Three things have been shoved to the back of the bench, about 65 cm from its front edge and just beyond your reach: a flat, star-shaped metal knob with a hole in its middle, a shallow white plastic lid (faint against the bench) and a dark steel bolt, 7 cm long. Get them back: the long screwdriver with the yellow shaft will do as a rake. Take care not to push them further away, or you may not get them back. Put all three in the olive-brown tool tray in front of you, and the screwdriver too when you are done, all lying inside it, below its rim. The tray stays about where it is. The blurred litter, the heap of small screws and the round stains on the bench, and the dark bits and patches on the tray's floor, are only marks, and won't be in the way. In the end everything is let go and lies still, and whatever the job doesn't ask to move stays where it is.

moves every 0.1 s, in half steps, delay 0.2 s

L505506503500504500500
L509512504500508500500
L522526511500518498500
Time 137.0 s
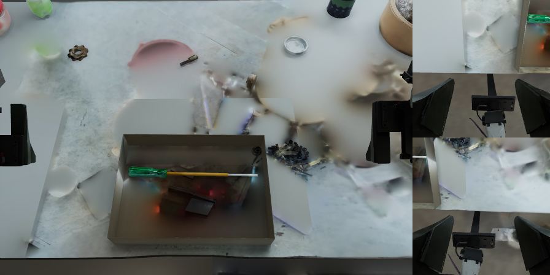C560 R585636315497588547600502502087 L409634315499588548600501501087

L536534515502530498500
L552542523507544497500
L564542527511552496500
L569542530513556495495
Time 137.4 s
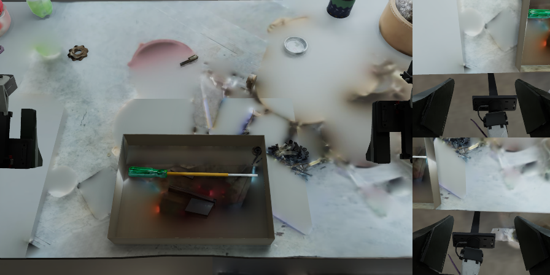C560 R585636315497588547600502502087 L410640316502590544600501495087

L571540533515558495495
L570540535516560493493
L570540535516560493500
L570542535516560493495
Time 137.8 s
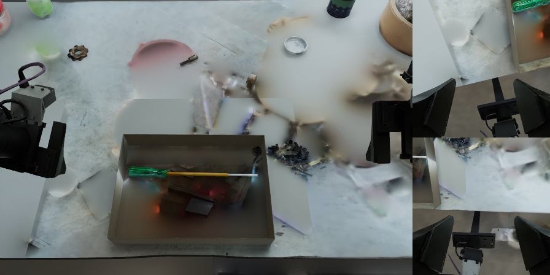C560 R585636315497588547600502502087 L419651319514590542596498471082

L572546535514560493500
L574554536510560492495
L574558538508560491500
L574562536508562491494
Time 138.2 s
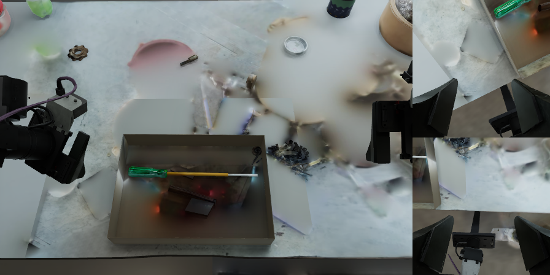C560 R585636315497588547600502502087 L427659323527588540585498447076

L575560534508562491500
L576560530508562491494
L576560530506560491500
L572560525506558491495
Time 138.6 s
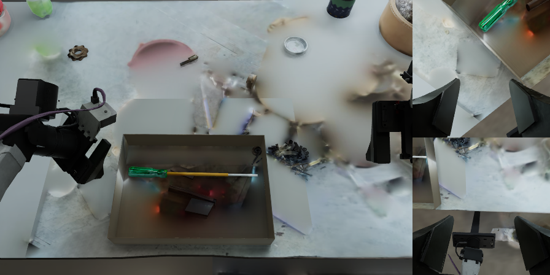C560 R585636315497588547600502502087 L436669328538587532568498427070

L571558523504556491500
L566552518504554491500
L562548515504552491500
L558538514504546491500
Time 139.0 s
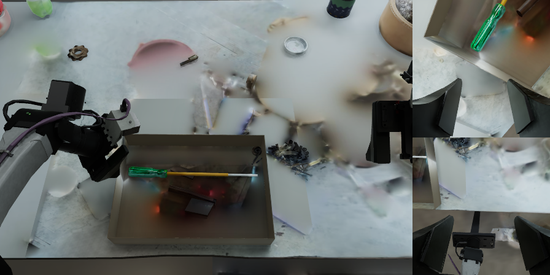C560 R585636315497588547600502502087 L444679333546586522547498412065

L556528516504542489500
L552518517506538489495
L550514516506534489495
L547512512504530491500
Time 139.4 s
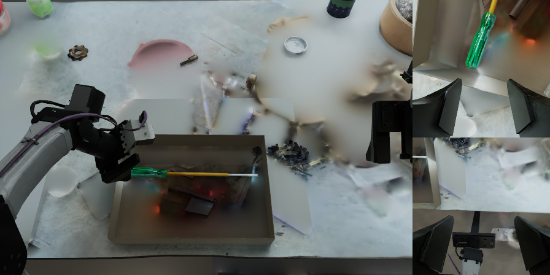C560 R585636315497588547600502502087 L450688335550586512529497404064

L545512509502528490500
L541512508500528490500
L540512506500526490500
L538512504500524490500
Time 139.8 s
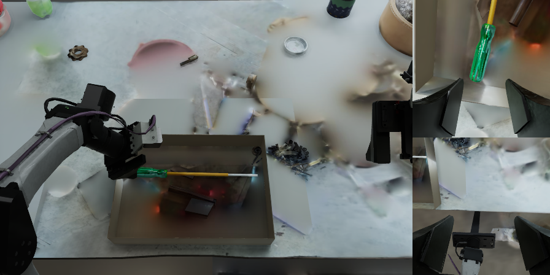C560 R585636315497588547600502502087 L453691338552585508518498402060

L537510497498522491500
L535508497498520491500
L535506497498520491500
L533506497498518491500
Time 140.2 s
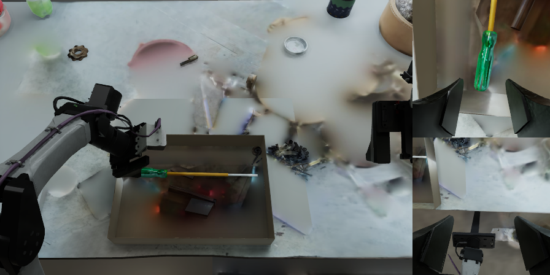C560 R585636315497588547600502502087 L456694340553585505509500400060

L531504496496516491500
L528502493495514493500
L526502491495514493500
L525500487493512493500
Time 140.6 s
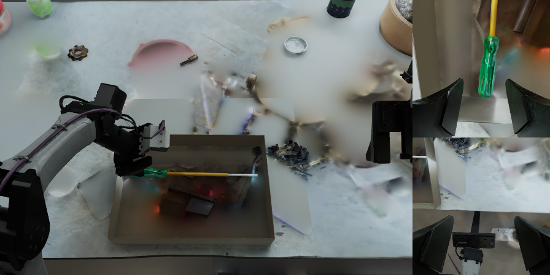C560 R585636315497588547600502502087 L458696341554584503504501400060

L523498486493510493500
L521498486491508492500
L520498484491508492500
L520498484491506492500
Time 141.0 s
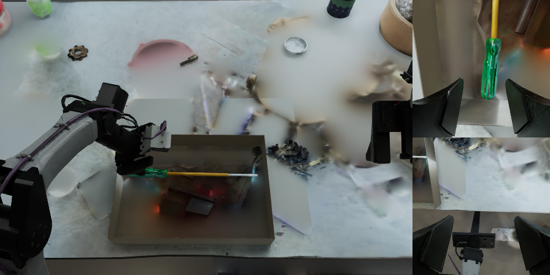C560 R585636315497588547600502502087 L458696342554584503502502400060

L520498484491506494500
L520498484491506494500
L520498484491506494500
L520498484491506494500
L520498484491506494500
L516498483491506494500
L509500484493504496500
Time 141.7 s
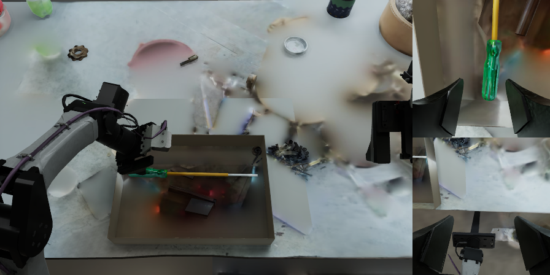C560 R585636315497588547600502502087 L459696342555584502501502400060

L503500486495502497500
L500500490
L500500492
L500502492
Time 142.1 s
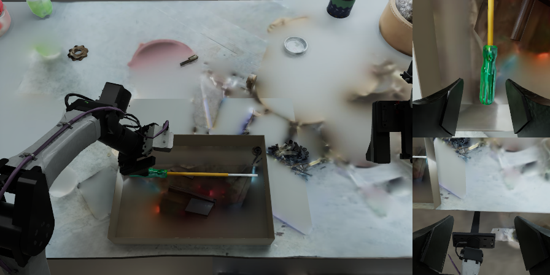C560 R585636315497588547600502502087 L461696341556583500499500400060

L498502491
L498502491
L498502491
L498502491
L498502491
L497502493
L497502493
L499502496
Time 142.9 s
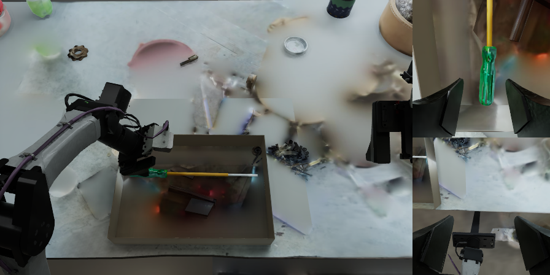C560 R585636315497588547600502502087 L461696341557582499499500400060

L499502496
L498502498
L501506496
L503512496
L503518495498502502500
L505522495
L507528495
L507526495500504500500
L505528497
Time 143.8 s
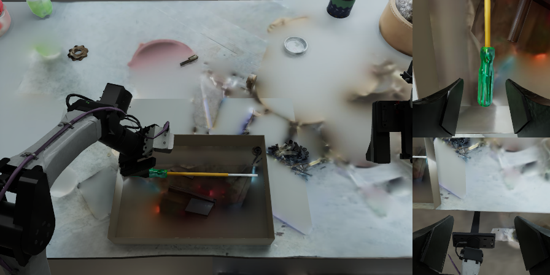C560 R585636315497588547600502502087 L462697340557582498498498400060

L504528501
L505528505
L505528505
L505528507
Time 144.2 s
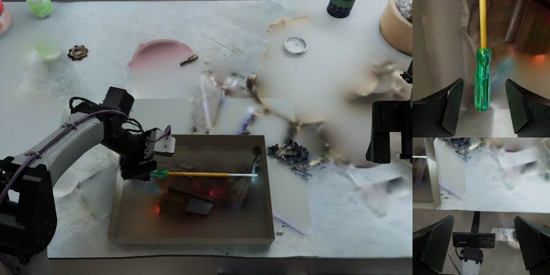C560 R585636315497588547600502502087 L462699339556583496497497400060

L505526505
L505526505
L503528505
L503526505
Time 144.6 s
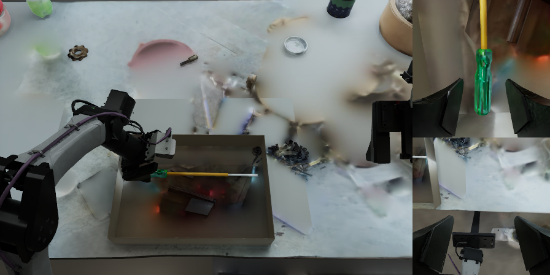C560 R585636315497588547600502502087 L462702339556583496497497400060

L503528505
L505528505
L503526505
L503528505
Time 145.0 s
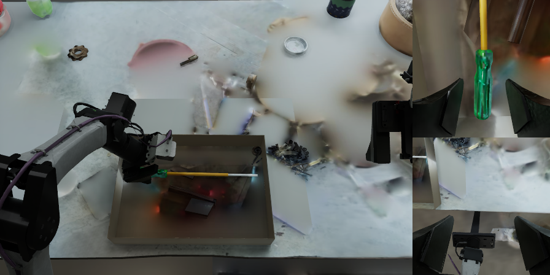C560 R585636315497588547600502502087 L462704339556583496497497400060

L503528505
L503526505
L503526505
L503528505
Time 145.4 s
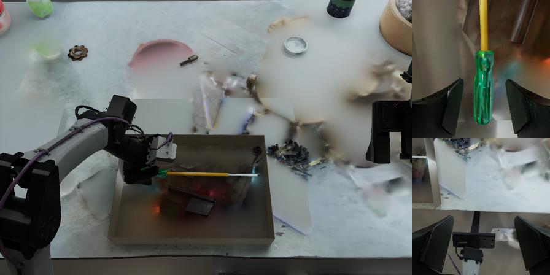C560 R585636315497588547600502502087 L462707339556583496497497400060

L503526505
L504526503
L500500500500500500500
L500500500
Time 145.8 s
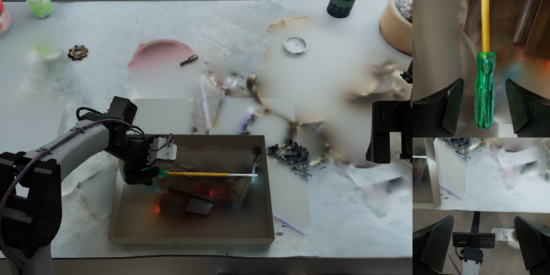C560 R585636315497588547600502502087 L462708339557582496497498400060

hold
hold
L500500500500500500460
L500500500500500500460
L500498500500500500460
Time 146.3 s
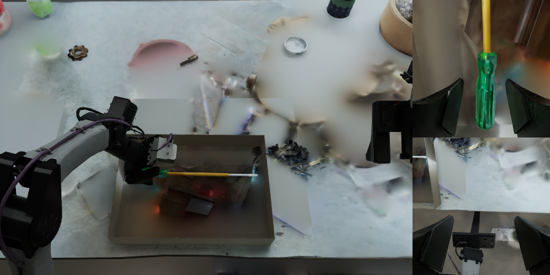C560 R585636315497588547600502502087 L462708340557582497497498400052

L500498500500500500474
L500498500500500500474
L500498500500500500474
L500490500
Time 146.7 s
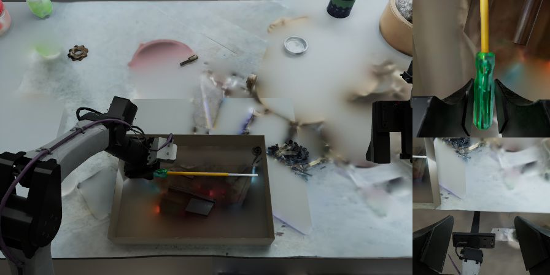C560 R585636315497588547600502502087 L462708339557582496497498400027

L500484500
L500462502
L501440506
L500408508
L501386506
L496370509508498500490
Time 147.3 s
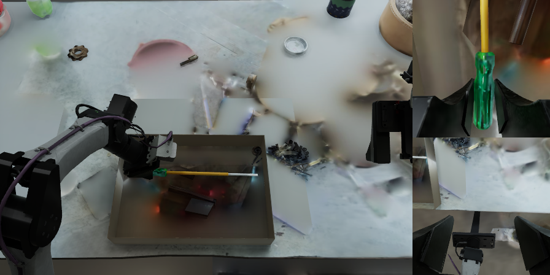C560 R585636315497588547600502502087 L462705339557582494497496400027

L491360514512496500490
L482368529520492504490
L474382540523486507490
L463408554527482510490
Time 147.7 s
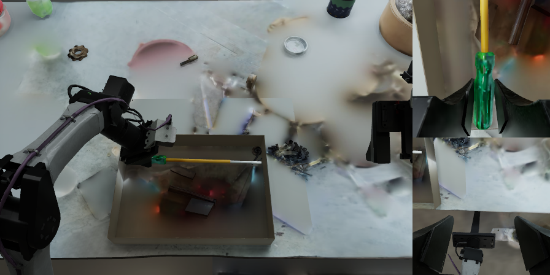C560 R585636315497588547600502502087 L463691343557582496497498400027

L456426567529478510490
L451436580534474511490
L447444591536470512490
L446450603540470512490
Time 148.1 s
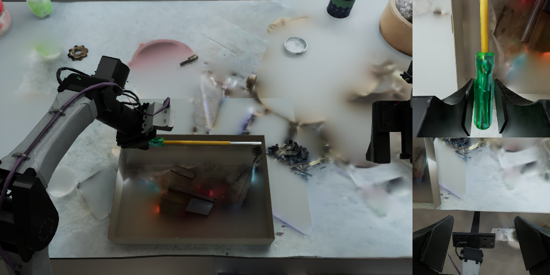C560 R585636315497588547600502502087 L462680349555583506500507400027

L450450616547470512490
L450454626549470510490
L449466628549468512490
L448472632549468512490
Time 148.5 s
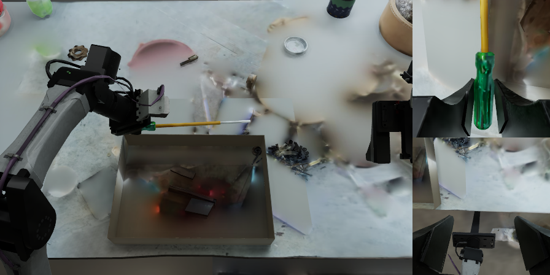C560 R585636315497588547600502502087 L456676359549584521509520402027

L446472634551468510490
L445470638551468510490
L443464639555466511490
L445464642555466509490
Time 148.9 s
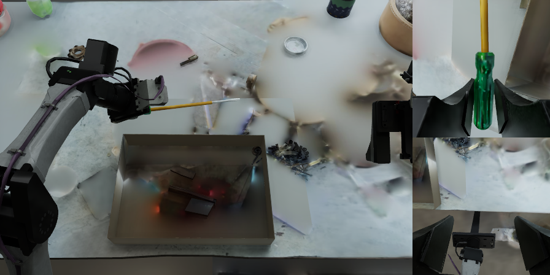C560 R585636315497588547600502502087 L452677371542583537516534407027

L445462640555466509490
L443462641557468510490
L441458641559466510490
L439458639559466510490
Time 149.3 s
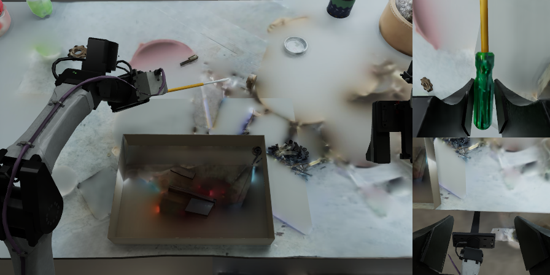C560 R585636315497588547600502502087 L448680384533578552523547415027

L439454637560466508490
L442452633560468508490
L441452627558468506490
L443450617556470505490
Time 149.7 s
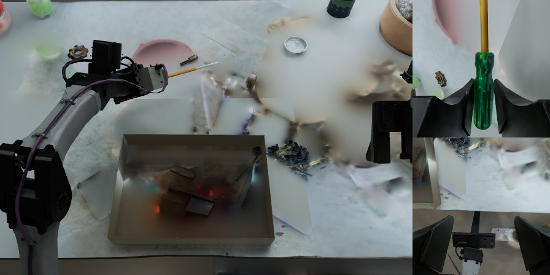C560 R585636315497588547600502502087 L444684397524572566527560425027

L445450609554472505490
L447448597550474504490
L449446590548474504490
L453444582544476503490
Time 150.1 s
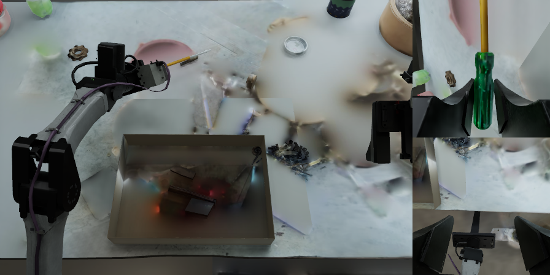C560 R585636315497588547600502502087 L441689408517564575529569434027

L454446576544478503490
L455446568543480501490
L455450562540480502490
L457450561538480502490
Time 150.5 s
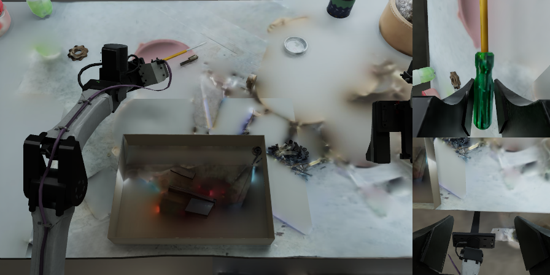C560 R585636315497588547600502502087 L439693415513559580530574440027

L457448559538482502490
L461440551536484501490
L462440547535484499490
L462440547535484499490
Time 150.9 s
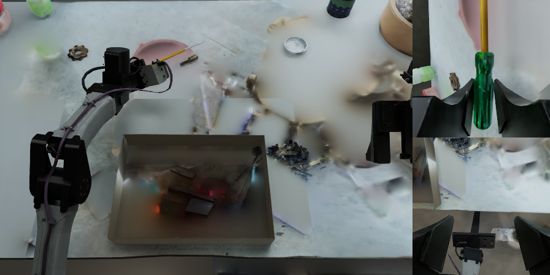C560 R585636315497588547600502502087 L438697418510557582531576443027

L462440547535484501490
L460446545533484501490
L460448545533484501490
L461444543533484501490
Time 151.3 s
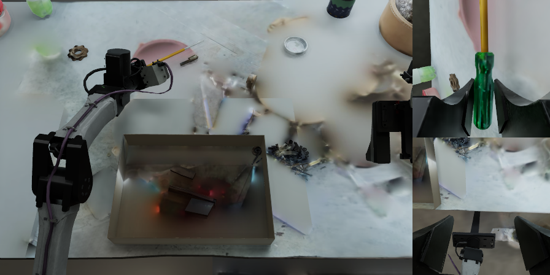C560 R585636315497588547600502502087 L438698419510555583531577445027

L463442541533484501490
L463438541533484501490
L463434539533486499490
L463432539531486498490
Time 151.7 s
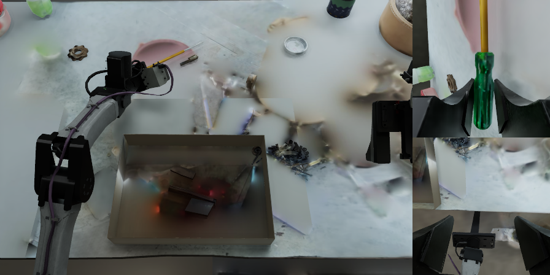C560 R585636315497588547600502502087 L438701420509555583531578445027

L464432538531486500490
L464432538531486500490
L464436536531486500490
L464436536529486500490
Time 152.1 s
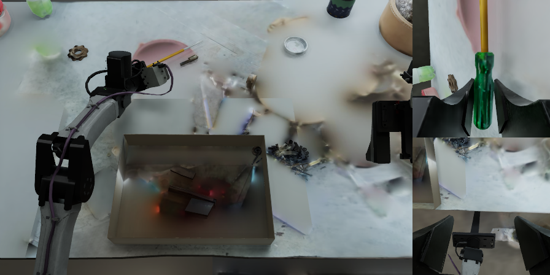C560 R585636315497588547600502502087 L438701420509554583531578446027

L464436536529486500490
L464436536529486500490
L465438534529486500490
L465440534529486500490
L467444532527488499490
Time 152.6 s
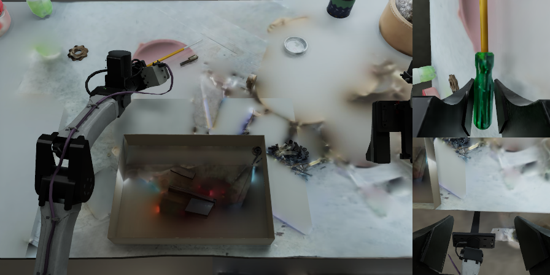C560 R585636315497588547600502502087 L438700421509554584531579447027

L474446529527490499490
L478446528525490499490
L480448529525490499490
L480448527525490499490
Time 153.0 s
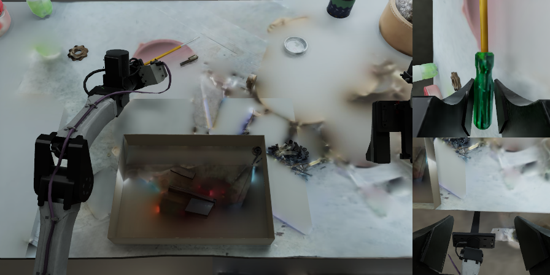C560 R585636315497588547600502502087 L436699421507552585532579448027

L480450527525492499490
L480450527525492499490
L480450527523492499490
L481452525523492499490
L481452525523492499490
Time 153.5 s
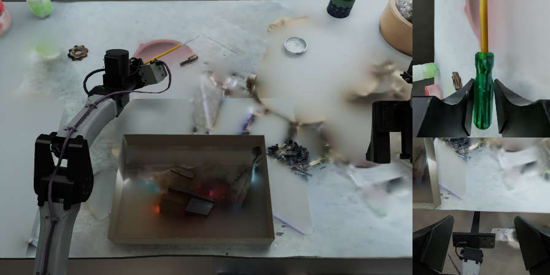C560 R585636315497588547600502502087 L436699422507552585532580449027

L481452525523492499490
L481452525523492499490
L481452525523492499490
L483454523521492498490
L486460520518494500490
L492468517515496499490
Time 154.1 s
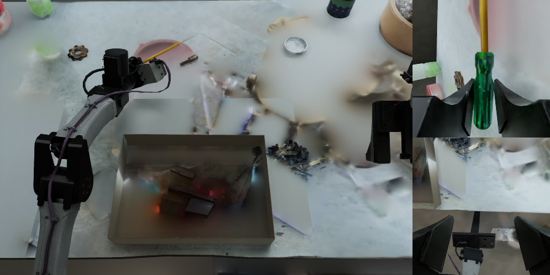C560 R585636315497588547600502502087 L435697423506550587533581451027

L499470514513498498490
L502474513513498498490
L502474513513498498490
L502476513511498498490
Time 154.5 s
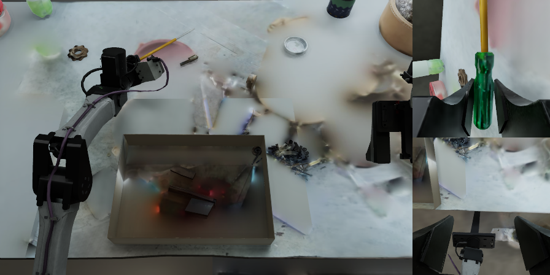C560 R585636315497588547600502502087 L433696423504548588533582454027

L502478511511498498490
L504478511511500498490
L504478511511500498490
L504480511509500498490
L500484508507502504490
L499490506505504507490
L496506497496506509490
L496520489490506510490
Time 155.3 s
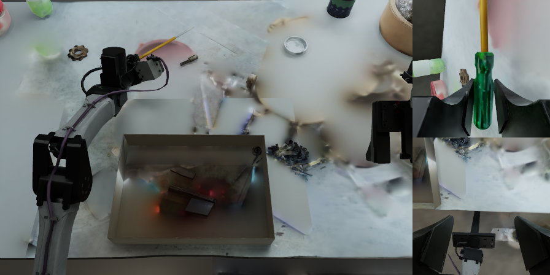C560 R585636315497588547600502502087 L433695424504547588533583455027

L495538476480502506490
L497552467473500501490
L497550467473500503490
L498544471477502503490
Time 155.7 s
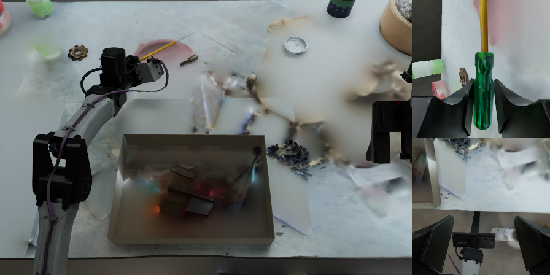C560 R585636315497588547600502502087 L432697423503550586530582451027

L498532479482506507490
L498520487487508512490
L497514493491518514490
L497514495492526519490
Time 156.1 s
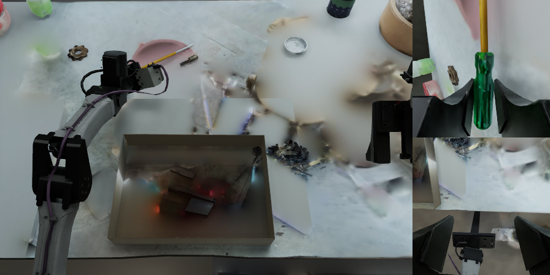C560 R585636315497588547600502502087 L432701420503557582528578444027

L498518498492538517490
L500518498491548514490
L509520496492556511490
L518522493492560509490
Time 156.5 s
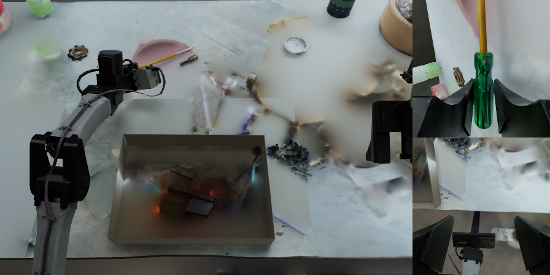C560 R585636315497588547600502502087 L429701421506558582519580442027

L527522487493560507490
L534522482495560505490
L537522479495560505490
L538522473495558505490
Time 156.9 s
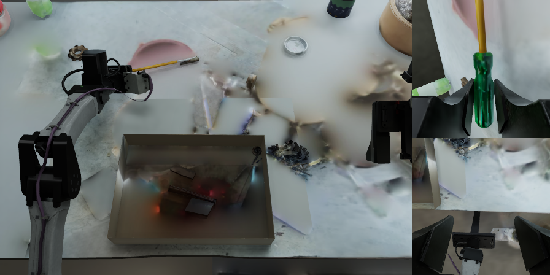C560 R585636315497588547600502502087 L427700422521558579503580441027

L535522468495556503490
L533522466495556503490
L530524461495554503490
L529522459497552504490
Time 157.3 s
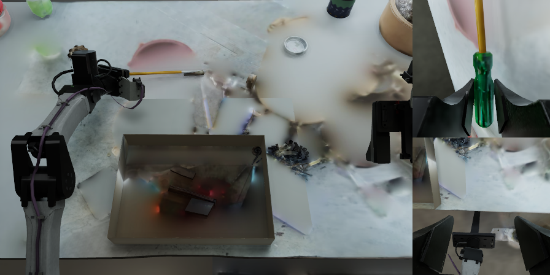C560 R585636315497588547600502502087 L428700422537557574488581443027

L527522457498550502490
L528522455496548499490
L524522452493542493490
L523520449490536488490
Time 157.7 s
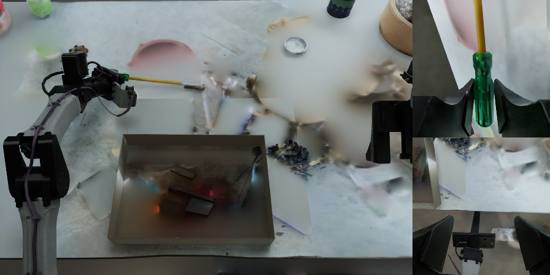C560 R585636315497588547600502502087 L428700419549556567477583449027

L521516455489530483490
L520514461488524481490
L520498480494514480490
L521482496500506478490
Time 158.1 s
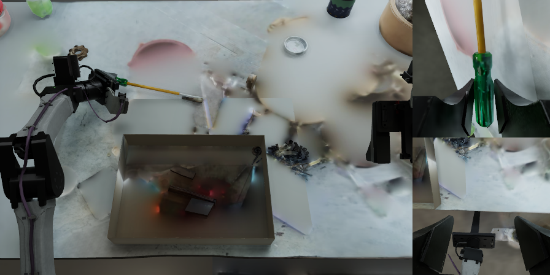C560 R585636315497588547600502502087 L427701416558555560473583451027

L517462516509498475490
L514444533518492473490
L500440539519486475490
L488440540519484477490
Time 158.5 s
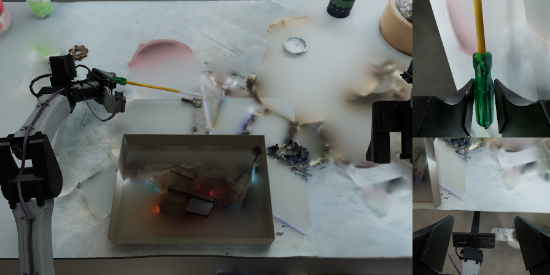C560 R585636315497588547600502502087 L427699417561550561478585452027

L464458536513476484490
L440472533508466491490
L419484528503460495490
L410492522501456496490
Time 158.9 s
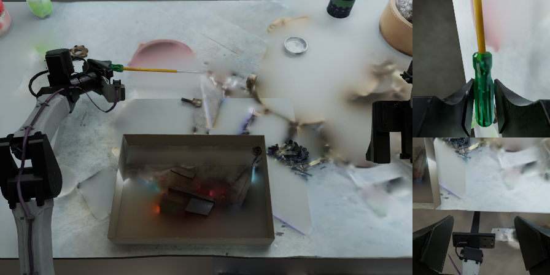C560 R585636315497588547600502502087 L424692422558541571489590457027

L407496518499454496490
L405498513499454496490
L409500508499454496490
L409500504499454496490
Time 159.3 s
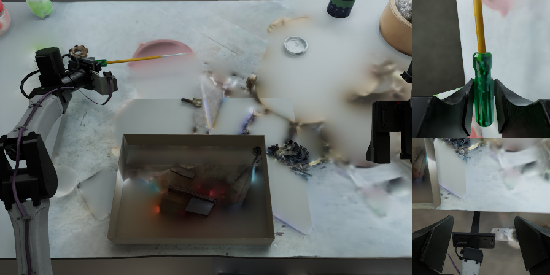C560 R585636315497588547600502502087 L410692425541542581499589455027

L408500500499452496490
L407500497499452496490
L405500493501452494490
L404498489501450494490
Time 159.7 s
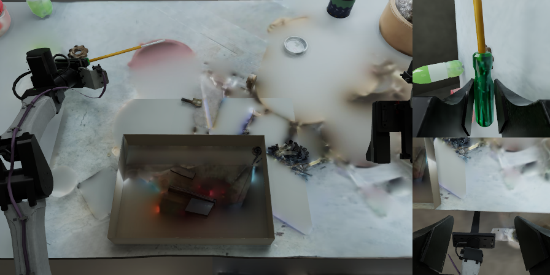C560 R585636315497588547600502502087 L396693425521544587510588453027

L407496485503452495490
L409496484505452495490
L416494481505454495490
L422494480507456495490
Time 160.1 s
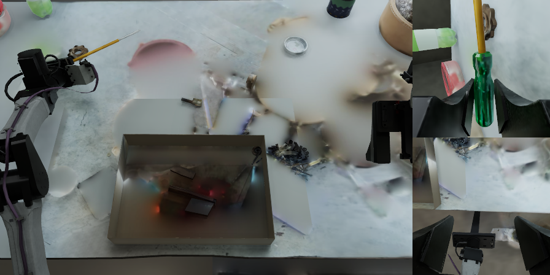C560 R585636315497588547600502502087 L382693423501546589522587455027

L433494480507462495490
L438494481507464497490
L446494483507470497490
L452494484507472497490
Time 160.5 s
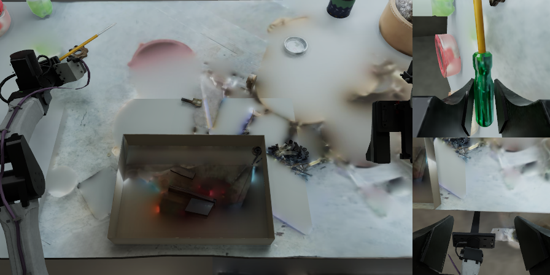C560 R585636315497588547600502502087 L371693419484546587531586461027

L458494485507476497490
L462494486507476497490
L466494487507478497490
L468494487507480497490
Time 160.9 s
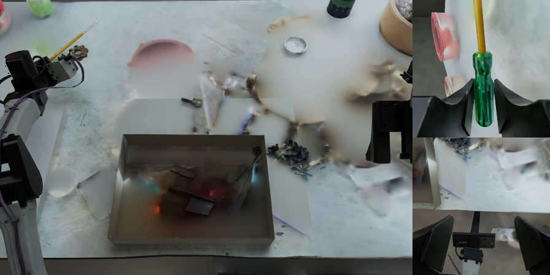C560 R585636315497588547600502502087 L364693416473546585537586465027

L470494488509482498490
L471494490506482499490
L477494491506486499490
L481494494506486499490
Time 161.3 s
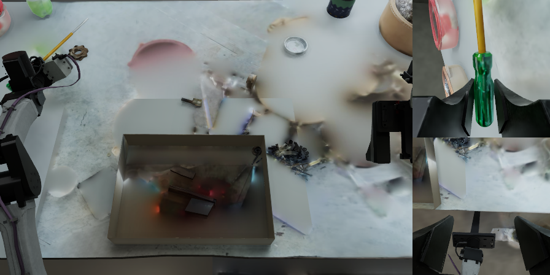C560 R585636315497588547600502502087 L360693414466546582540586469027

L483494494506488499490
L481494494506488499490
L481494494506488499490
L481494494506488499490
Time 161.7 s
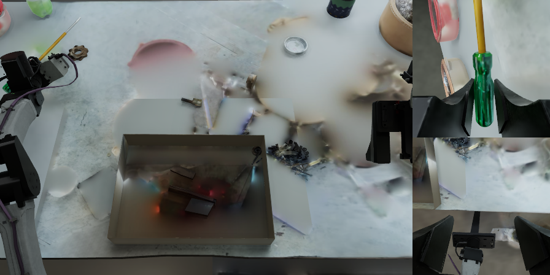C560 R585636315497588547600502502087 L357693413461545580542586471027

L486494497506492499490
L492494500506494499490
L496494501506496499490
L498494502506496499490
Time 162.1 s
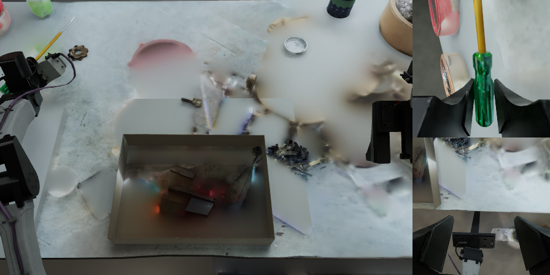C560 R585636315497588547600502502087 L355693412458545579543586473027

L497494504506498499490
L497494504506498499490
L497494504506498499490
L497494504506498499490
L497494504506498499490
L497494504506498499490
L497494504506498501490
L498496502
hold
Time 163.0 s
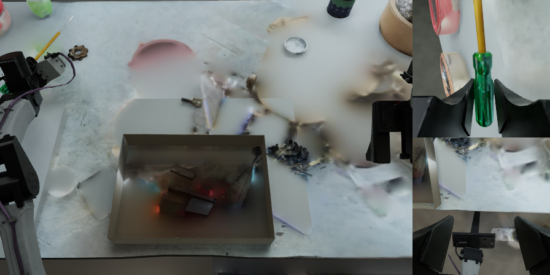C560 R585636315497588547600502502087 L355693412458544579543586475027

hold
L500504498
L500506498
L500506498
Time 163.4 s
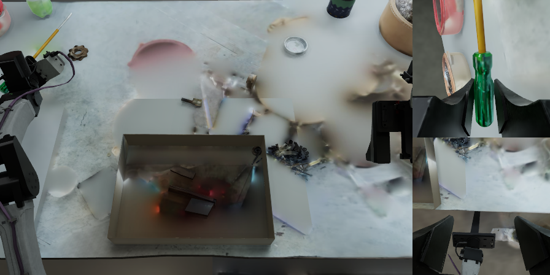C560 R585636315497588547600502502087 L355692412457542580543587477027

L500508498
L500508498
L500508498
L500508498
L500508498
L500508498
L500508498
L500506498
L500504498
hold
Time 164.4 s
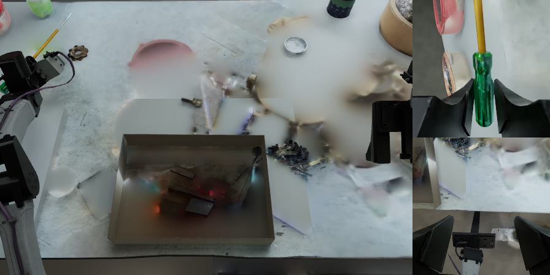C560 R585636315497588547600502502087 L355692412457542580543587477027

hold
hold
hold
hold
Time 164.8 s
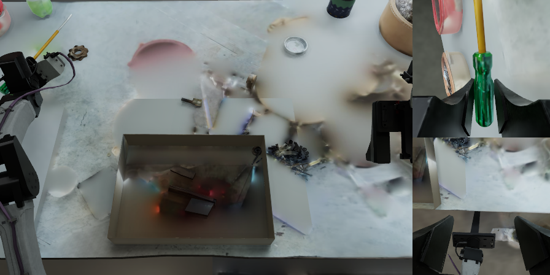C560 R585636315497588547600502502087 L355693412457543579543587476027

L495502493498496502490
L488504487495492503490
L487518475488488498490
L489530465483486494490
L497548456476488487490
L506564452469488481490
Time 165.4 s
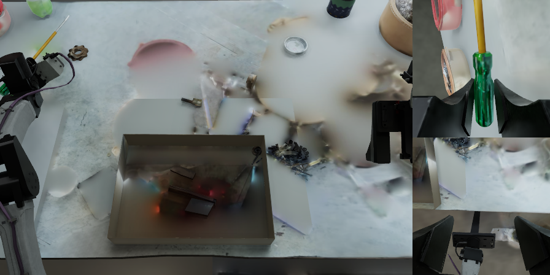C560 R585636315497588547600502502087 L354693411454543577543587477027

L509560455469492483490
L510548461472496488490
L508532473476502495490
L504520480477506501490
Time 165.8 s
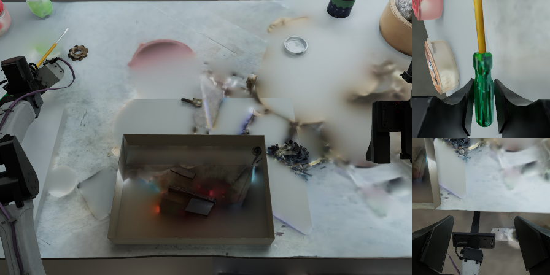C560 R585636315497588547600502502087 L354700406453553570550582471027

L500514488478516506490
L497510495478526510490
L495506505482540509490
L498508512485550505490
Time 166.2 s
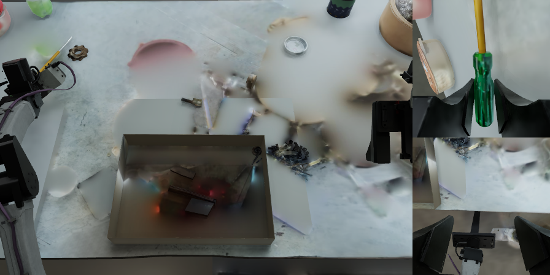C560 R585636315497588547600502502087 L354702404454558568548580465027

L509508516485558503490
L523512519485564503490
L537512520487566503490
L547512520487568503490
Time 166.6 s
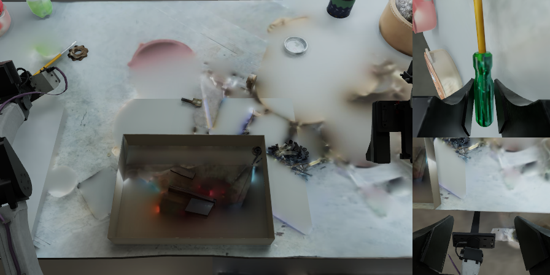C560 R585636315497588547600502502087 L349702405463558573540581457027

L554514515487568503490
L557514512489566502490
L560516506489564502490
L561516502489562502490
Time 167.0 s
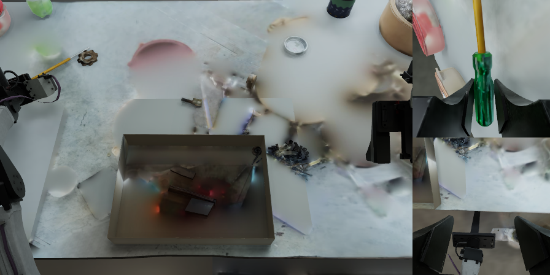C560 R585636315497588547600502502087 L349701407480557579526581448027

L556518495489560502490
L555518489490560500490
L556518485490558500490
L559518483492558500490
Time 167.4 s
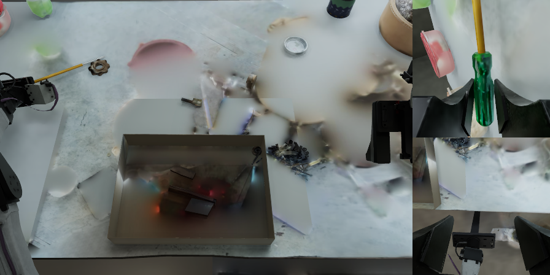C560 R585636315497588547600502502087 L353701409497556583512582444027

L559518479492556498490
L560516477494554499490
L559516473493548493490
L555514470493542486490
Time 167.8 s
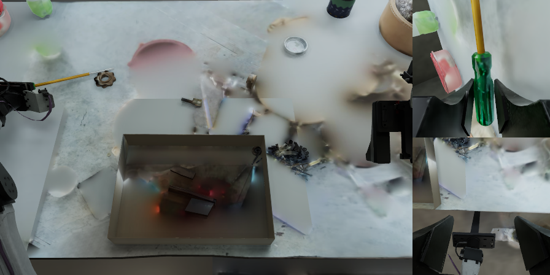C560 R585636315497588547600502502087 L355701408513556582499583444027

L550510474493534482490
L543506478496528481490
L531486496504516480490
L520468510510508482490
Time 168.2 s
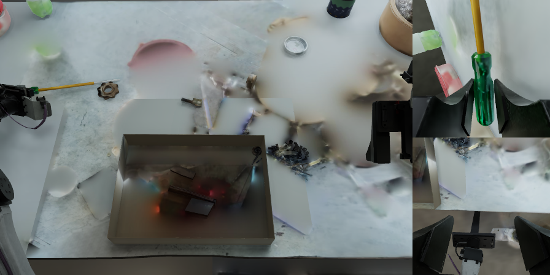C560 R585636315497588547600502502087 L358702406524555580493583444027

L512450523519498479490
L503434535525492479490
L518432530520490473490
L537436520510492469490
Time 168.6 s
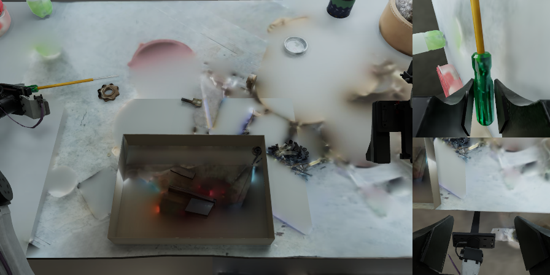C560 R585636315497588547600502502087 L358700407526551582498585448027

L569448504493494462490
L593442493484494458490
L616424491481496455490
L629406488479496455490
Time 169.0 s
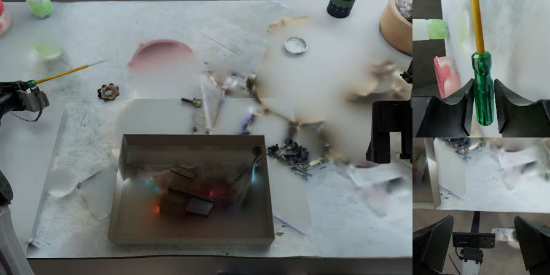C560 R585636315497588547600502502087 L358700408525546585515585449027

L626400483477496454490
L619414475473494454490
L615432466467494450490
L616446460463492450490
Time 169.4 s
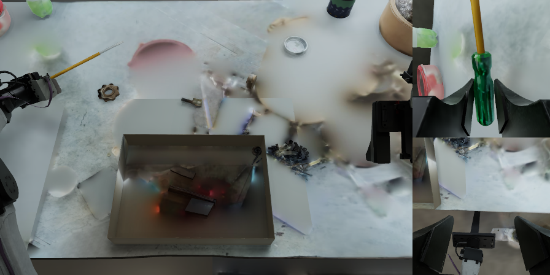C560 R585636315497588547600502502087 L373694408531549582533575443027

L619448459461494449490
L623438460463494450490
L624426462465494450490
L622412464469494451490
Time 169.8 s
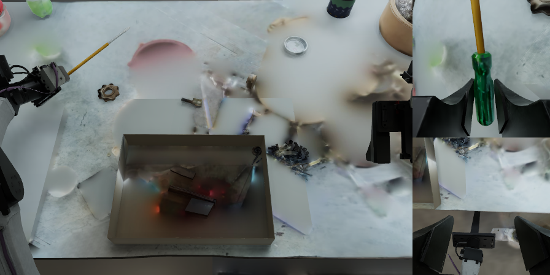C560 R585636315497588547600502502087 L386694405537555575552555434027

L621402466474494450490
L624398464474494450490
R493502503499500504500 L626400462474496448490
R486506507500502508500 L630404461472498445490
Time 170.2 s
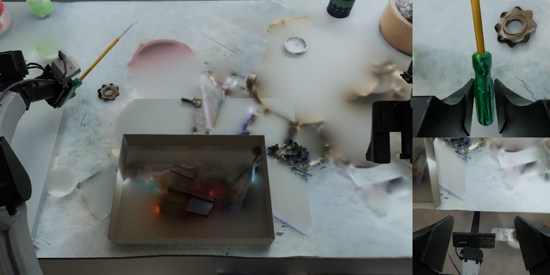C560 R585636315497588547600502502087 L399694401543559568566531431027

R470514516500502518500 L633406460470498445490
R472514517498504518500 L603408466480502457490
R458518526499504526500 L603404464480502457490
R441524539501506537500 L608402463479500455490
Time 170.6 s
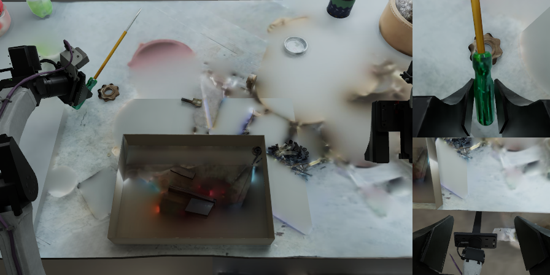C560 R584637316495588547600505501087 L413692399551559563575506434027

R423532550501506547500 L619398459475498450490
R438526543500504539495 L604402462484502460490
R434524546502506541495 L608406459482504458490
R427522548503508546500 L611414457479502455490
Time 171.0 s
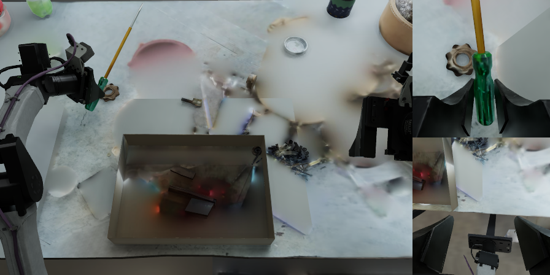C560 R577640319484588546598519498086 L423690397557557560578486439027

R413530554501508553500 L617418458475500450490
R408528559503508558500 L627418457474500448490
R406524562502508560494 L631412457474500446490
R406522562504508560494 L629406459477500444490
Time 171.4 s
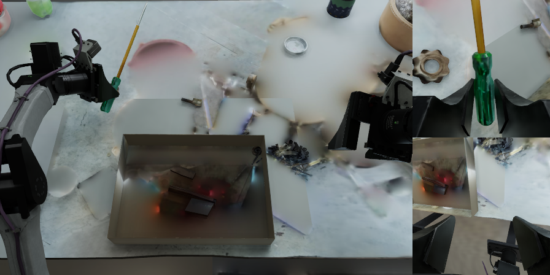C560 R568645324469584546593537494083 L434688393563554556577465447027

R406520562504508560493 L624400460479500445490
R406518562504508560500 L620400461479498445490
R407514565506508560495 L620398463479498445490
R407512565506508560500 L622400462479498445490
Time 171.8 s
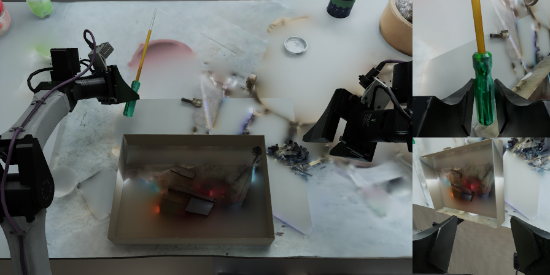C560 R556652331452574546580559488075 L449687389571548552570441460027

R412510562506508560500 L622400462479500445490
R414506560506508558500 L620398461479500445490
R419502559507506555495 L615398464481500445490
R421498555508506553495 L612396464481500445490
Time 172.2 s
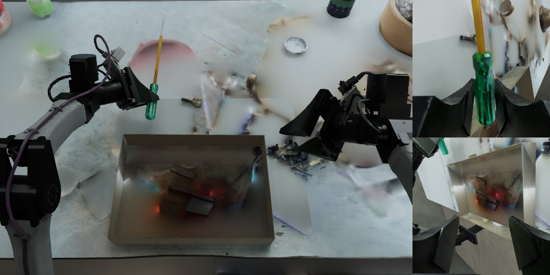C560 R544658337438561549562577483071 L464685386576539551557422475027

R428494553508504551494 L603398466484500450490
R433494548508504549500 L596398469485498452490
R438490544509504545500 L585402472488498459490
R441490537510502541500 L576408477492498462490
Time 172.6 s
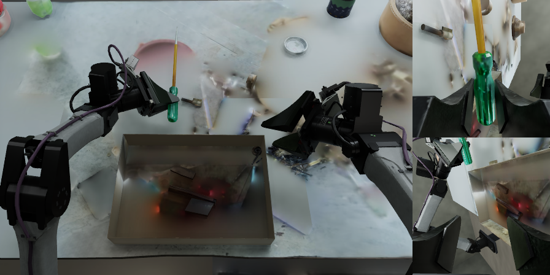C560 R534662344429547553542588479065 L479683382581529550538408491027

R441490537510502541500 L574412478491496463490
R444490535508502540500 L572420478491496465490
R451490529507500534500 L562430478492498470490
R459486522508500530500 L555440481493500474490
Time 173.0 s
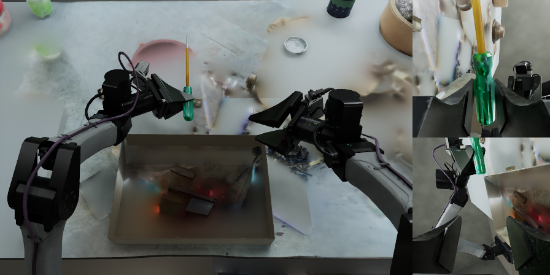C560 R526665350424534556525594478064 L489679380583520552523403501027

R466484518511500527500 L548450483495500476490
R469488514509500524500 L542460484496500481490
R473494513506500520500 L540472484495500483490
R475496511505500517500 L539480481495502487490
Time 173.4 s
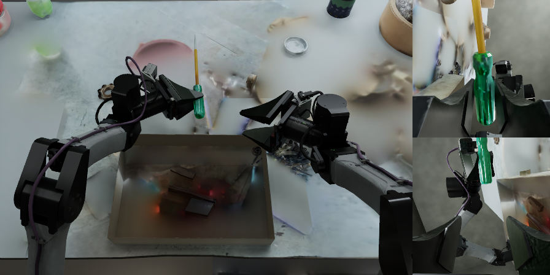C560 R521665353421523557513597479064 L495675379584513553511401507027

R478496510505502515500 L538486483494502489490
R480498510505502515500 L536492483494502489490
R480502510505502513500 L536496483492502488490
R484502507504502511500 L532500484493504493490
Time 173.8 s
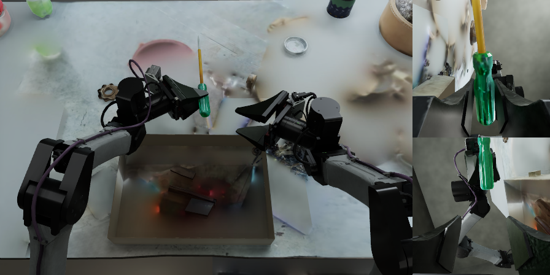C560 R518665355420517557506598479064 L498672378583509554504400509027

R491500504505502507500 L527502487495504495490
R493498503505502505500 L521500488498504498490
R495500503503502505500 L518498489
R496502501 L519498488
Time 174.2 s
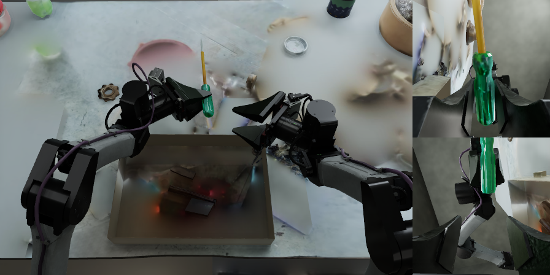C560 R516665356419513557502598479064 L500673377583507555501401512027

R494504501 L519500486498506500490
R494506501 L519500486498506500490
R494506501 L519500486498506500490
R494506501 L519500486498506500490
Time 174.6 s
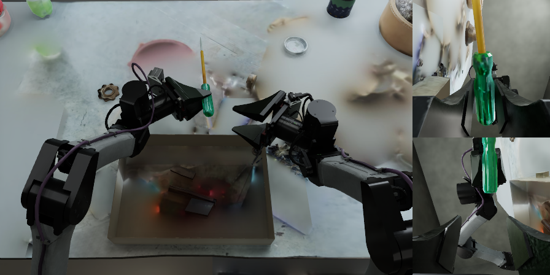C560 R516665356419513558501598480064 L500672378583506555500401511027

R494506501 L519500486498506500490
R494506501 L519500486498506500490
R496506499 L519500486498506500490
R498504500 L519500486500506500490
L519500488
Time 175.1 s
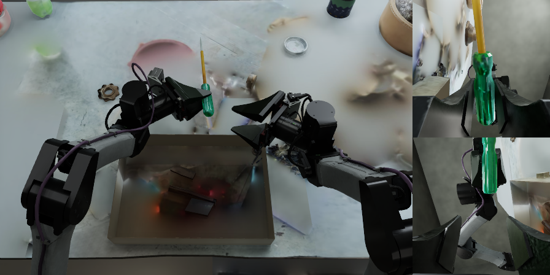C560 R516665356419512558500598480064 L500672378583506555500401512027

L514502491
L507502493
L505500495
L505502495
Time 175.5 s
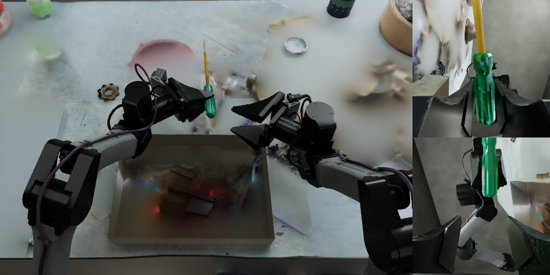C560 R516665356419511558500598480064 L502672377584506554500401512027

L505502495
L505500495
L505500495
L505502495
L505500495
L505500495
L505500495
L505500495
R497502504 L505500495
R493504507 L505500497
R483506513502498500500 L505502497
R476504520502496500500 L505500497
R470498529504496501500
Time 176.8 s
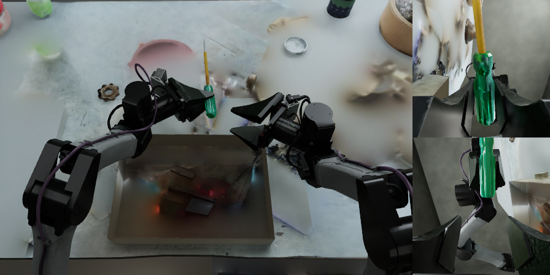C560 R515667356419512558500598479064 L502672376584506554500401512027

R466488536508496502500
R468484536508496502500
R469486532508496502500
R474486529506496501500
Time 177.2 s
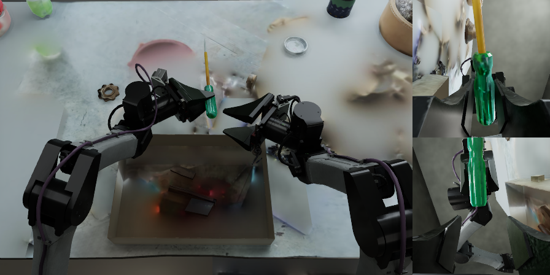C560 R510671358418513555501598478064 L502672376584506554500401512027

R476486528
R476486528
R476488526
R476490526
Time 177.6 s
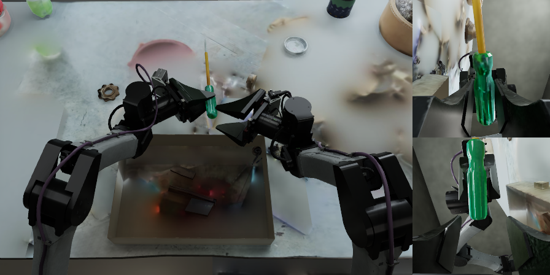C560 R506671362417512554501598480064 L503672376584506554500401512027

R476490526
R478490526
R481490525
R485492522
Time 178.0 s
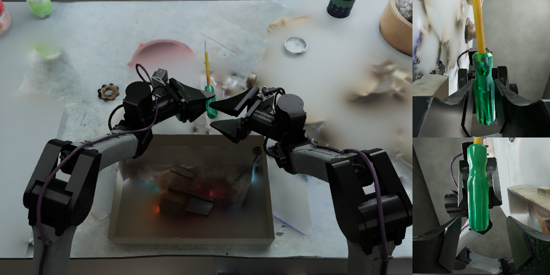C560 R502672364416511554501598481064 L503672376584506554500401512027

R488492518
R493494515
R496494511
R498496512496500499460
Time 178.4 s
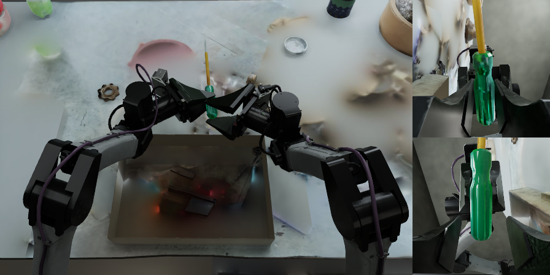C560 R500671366416510554500598483064 L503672376584507554500401512027

R498496512496500499460
R498496512496500499460
R498496510496500497474
R498496510496500497474
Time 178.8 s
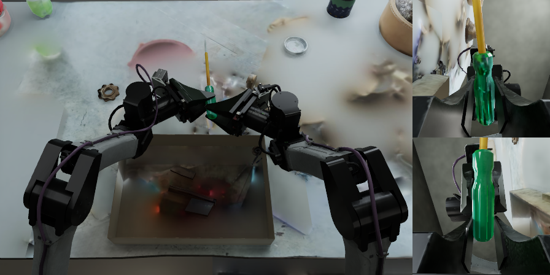C560 R500671366416510554500598482027 L503673376584507554500401512027

R498496510496500497474
R498498508 L500498498500502500535
R500496508 L500498498500502500535
R500496508 L500498498502502500531
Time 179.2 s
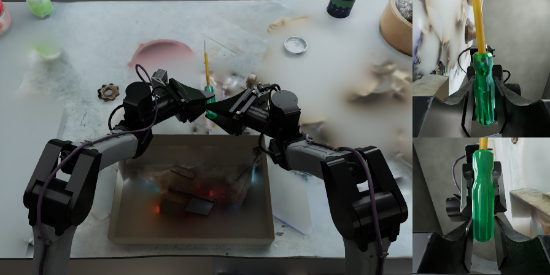C560 R500671366416510554501598482027 L503673376584507554500401512028

R498488508
R498482508 L493500494
R498480508506500501490 L486502491
R498480508506500501490 L468502479
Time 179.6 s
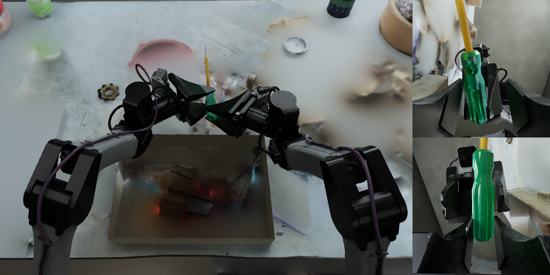C560 R500673366417514553502598478027 L503672376584506554499401511061

R498480508506500501490 L451500472
R498478508508500502490 L434484464
R498478508508500502490 L417452467508498502500
R505470515508502500490 L410436480513496507500
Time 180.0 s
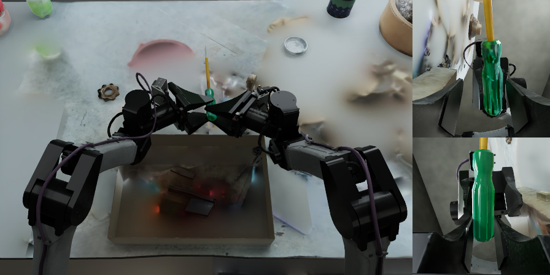C560 R500674366417514553502597478027 L501678372585509552501401516061

R508466522509504498490 L412436490516496513500
R516466540509510494490 L419450506517498526500
R526468554511514488490 L422476513510498539500
R535478570510520482490 L420500522506496548500
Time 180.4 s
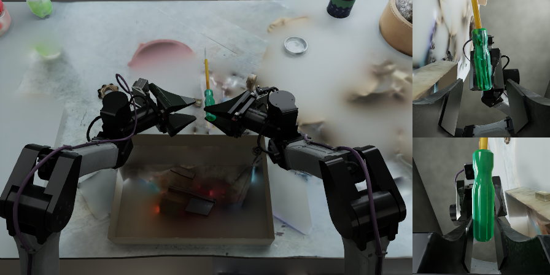C560 R499674367417515554503597477027 L489673369583509554504401511061

R545492581509524477490 L418506530506496552500
R553510588508526473490 L414508531507496555506
R555524589504528470490 L410512529506494558506
R554532587504526470490 L407516528506492560507
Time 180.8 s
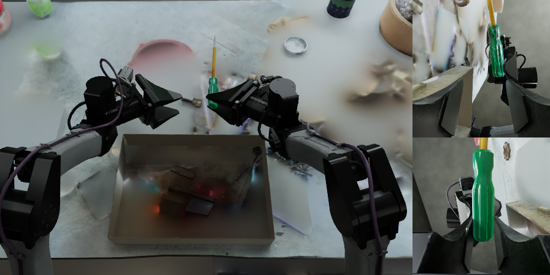C560 R502671375423519561507598479027 L479674374579522556523403505062

R552530586504526470490 L403520527504492560500
R550526584506526471490 L400524529504492562506
R552522584506526471490 L398532528504490562500
R553518580506526471490 L396546528501490564506
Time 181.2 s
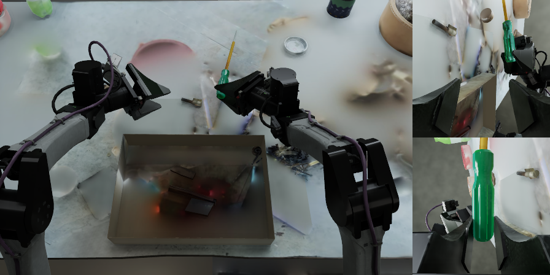C560 R508678388434529569517596477027 L468675380571537560548412499070

R553516578506524471490 L395562525497490563500
R551514572508522473490 L393570525493488562505
R550514567507520475490 L391574525493488562500
R545512558506518479490 L391568523493488562505
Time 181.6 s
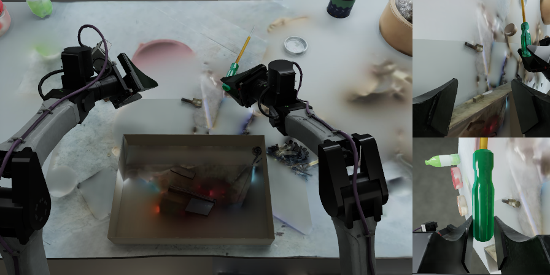C560 R513684399446536576527593475027 L457676387557549566569428493077

R542508554506516481490 L393562523496488560500
R539500549506514483490 L398554520497488556500
R537496546506514483490 L401550516497490553500
R536490542507512485490 L407546514496490548500
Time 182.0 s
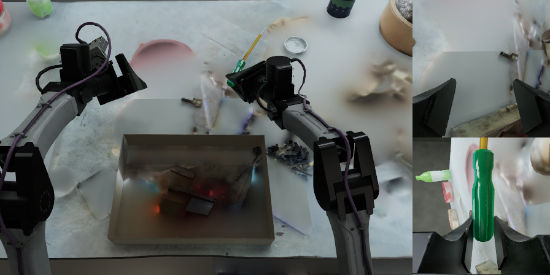C560 R517689406456540580533590473027 L446683393539559570586449494082

R535490540507512485490 L412542513495490544500
R533492537507510487490 L420536512494490538505
R533492537507510487490 L425532509495490536505
R534492535507510487490 L429530506494490531500
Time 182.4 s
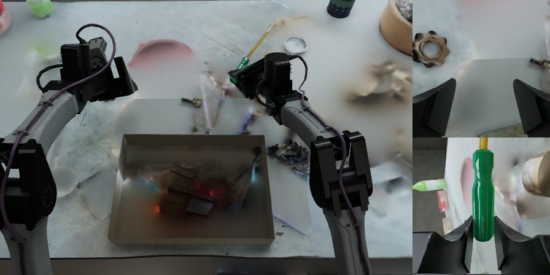C560 R519692411463542583537588471027 L438688397525563573595468495083

R534492535507510487490 L432528504494490529500
R532490535506510489490 L434524505494490527500
R530488533506508489490 L436524505495492525500
R528484524506506491490 L445518501496492520500
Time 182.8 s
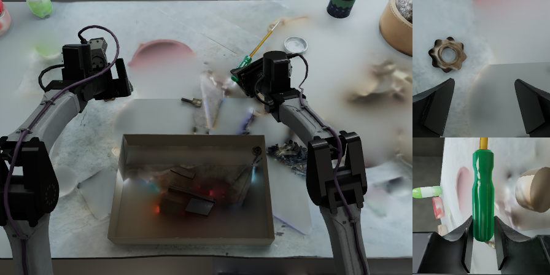C560 R521694415468544584539587470027 L433691399516564575598480496086

R525482519506504493490 L447516501496492518500
R523478517505504495490 L448514504496492518500
R523478519507504495490 L450514506496492518500
R521476517507504495490 L449516508498492518500
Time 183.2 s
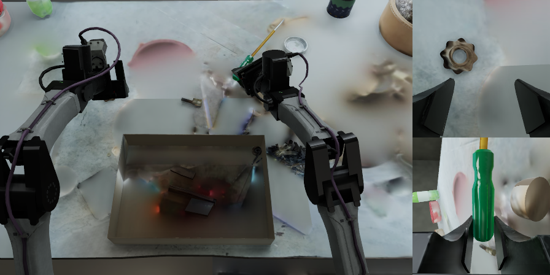C560 R522696417471545584541586468027 L429693400511565575599488496086

R521476517507502495490 L447514508498492518500
R520476514507502495490 L452508505499492514500
R520474514507502495490 L454506505500492512500
R520476514507502495490 L456504505500492512500
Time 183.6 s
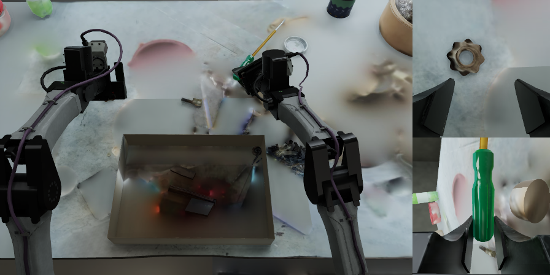C560 R522696417472545584541585468027 L427695401507566575600493496086

R520476514507502497490 L458506504498492510500
R518474514507502497490 L463508503496492507500
R518474514509502498490 L465506501496492507500
R518474514509502498490 L465504501497492505500
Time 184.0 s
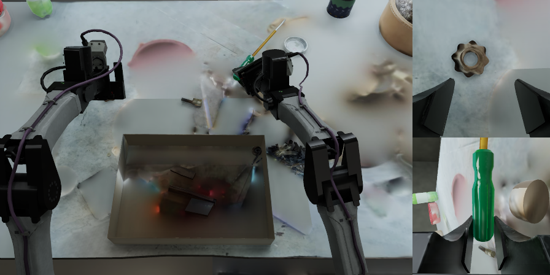C560 R522696417472546584542585468027 L426695401505565576600496497086

R518474514509502498490 L465502499497492505500
R518474514509502498490 L467502499497494505500
R518474514509502498490 L465502499497494505500
R516474513509502498490 L465502499497494505500
R512474513507502497490 L465502499497494505500
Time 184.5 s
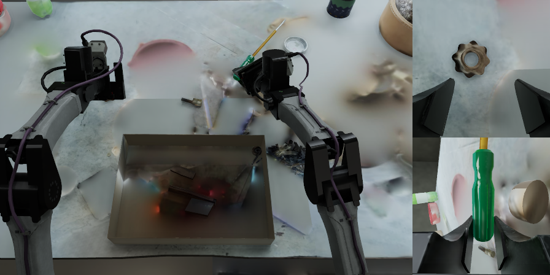C560 R523696417472546584542585468027 L426695402505565576600497497086

R504474511506500499490 L467502499497492505500
R498478508506498499490 L467502499497492505500
R497488504 L467502499497492505500
R498496500 L467502499497494505500
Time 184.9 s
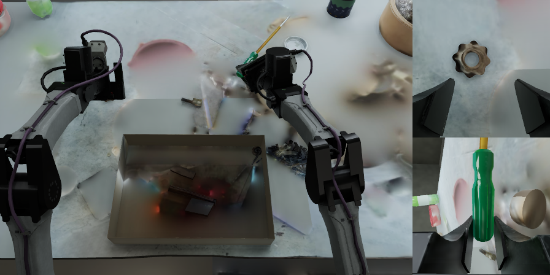C560 R525694419474544586542585469027 L425695402504565576600497497086

R498496500 L467502499497494504500
R498496500 L472504498497494504500
R498496500 L476506495495494503500
R498496500 L480508496495496503500
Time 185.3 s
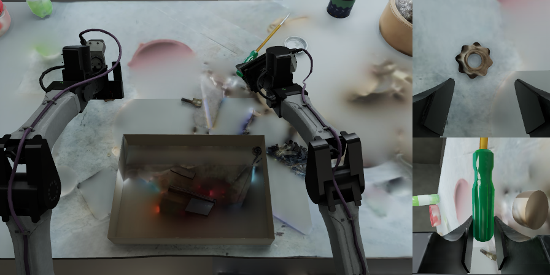C560 R525693419474544586543585470027 L424694402503565576600497498086

R498496500 L482506496495496503500
R498496500 L482506496495496503500
R498496500 L482506496495496503500
R498496502 L483508494495496503500
R498496502 L481510494495496503500
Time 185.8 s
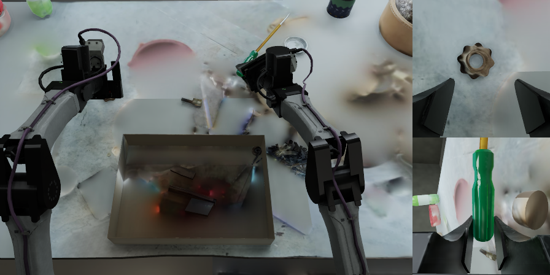C560 R525693419474544586543585470027 L424694402503565576600498498086

R498496502 L483510492495496503500
R500496502 L485510493495496503500
R500496502 L485510493495498503500
R500496502 L485510493495498503500
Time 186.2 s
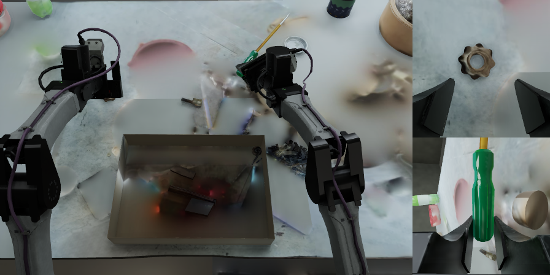C560 R525693419474544586543585470027 L423694403502564576600498499086

R500496502 L485510493
R495522485492498490490 L481520502494498501500
R492546470484496480490 L477530514491498502500
R494562460474494478490 L472546527489498502500
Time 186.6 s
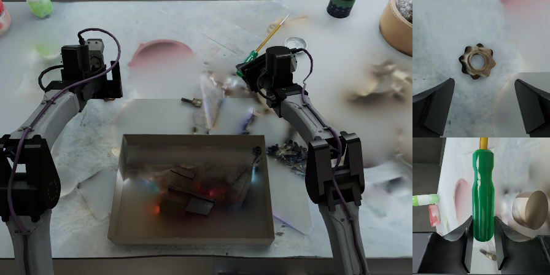C560 R525693419474544586543585470027 L423694403502564576600498499086

R503572454467496481490 L472558527485498501500
R498560459469504492490 L480572518484498501500
R496542469473510503490 L485580511484500501500
R496528481480520508490 L490578498485500501500
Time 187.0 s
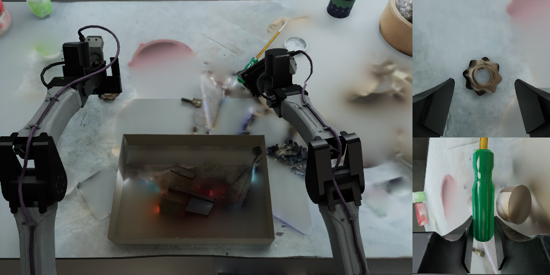C560 R526699416475552582550579464027 L421698410501564577600499500086

R494522489483530511490 L492572490488500500500
R497516493486536507490 L491560486490500500500
R501518494488542508490 L492554490494500501500
R509518496489544506490 L492560488494500501500
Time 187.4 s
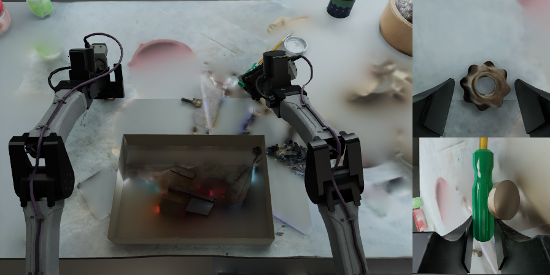C560 R527701415480556580545578457027 L420708412500567575600499500086

R517518495489546506490 L491564484492500500500
R524518493491548506490 L492564480488500500500
R524520491491548506490 L491566476484500499500
R525522487491546504490 L491564472484500501460
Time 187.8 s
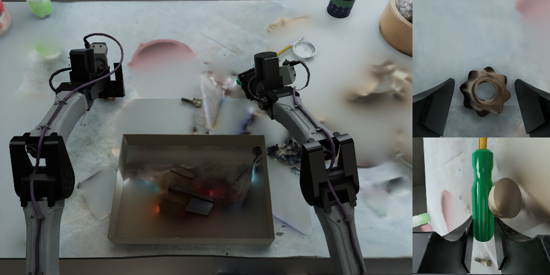C560 R527701416492556582536579450027 L420708414501563577600499500086

R524522484491546504490 L491562472484498501460
R524524480491544504490 L490562471482498500460
R527524479491544504490 L492562470482498500460
R528524475491544502490 L492560470482500498460
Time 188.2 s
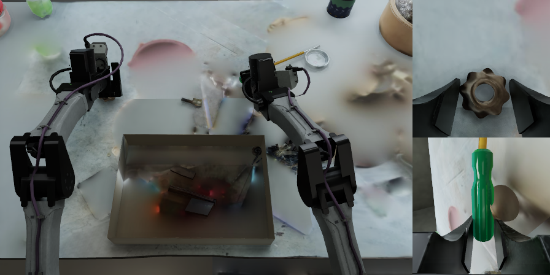C560 R530700418506555583524580445027 L420708415501563578600499500070

R528526473491544502490 L492560470482500498460
R529526469491544502490 L492550468482500498490
R527526467491544502490 L491540465482498500490
R528526465493544503490 L490516461482498500490
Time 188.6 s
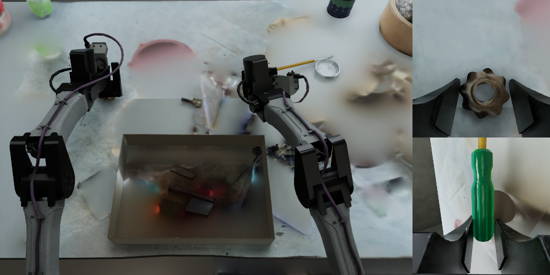C560 R532700417519554582513581443027 L420708415501563578600499500070

R528524463493544503490 L491492455482498500490
R528524461495542503490 L492464449482498500490
R529524459495542503490 L491438443482500498490
R527524457496540501490 L493414445484500499490
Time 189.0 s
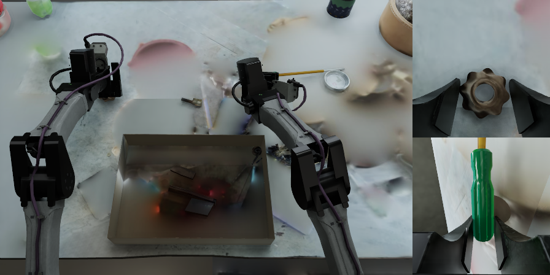C560 R535700416532553579503582444027 L420708414501563577600499500070

R526526452494540499490 L493392456492500498490
R524526452491534494490 L490390467
R522524451490530490490 L491392476
R516516462492520488490 L489410482
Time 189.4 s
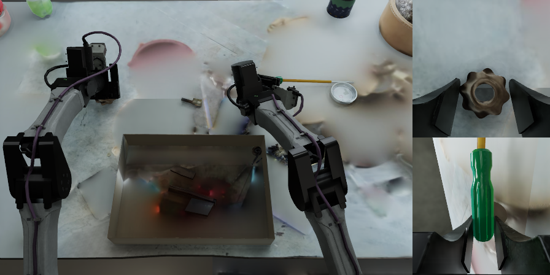C560 R538700414543551574493584446027 L420704408501570572600499500070

R510510471495514485490 L491424486
R502490492502502480490 L490430490
R493472507507494477490 L491432492
R484452519513486474490 L491430494506498499490
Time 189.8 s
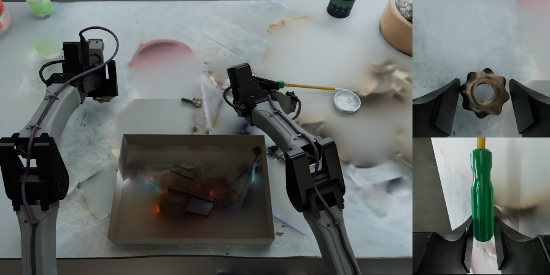C560 R539700411549551571491584446027 L420700406501571571600499500070

R478438526518482473490 L491428496506498499490
R481430504514478472490 L491428496506498499490
R481426482510474471490 L491428496508498500490
R483424454504468472490 L491434496506498499490
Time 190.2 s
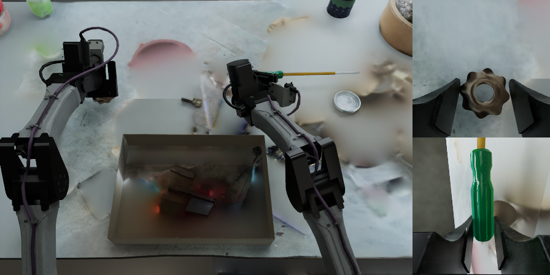C560 R537695415547542578503587451027 L420700406501571570600499500070

R476394448507460475490 L491438494506498499490
R470376445511456478490 L491438494506498499490
R467378442513452478490 L491436494506498499490
R468398438509452475490 L491438494506498499490
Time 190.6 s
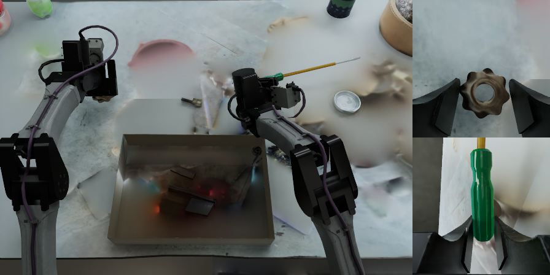C560 R537695408540541582524582448027 L420699406501571571600499500070

R468422434506450473490 L491438494506498499490
R469436432502450472490 L491438494506498499490
R469440430502448472490 L491438494506498499490
R471438431503448474490 L491436494506498499490
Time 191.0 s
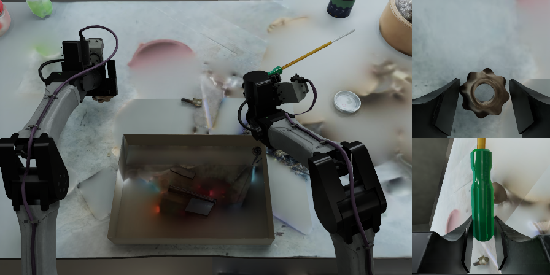C560 R534686398524537590544578455027 L420699406501571571600499500070

R474438429503448474490 L493440496506498499490
R474440429503448474490 L495450497
R472446427503448474490 L496464497
R476452426501448474490 L496474497
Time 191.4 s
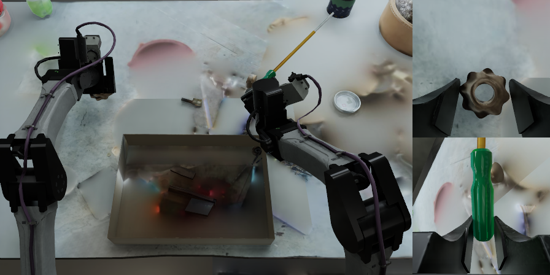C560 R530683387506539592564569466027 L419695406500570571600499500070

R479458422501450474490 L496474497
R481464421500450471490 L498474498
R485472415496450471490 L498474498
R487482414492450470490 L498474500
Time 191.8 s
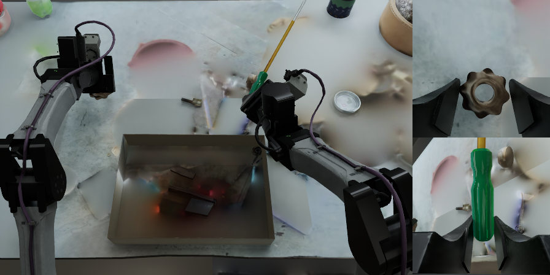C560 R527678378489540591579560483027 L419695406500570571600499500070

R488490410490448469490 L498474500
R489496406488448467490 L498474500
R489500402488448467490 L498474500
R488502400486448467490 L498474500
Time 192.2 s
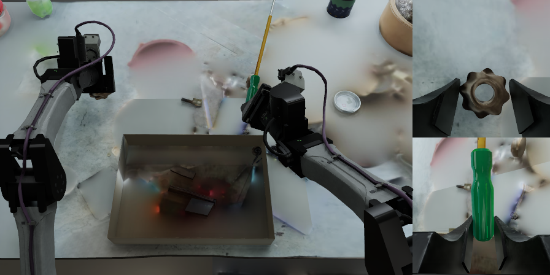C560 R525674368474543586588548502027 L419695406500570571600499500070

R488504398486448469490 L498474500
R486506397486448469490 L498474500
R489506396486448469490 L498474500
R487504395486448469490 L498474500
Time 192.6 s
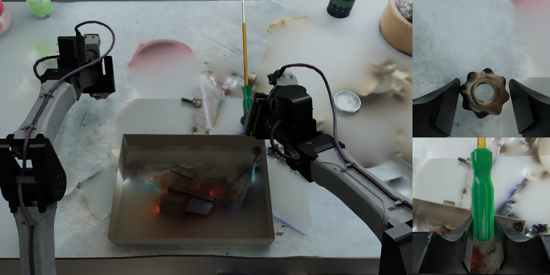C560 R524673358463551577591535521027 L419695406500570571600499500070

R483502392486446469490 L498474502
R481498394488446469490 L498480502
R482490396490446469490 L498488502
R484484401491446472490 L498494500
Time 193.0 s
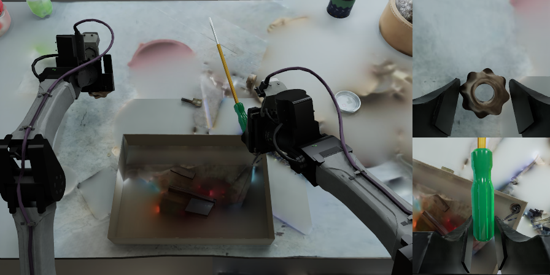C560 R524675347455562564589522540027 L419693406500569572600499500070

R485480403491448474490 L500494500
R489484406491452476490 L500494500
R490488408489454475490 L500496500
R493490413490458478490 L500494500
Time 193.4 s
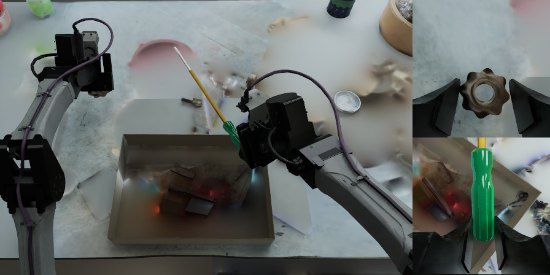C560 R522675336452571551580511560027 L419692406500569572600499500070

R496490418490462480490 L500494500
R498492418489464482490 L500494500
R498492420489466482490 L500494500
R499488433490474488490 L500494500
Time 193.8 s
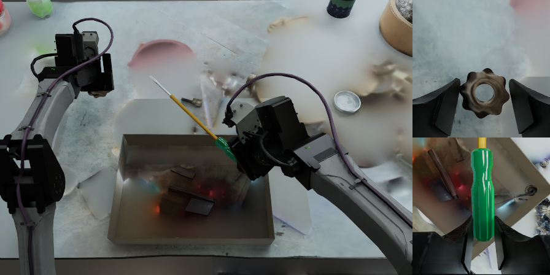C560 R520676328452578540568505573027 L419692406500569572600499500070

R501490437492476490490 L500496500
R502492441492478490490
R502494441492478490490
R500492441491480492490
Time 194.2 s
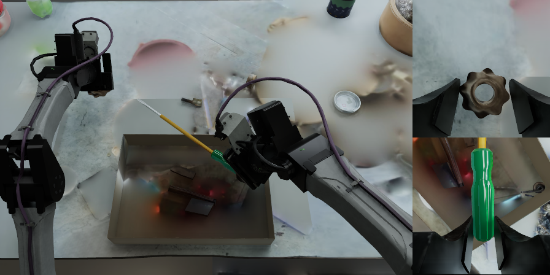C560 R520676323453582532559502581027 L419692406500569572600499500070

R501492445491482492490
R503492447491484492490
R503490454493486494490
R505492456493490494490
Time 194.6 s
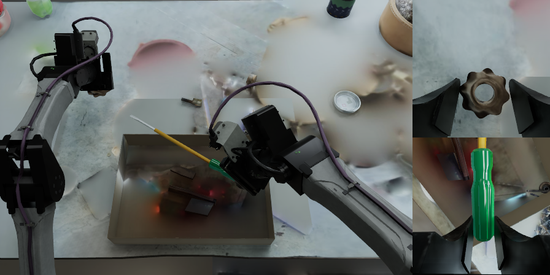C560 R519677319455585528553500585027 L419691406500569572600499500070

R506494458493490494490
R506494460493492496490
R508492463493494496490
R507492465493496496490
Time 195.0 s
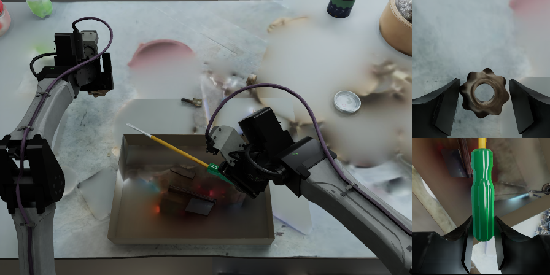C560 R519678318455586526549500587027 L419691406500569572600499500070

R507492465493496496490
R507492465493496496490
R509492465492496498490
R509492467492496498490
R509492467492498498490
R509492467492498498490
R509492465492498498490
R509492465492498498490
R509492467492498498490
R509492467492498498490
R509492467492498498490
R509492465492498498490
R509492465492498498490
R506492469494498499490
R506494471494498499490
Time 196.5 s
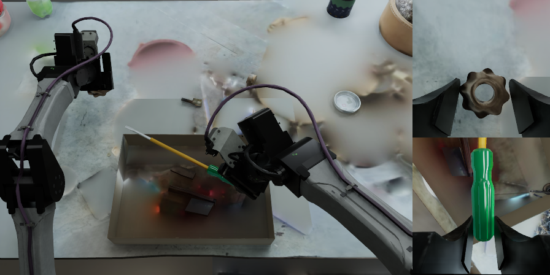C560 R519678317455586525548500588027 L419691406500569572600499500070

R506496471494498499490
R506496473494498499490
R506496473494498499490
R506496473494498499490
R506496473494498499490
R506496473492498498490
R505498475494498499490
R504502480494498499490
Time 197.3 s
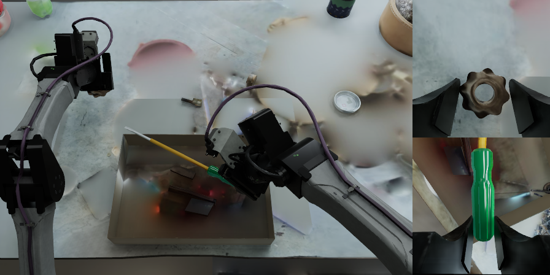C560 R519677316455586525548500588027 L419691406500569572600499500070

R503504484
R503504486
R503504486
R503504486
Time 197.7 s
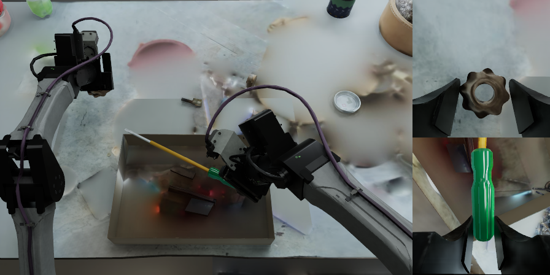C560 R519676315455586524547500588027 L419691406500569572600499500070

R502512488
R500520488
R500540490496502499490
R498560489
R493578496498504500490 L503494495
R489584506 L506488489
R487588514500506498490 L519476467
R488596518499506494490 L532460451
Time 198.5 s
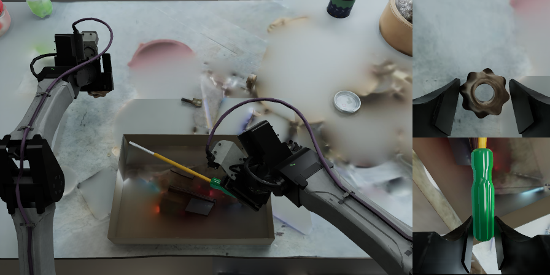C560 R521685312457588521547502588027 L419692405500570572600499501070

R489602516498506491490 L543448439
R494584511498506491490 L540446463510500502490
R498568510498506491490 L552454464510502502490
R498556512498506491490 L558470457508502502490
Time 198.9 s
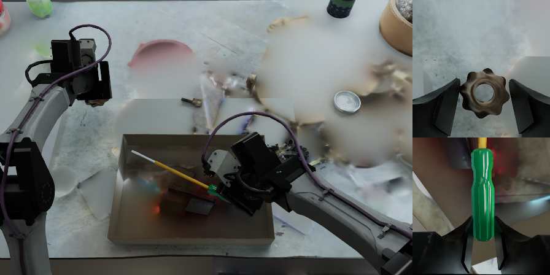C560 R519696312460589519547502588027 L420689395500572569600499502070

R500556508496506489490 L557488442
R503552505494506489490 L558486438
R506546501494506489490 L557480440506498501490
R508542500494506489490 L554478444506498501490
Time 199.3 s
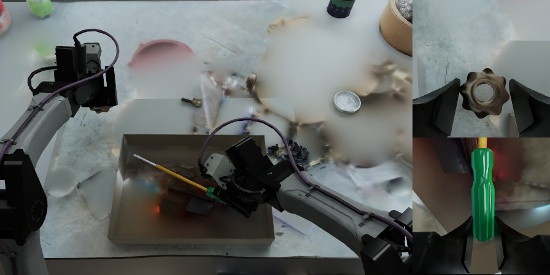C560 R518702313462590518547502588027 L427684385500571570600499501070

R508536500496506491524 L557480442506498501490
R510530500496506491524 L557484442506496501490
R510526500496506491522 L553492439504496501490
R508524500496506491500 L554496437
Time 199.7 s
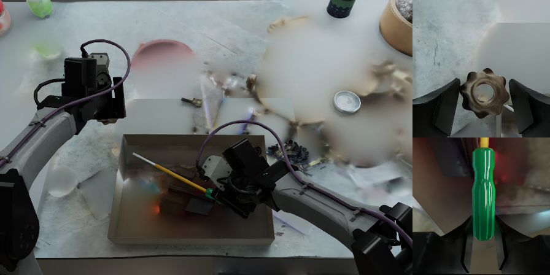C560 R518704313463591518547502588038 L434681374500570571600499501070

R508524500495506493500 L552496437
R508522500495506493500 L549498439
R508504500495506493500 L550500437
R510486500495506493500 L550504437504496501490
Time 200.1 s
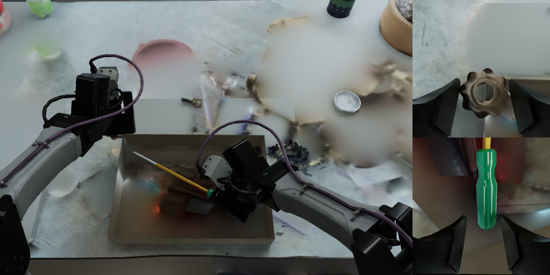C560 R518704313464591518547501588049 L442681362500570571600499501070

R512472500495506493500 L548508436504494503490
R524452501495510493500 L547510438504494503490
R534436503495512493500 L545512442504494503490
R535448501495512493500 L530510461502494502490
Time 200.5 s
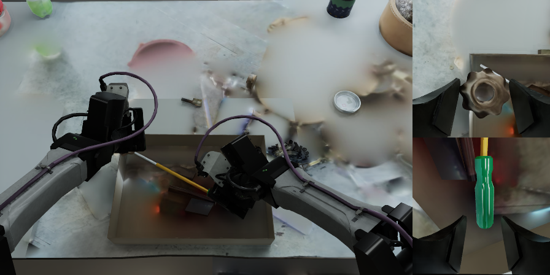C560 R517701315463591519547501588049 L449681351500570572600499501070

R547450510495516495500 L528514461502494502490
R561456512493520493500 L532520453502494502490
R556470507491518492500 L527522459
R560472516495520495500 L531528457
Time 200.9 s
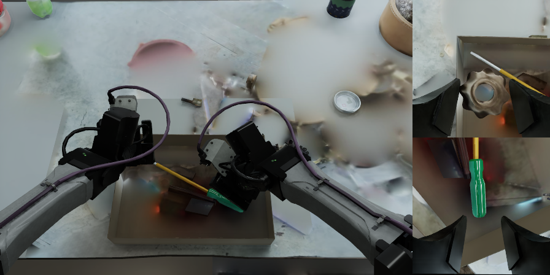C560 R519691318462590522550500586049 L454682343500569573600499502070

R569476524496524497500 L529534459502494502490
R579476532496528499500 L533544448501494504490
R584476540498530502500 L532556451
R578480540499528504500 L528560465504496503490
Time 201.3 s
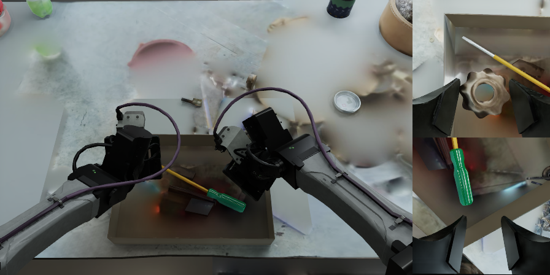C560 R527686322465590526559500581049 L459686335499569572600499502070

R576486540499526504500 L516566481504494503490
R575492542499526506500 L512572492504494503490
R571492543498526508500 L510576500504496503490
R570498545500526508496 L508578500
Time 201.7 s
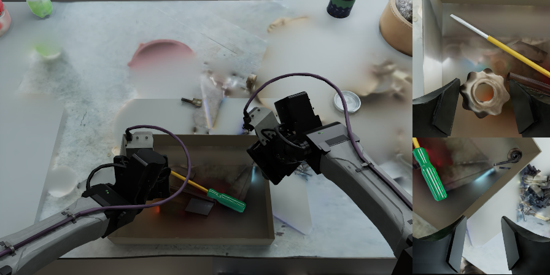C560 R540683331468589534571499570049 L463694328499569572600498502070

R568504549500526508500 L508570500
R567510550498526508500 L510558502
R565514560500528508500 L510544502
R566518565502528511500 L506538499501500506490
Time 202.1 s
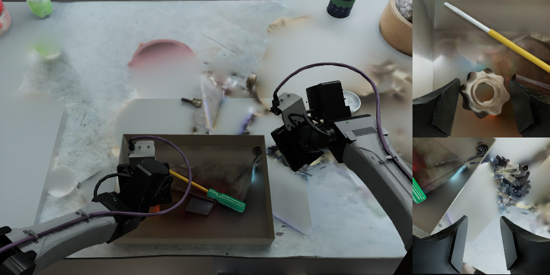C560 R552680337471587540581500559046 L463703328499569573600498504070

R566522565502528511500 L503534496498500508490
R568522567504530511500 L501532494496500507518
R568520569504530511500 L500532492496500509518
R566522569504530511500 L500532490494500509516
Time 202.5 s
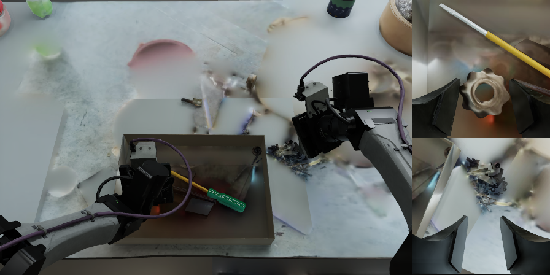C560 R563680345474585546588501547046 L464705329500567574600496504070

R568522569504530511494 L498528487494500511500
R570526569506530511494 L497526485492500511500
R570526567506530511500 L497522485491500513500
R572528568506530511500 L498498487492502511500
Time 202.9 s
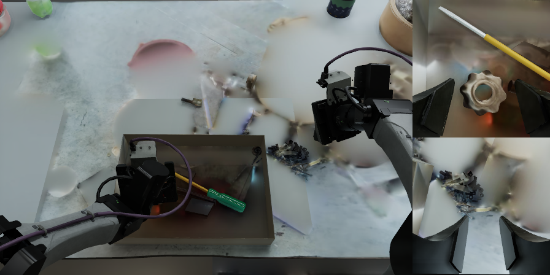C560 R574681354479583551594503534042 L464704330500566575600495504086

R573530570505530513500 L498472491494502511500
R572530570505530513500 L499450494494504511500
R568532565504530511500 L506430509496508509500
R563534560504528511500 L507428516496512509500
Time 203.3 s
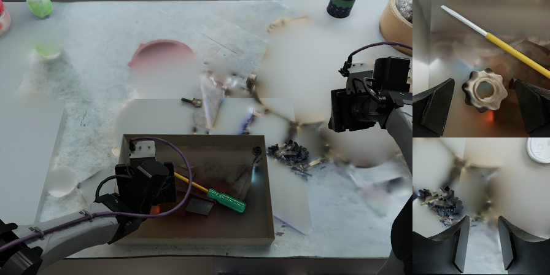C560 R586683363484581557598506520041 L464702329500566575600495504086

R549532549504522509500 L502454509491514513500
R555534550504524509500 L502468521491522513500
R561536553504526509500 L505474536491530513500
R550532545503520507500 L507486528492526511500
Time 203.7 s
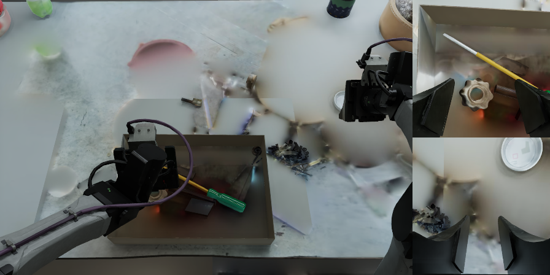C560 R594684370488579560599509508041 L467688334504562578600493500086

R551536541501520506495 L518492540496532509500
R551538539501522506495 L525506548496540509500
R554540544501522506500 L531510570499544506500
R556546538500524508500 L536510585504548503500
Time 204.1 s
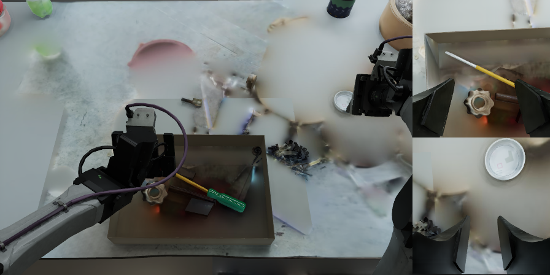C560 R600685376491577563599512500038 L466681340512561579599494490086

R554546534499522506500 L545512589506552501500
R549544530499522506500 L551514590508554500500
R547542532501520504500 L553516590511556498500
R545544528499518504500 L553520590511556498500
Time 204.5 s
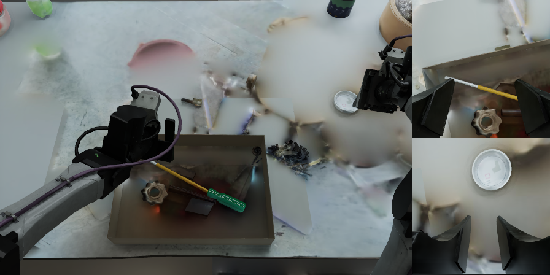C560 R606687381494576565599515493036 L468681352525559577596494473086

R544546525500518502500 L551524588511556498500
R544546525500518502500 L551528588511556498500
R542548523500518502500 L549532581511554496500
R542548525500516502500 L548538575509552496500
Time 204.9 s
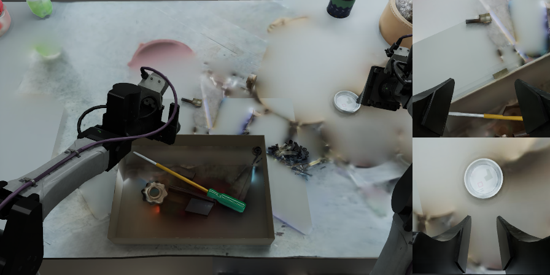C560 R610688384496575566598517488036 L472681367543554573588494453086

R540548523500516502500 L544542564507548497500
R538548522500514502500 L541544557507544497500
R533546517500514502500 L537548546504540499500
R529544516500512500500 L533556539500538500500
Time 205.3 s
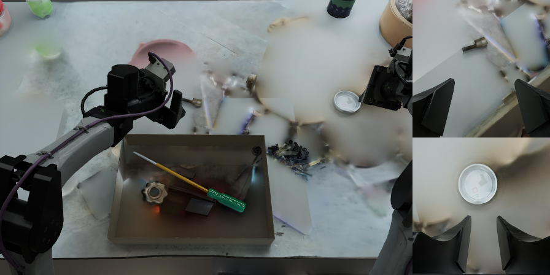C560 R613691386497574567597518484036 L476681380558548566577495436086

R526542511498510500500 L529566537498536500500
R524540511498510500500 L526574532496534501500
R525540509498508500500 L524582523491532502500
R523540507498508500500 L521582517489528502500
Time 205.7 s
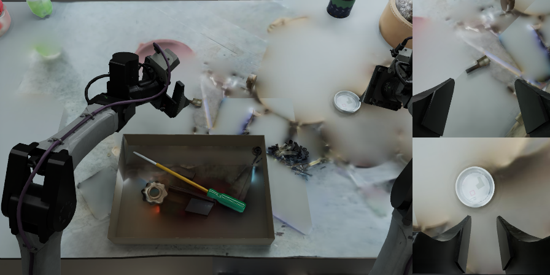C560 R614691387498574567597519483036 L479681389568541561567499426086

R523538509498508500500 L520580510489524502500
R523538509498508500500 L516576503489522504500
R523540507498508500500 L514574501487520503500
R523540507498508500500 L513572497487516503500
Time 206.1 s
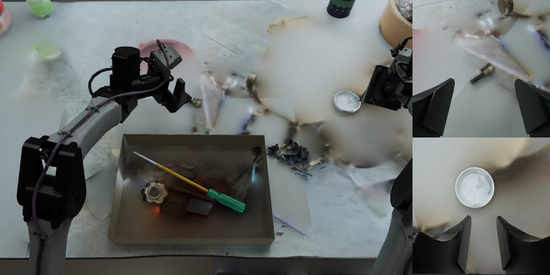C560 R614691388498574567597519482036 L481684395574539555560501420086

R523540507498508500500 L511576496487514503500
R523540507498508500500 L509582494485514503500
R523540507496508499500 L509582496485512503500
R520536504496508499500 L506580493485512503500
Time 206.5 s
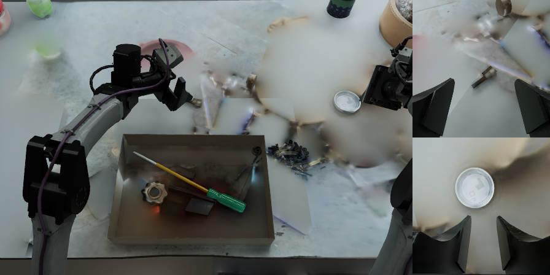C560 R614692388498574567597519482036 L482685397576538552556502417086

R515528505498506500500 L506578489485510503500
R513520505498506500500 L506572489485510503500
R513520505 L506570489485508503500
R513520505 L506570489485508503500
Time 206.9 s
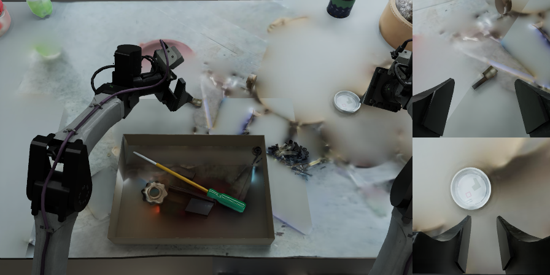C560 R615694388499574567596518481036 L482686397577539551555502416086

R511522504 L506570489485508503500
R512524502 L506570489485508503500
R510522502 L506570489485508503500
R510516502 L506570489485508503500
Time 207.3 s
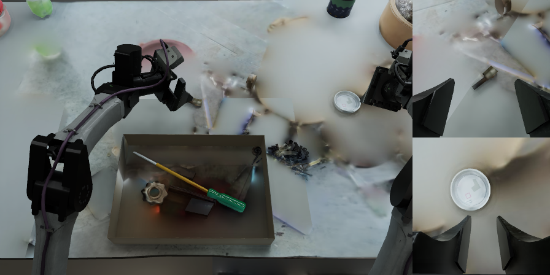C560 R615694388499574567596518481036 L483686398577539551554502416086

R510516502 L506572489485508503500
R510514502 L505568487485506503500
R510514502 L502556488487506502500
R510514502 L504550491489506502500
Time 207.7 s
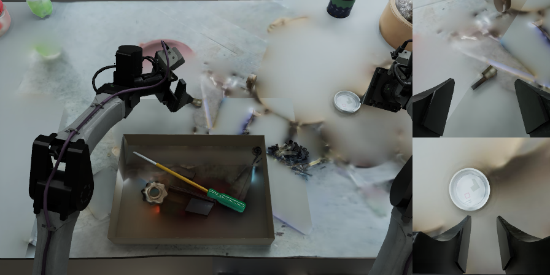C560 R615695388500575567596518480036 L483688397577540549553501415086

R510514502 L504550491489504502500
R510516502 L504550491489504502500
R510516502 L502550490489504502500
R509514504 L502550490489504502500
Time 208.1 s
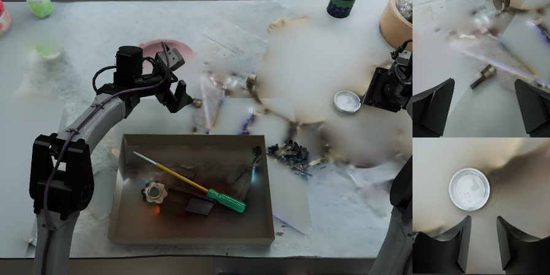C560 R616695388500575567596518480036 L483689397578540549553501415086

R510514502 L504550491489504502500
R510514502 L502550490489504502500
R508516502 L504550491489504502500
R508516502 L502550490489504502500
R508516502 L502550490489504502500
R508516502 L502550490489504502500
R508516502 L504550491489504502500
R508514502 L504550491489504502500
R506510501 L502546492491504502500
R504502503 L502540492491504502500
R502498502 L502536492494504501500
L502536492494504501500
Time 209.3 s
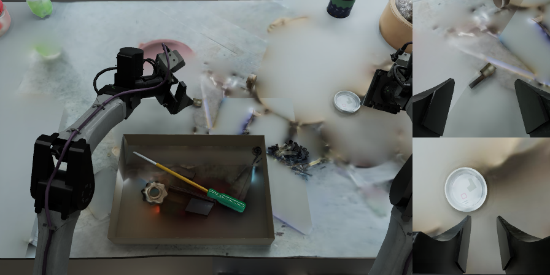C560 R616697388500575566596518479036 L483691397578541548553500415086

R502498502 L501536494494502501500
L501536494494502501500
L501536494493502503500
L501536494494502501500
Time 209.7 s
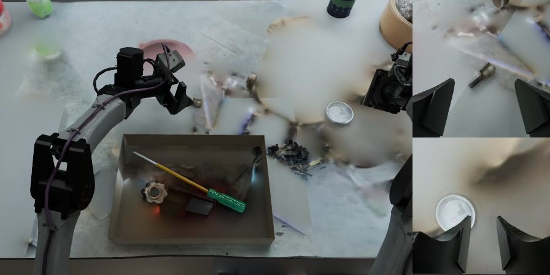C560 R617697388501575566596518479036 L483691397578540548552500415086

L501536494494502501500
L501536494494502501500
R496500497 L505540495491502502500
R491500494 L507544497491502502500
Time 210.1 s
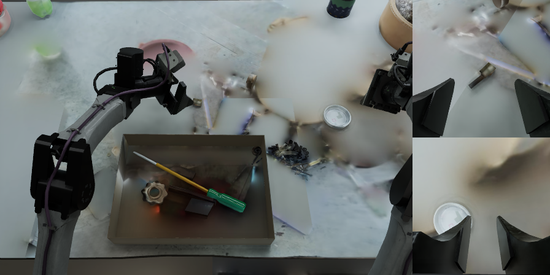C560 R617697388501575566596518479036 L483691397578540548552500415086

R483502484500496500500 L512550502491502504500
R471504472 L517548506493502505500
R462496464500492500500 L523550509495502505500
R462470468504492499500 L525554509494502507500
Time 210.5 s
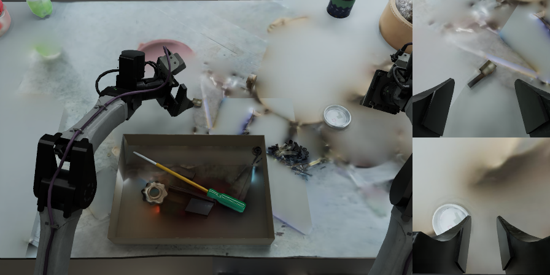C560 R616699388501575566596518478036 L483695397578542547552498415086

R465442481513490497500 L531562510494502507500
R464434487515490495500 L535568507493500507500
R460444488513488495500 L536572501493500507500
R458460487509488496500 L537574497493500505500
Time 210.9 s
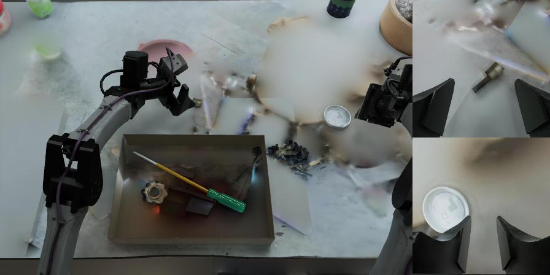C560 R614704381499578562596519478036 L484700401578542547552499415086

R464476495509488498500 L529572496495500505500
R471486500507490497500 L523570497
R480494510507492497500 L519564498
R482502519507492497500 L518578493
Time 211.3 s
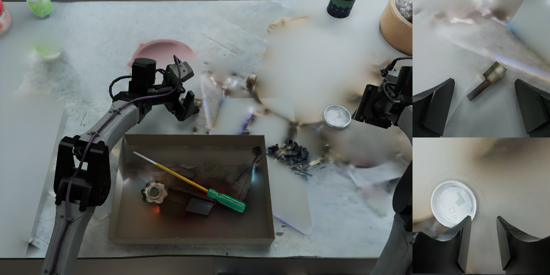C560 R611703380499577564596518480036 L487707402577544546552498414086

R481520521504492499500 L517582489493500505500
R483536523502492498500 L515588487491500506500
R482548519500492500500 L513588484488498508500
R483548515502492500500 L510588480486498507500
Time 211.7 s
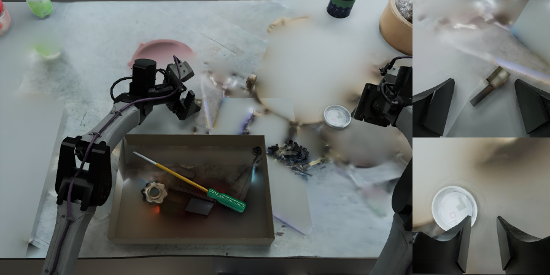C560 R611704382499575566596518481036 L488707403578540547551501414086

R483540513504492499500 L509590477486498509460
R500500500500500500500 L500500500500500500500
R500500500 L500500500500500500515
R500502490 L498504502500498502539
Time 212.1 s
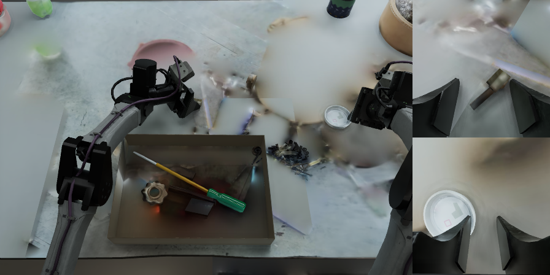C560 R611709384499575566597518481036 L489707404579539547551500414060

R493502493 L502504498500500502525
R492504490 L502504498
R492506488 L502504498
R492506488495498503500 L502504498
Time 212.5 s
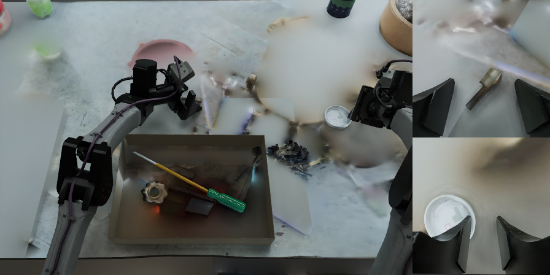C560 R611709385500574568597518481036 L489707404580539547551500414086

R490506488495498503500 L502504498
R488512489493498503500 L502514498
R486516489494500501500 L502524498
R484520489494500501500 L502534498
R482522490493500503500 L502544498
R486522489495500503464 L502542498500500502460
R484522489495498503464 L500542498500500502460
R486520489496498501482 L500542498498498502460
R485520485494498501500 L500542498498498502460
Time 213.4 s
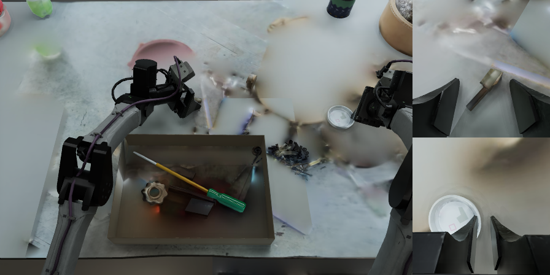C560 R611709385500574568596518480011 L489707404580538547550501414060

R485520485493498503500 L500542498498498502460
R485520485493498503500 L499542496496498501478
R485520485493498503496 L499542496495498503487
R485520485491498502497 L499540496495498503487
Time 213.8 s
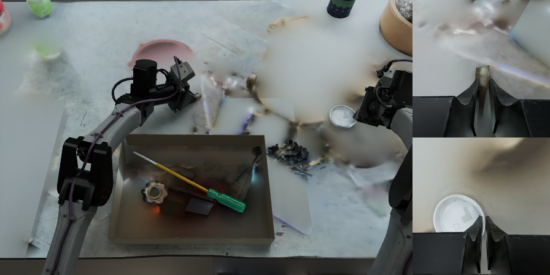C560 R612708385500573568596518480004 L489707404580537547550502413013

R486510481491498502497 L501540494495498503487
R486498477494498501497 L499540496
R486472469494498501497 L499540496
R488446461492496500497 L499540496
R489420455492496500497 L497528493
R492394451494496501497 L493516493
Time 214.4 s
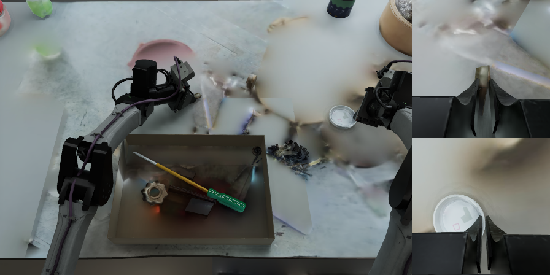C560 R611709385500574568596519480004 L489707404580537547550502413013

R492392460 L486488489495498503490
R494404468 L481464484495498503490
R497428475 L479456483494498501490
R498448479 L478440485
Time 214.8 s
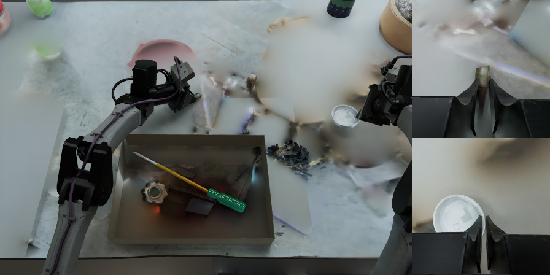C560 R610700381499575566596519479004 L489707404580538547550502413013

R497452483 L479426492
R497450487 L485416493
R498448489505496497497 L489410496
R498448491505496497497 L493416494506500499490
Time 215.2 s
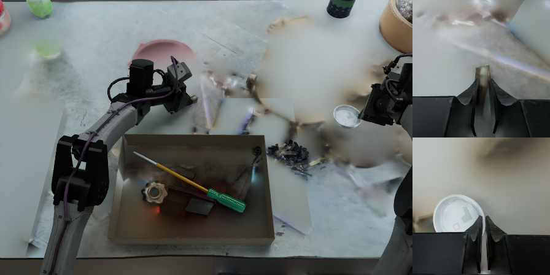C560 R610699379499577564596519479004 L486706402579541546551499414013

R498448491505496497497 L493428494
R498448491505496497497 L493436493
R498448491505496497497 L491440494
R498448491505496497497 L491438494
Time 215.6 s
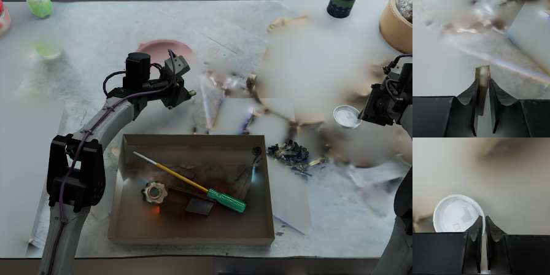C560 R610699379499577564596519479004 L485700401579541546551499414013

R497452493505496497497 L491434496
R499466496 L493434496507500497490
R499488496 L494436499507500497490
R498504498 L494442499507502497490
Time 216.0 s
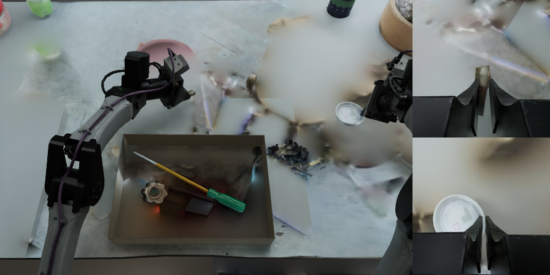C560 R610693378500575566596518480004 L485699401578542546551499414013

R498508498 L496446497505502497490
R498506500 L496446499507502497490
R498506502 L498444500507502495490
R498506502 L500442502509502496490
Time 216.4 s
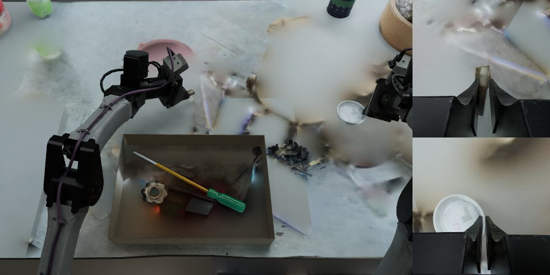C560 R610692378500575566597517481004 L484698400578542546551498414013

R498506502 L500442502509502496490
R498506502 L500442500509502496490
R498506502 L500442502509502496490
R498506502 L500442502509502496490
R498506502 L498442502509502496490
R498506502 L500442502509502496490
R498506502 L500442500509502496490
R498506502 L500442500509502496490
R498504502 L500442500509502496490
R498504502 L500442500509502496490
R500504502 L500442500509502496490
R500504502 L500446502507502495490
R500504502 L500462502505502497490
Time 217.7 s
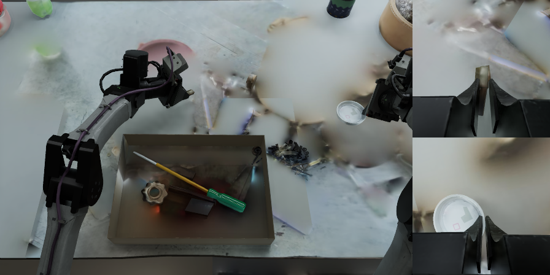C560 R610692378499575566597518481004 L484697400578542546551499414013

R500506502 L500486500
R500504502
R500504502 L500504500
R500506502 L502504500
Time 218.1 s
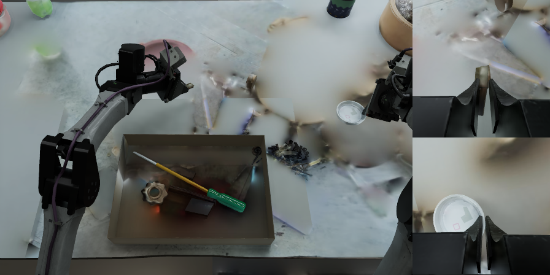C560 R610692378499575566597518481004 L484691401579539547551501414013

R500506500
R500506500 L500504500
R500506500 L503502495
R500506500 L507498487498502502490
R500506500 L512492470497504505490
R500506500 L519484455496508507490
R500506500 L526478434496510509490
R500506500 L535476419496514511490
R500506500 L544482415493516513490
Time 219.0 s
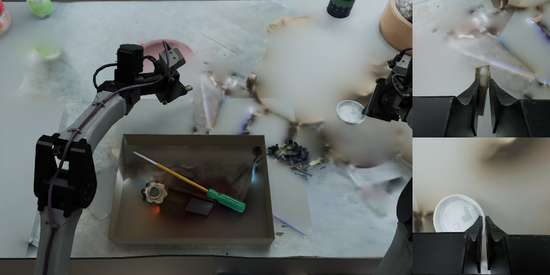C560 R610692378499575566597518481004 L483689397579541545550500413013

R500506500 L545490411493516513490
R500506500 L537500408493516515490
R500506500 L527510408491514514490
R500506500 L522510411491514516490
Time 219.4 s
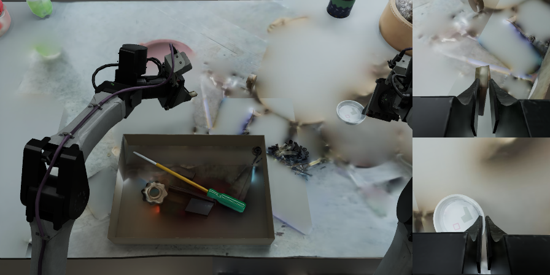C560 R610692378499575566597518481004 L487682385580545539543502410013

R500506500 L521510408492514517490
R500506500 L518512410492514517490
R500506500 L515516405492514517490
R500506500 L511518404492514517490
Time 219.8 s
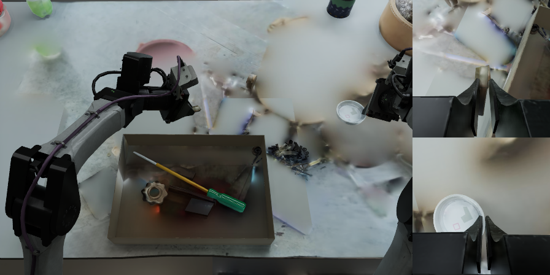C560 R610692378499575566597518481004 L490680372581550532536501407013

R500504500 L509524408492514517490
R500504500 L505526407492514517490
R500504500 L503530405492514517490
R500504500 L501532406491514516490
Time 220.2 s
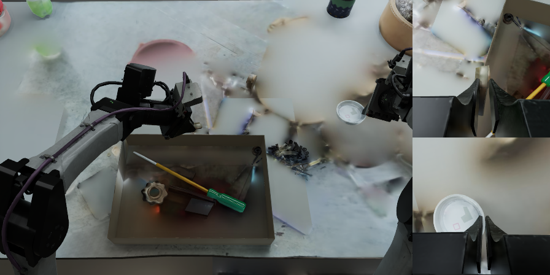C560 R610692378499575566597518481004 L491679358580554525529502404013

R500504500 L499534406492514517490
R500504500 L497538405492514517490
R500504500 L494540407492514517490
R489498496 L492546409493514515490
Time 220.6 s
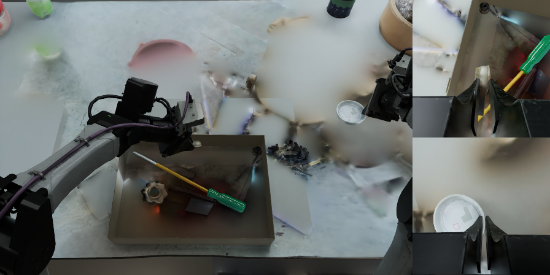C560 R610692378499575566597518481004 L490680345579559519522501402013

R477492493 L488550410493514515490
R469488490 L487552414493512515490
R457478481 L491556425495512515490
R436468473 L492560431495512513490
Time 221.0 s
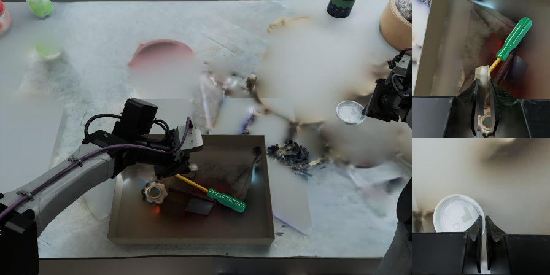C560 R610692378499575566596518481004 L488684331577563512516500401013

R423452468 L493570443496510511490
R419430469505502497497 L493576456498508510490
R420424469507504495497 L499576475501506506490
R422430464505506495497 L505576487503506505490
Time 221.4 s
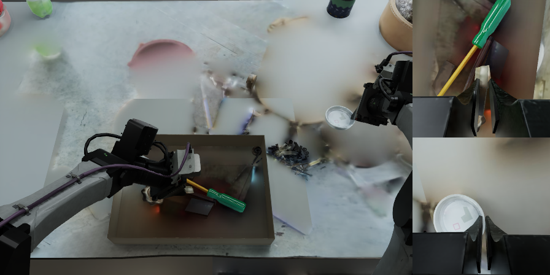C560 R600693375496577563597520483004 L485692319574567505511496401013

R427446459501506496497 L509572496505504503490
R426454454500508498497 L511570498503504505490
R426456452498508498497 L509570496499504506490
R428458453498508498497 L507564495496502507490
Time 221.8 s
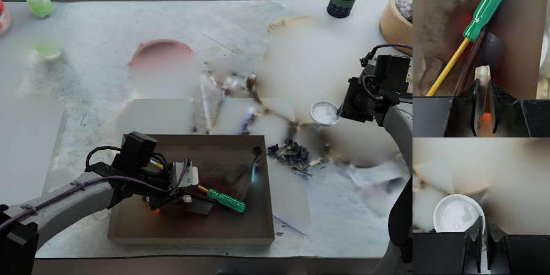C560 R587684372495575566597519485004 L484699317575566506509499400013

R428454455501508496497 L505556495496502507490
R426456452501508496497 L504550491494502507490
R431462449501510496497 L504548489494502507490
R430464451501510496497 L502546488492502509524
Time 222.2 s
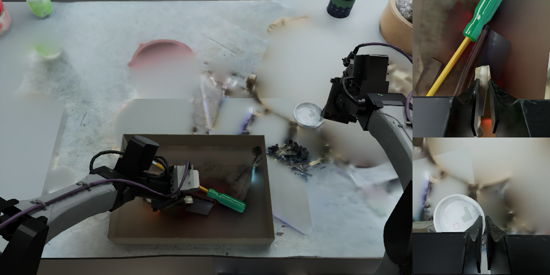C560 R574680368494576565597520486004 L485702318575566507509500400013

R431466449501510496497 L501544486492502509524
R436468452501510496497 L501542486492502509521
R435470450501510496497 L503534486492502509500
R435472450501510496497 L501526486492502509500
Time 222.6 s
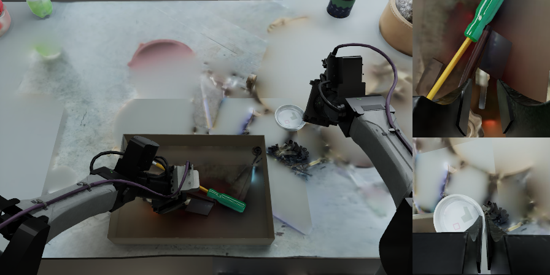C560 R560676364494576565597519487004 L485702318575565508509501400036

R437474448501510496497 L501518486492502509500
R439478451501510496497 L494490480492502509515
R444482452501512496497 L486462477492502509515
R446484454501512496497 L480434476492502509510
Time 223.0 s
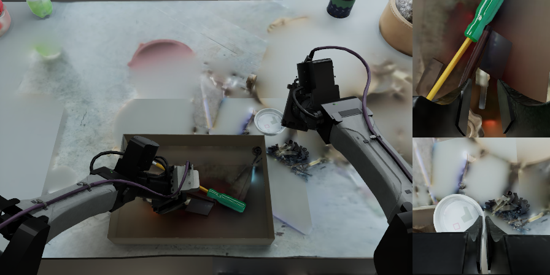C560 R547674359493576564597519487004 L485702318575566507509501400039

R465482462503512496497 L485444485494502507500
R468484465505512497497 L474452476490502508514
R470486467505512497497 L462462466486502509514
R470486469505510495497 L458464465486500509509
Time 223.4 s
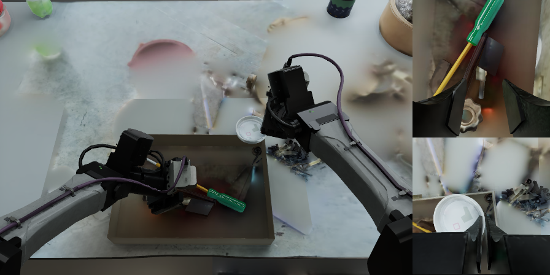C560 R536674354494577563597519487004 L484691317576565508508504400054

R464496466505508495497 L458448465488502508515
R464502468505508495497 L459444463489502506515
R471506472503510495497 L461452463487502505509
R471520472503510495497 L457452461485504505508
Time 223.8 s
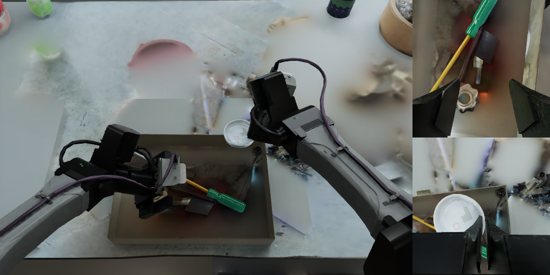C560 R528674351494577564597519487004 L478682314574566509509504400074

R471534474503510495497 L458450457483504505508
R478538477501510494497 L463458460485504505505
R475554483503508495497 L462452457485504505500
R472562488507510497497 L460450455485504505500
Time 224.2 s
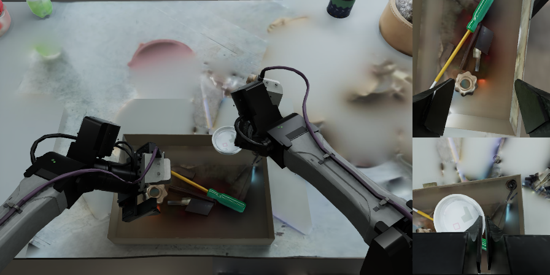C560 R521676346494577563597518487004 L472671311574566510509505401086

R469570490507508497497 L458446457483504505500
R473578494509508498497 L468462459483504505500
R481580502510508500497 L479480463483506505500
R491574504512508500497 L486496467481504504500
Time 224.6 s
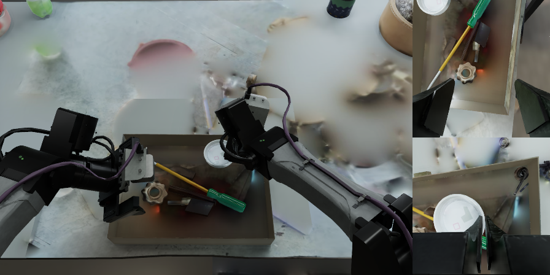C560 R516686343495579561598516486004 L466661309574567511509506401086

R494576507512508500497 L491504476483504503500
R492576509514508501497 L495504483485502501500
R494554511514506501497 L499504485487502502500
R496538509512506500497 L500504488487502502500
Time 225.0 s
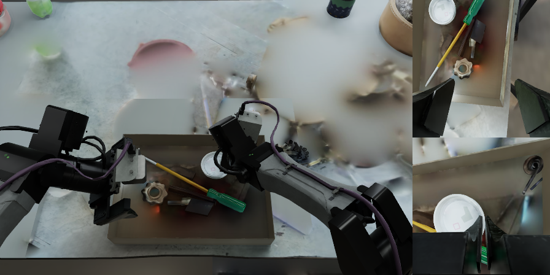C560 R515700341496580560598516485004 L463658306573567508508504400086

R498522510514506501497 L500504488489502502500
R498514510512506500497 L502504490489502502500
R504518503511506498497 L502502490490502500500
R506514501509506496497 L502504490489502502500
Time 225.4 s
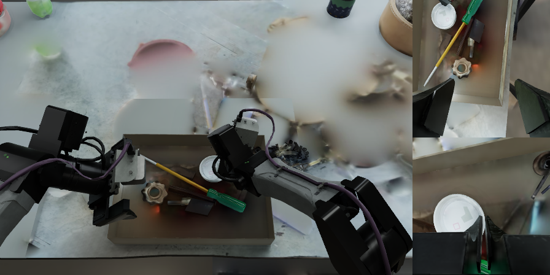C560 R513707342495578562597518485004 L463659306573568508508503400086

R507512497507506495497 L502504490489502502500
R509510496505506495531 L502504490489502502500
R509510494505506495531 L502504490489502502500
R509508494505506495523 L502504490489502502500
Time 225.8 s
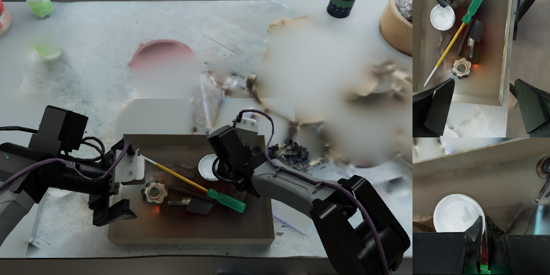C560 R513707343495577563597519485007 L463659306573568508508503400086

R509508494505504495500 L502504492490502500500
R509508494505504495500 L501508494492502500500
R509506494505504495500 L503510496492500500500
R509494494505504495500 L502510498494500501500
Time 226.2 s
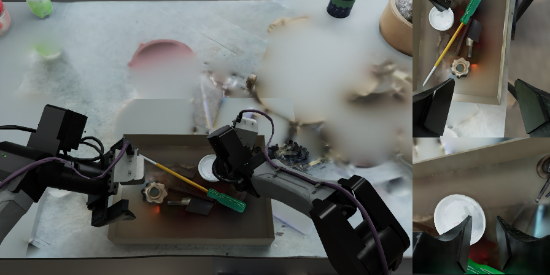C560 R513707343495577563597519485034 L463658305573568507508502400086

R509482494505504495500 L502510500494500501500
R514454491505504495500 L502510500494500501500
R519428488505504495500 L502510500494500501500
R528400481505504495516 L502510500494500501500
R532376482509504498516 L502510500494500501500
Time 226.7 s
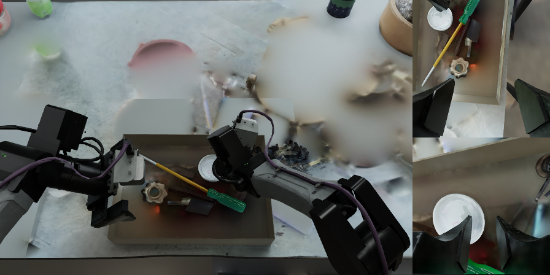C560 R513708343495578562597518485034 L463658304573568506507501400086

R534382482509504498510 L502508500
R542396472505504495515 L502504500
R552408466502504492515
R555420462502504492510
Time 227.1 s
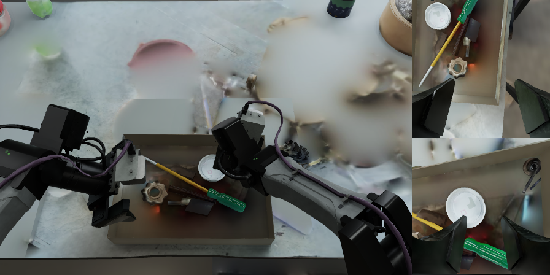C560 R515693341494576564597520485052 L463659304573568505507499400086

R556412465504502493516
R557406463503502495515
R552414466503502495509
R550412463503500495509
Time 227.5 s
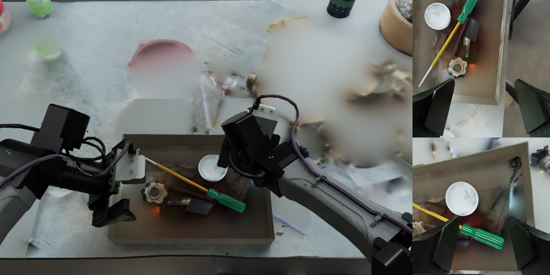C560 R520683337496577564597519484074 L463659305573568505507499400086

R548420463503500495508
R546426463501500494505
R537442469
R532450472
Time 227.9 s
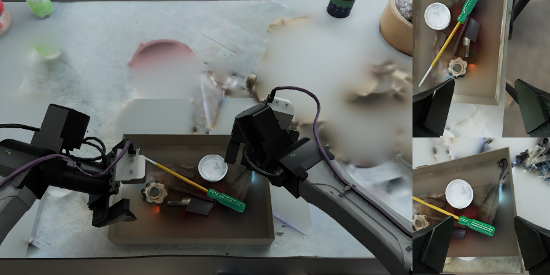C560 R526672333496576565597519483086 L463659305573568504507499400086

R530456473
R532454474
R529452477
R527454479
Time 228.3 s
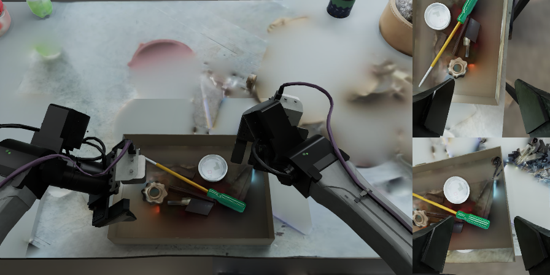C560 R529667331497577563597517483086 L463659305573568504507499400086

R522460480
R522462482
R522462482
R524458482
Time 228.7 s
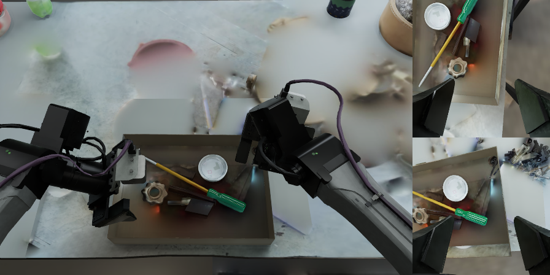C560 R530664329497577563597517483086 L463659305573568504507499400086

R522462484506500499500
R517466485506500499500
R515472487
R515474489
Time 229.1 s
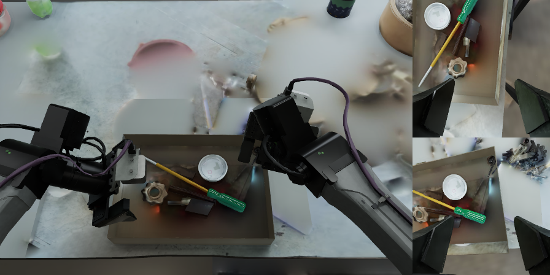C560 R532662329497577563597517483086 L463659305573568504507499400086

R515474489506500499500
R513474488506500499500
R513474488506500499500
R514474491506500499500
R514474491506500499500
R514472491506500499500
R512472490506500499500
R512472490506500499500
R513474488506500499500
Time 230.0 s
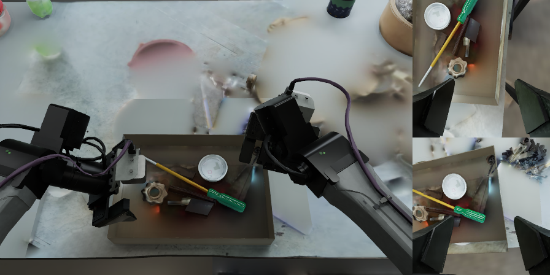C560 R532662328497578563597517483086 L463659305573568504507499400086

R515476489506500499500
R515476489506500499500
R515476489507500497500
R515476489507500497500
R515476489507500497500
R515476489507500497500
R515476489506500499500
R515476489506500499500
R512480490506502499500
R512488492
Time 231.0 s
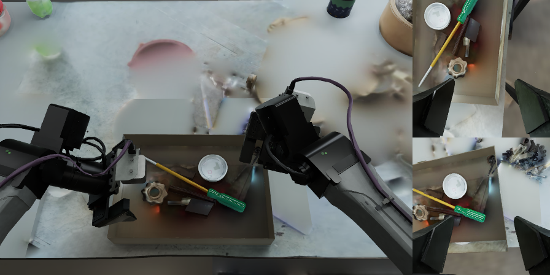C560 R532661328496577563597518484086 L463659305573568504507499400086

R511492494
R511492494
R511492494
R511492494
R511492494
R509492494
R509496496
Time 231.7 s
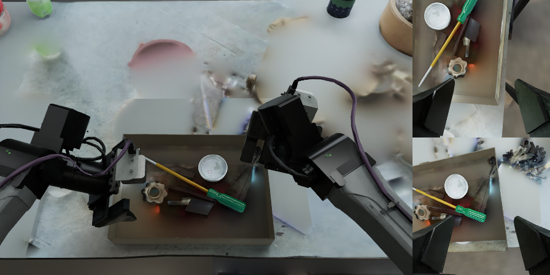C560 R532659328496577564597519484086 L463659305573568504507499400086

R509500498
R507504497
R506504499
R506504499
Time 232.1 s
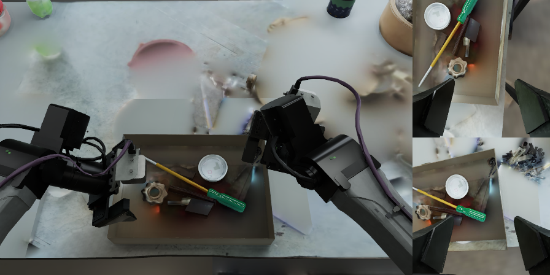C560 R533658327496576565597519484086 L463659305573568504507499400086

R506504499
R506504499
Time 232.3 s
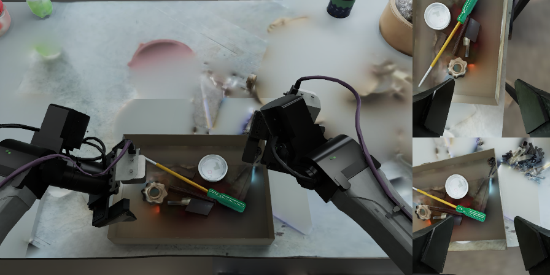C560 R533658327496576565597519484086 L463659305573568504507499400086

done
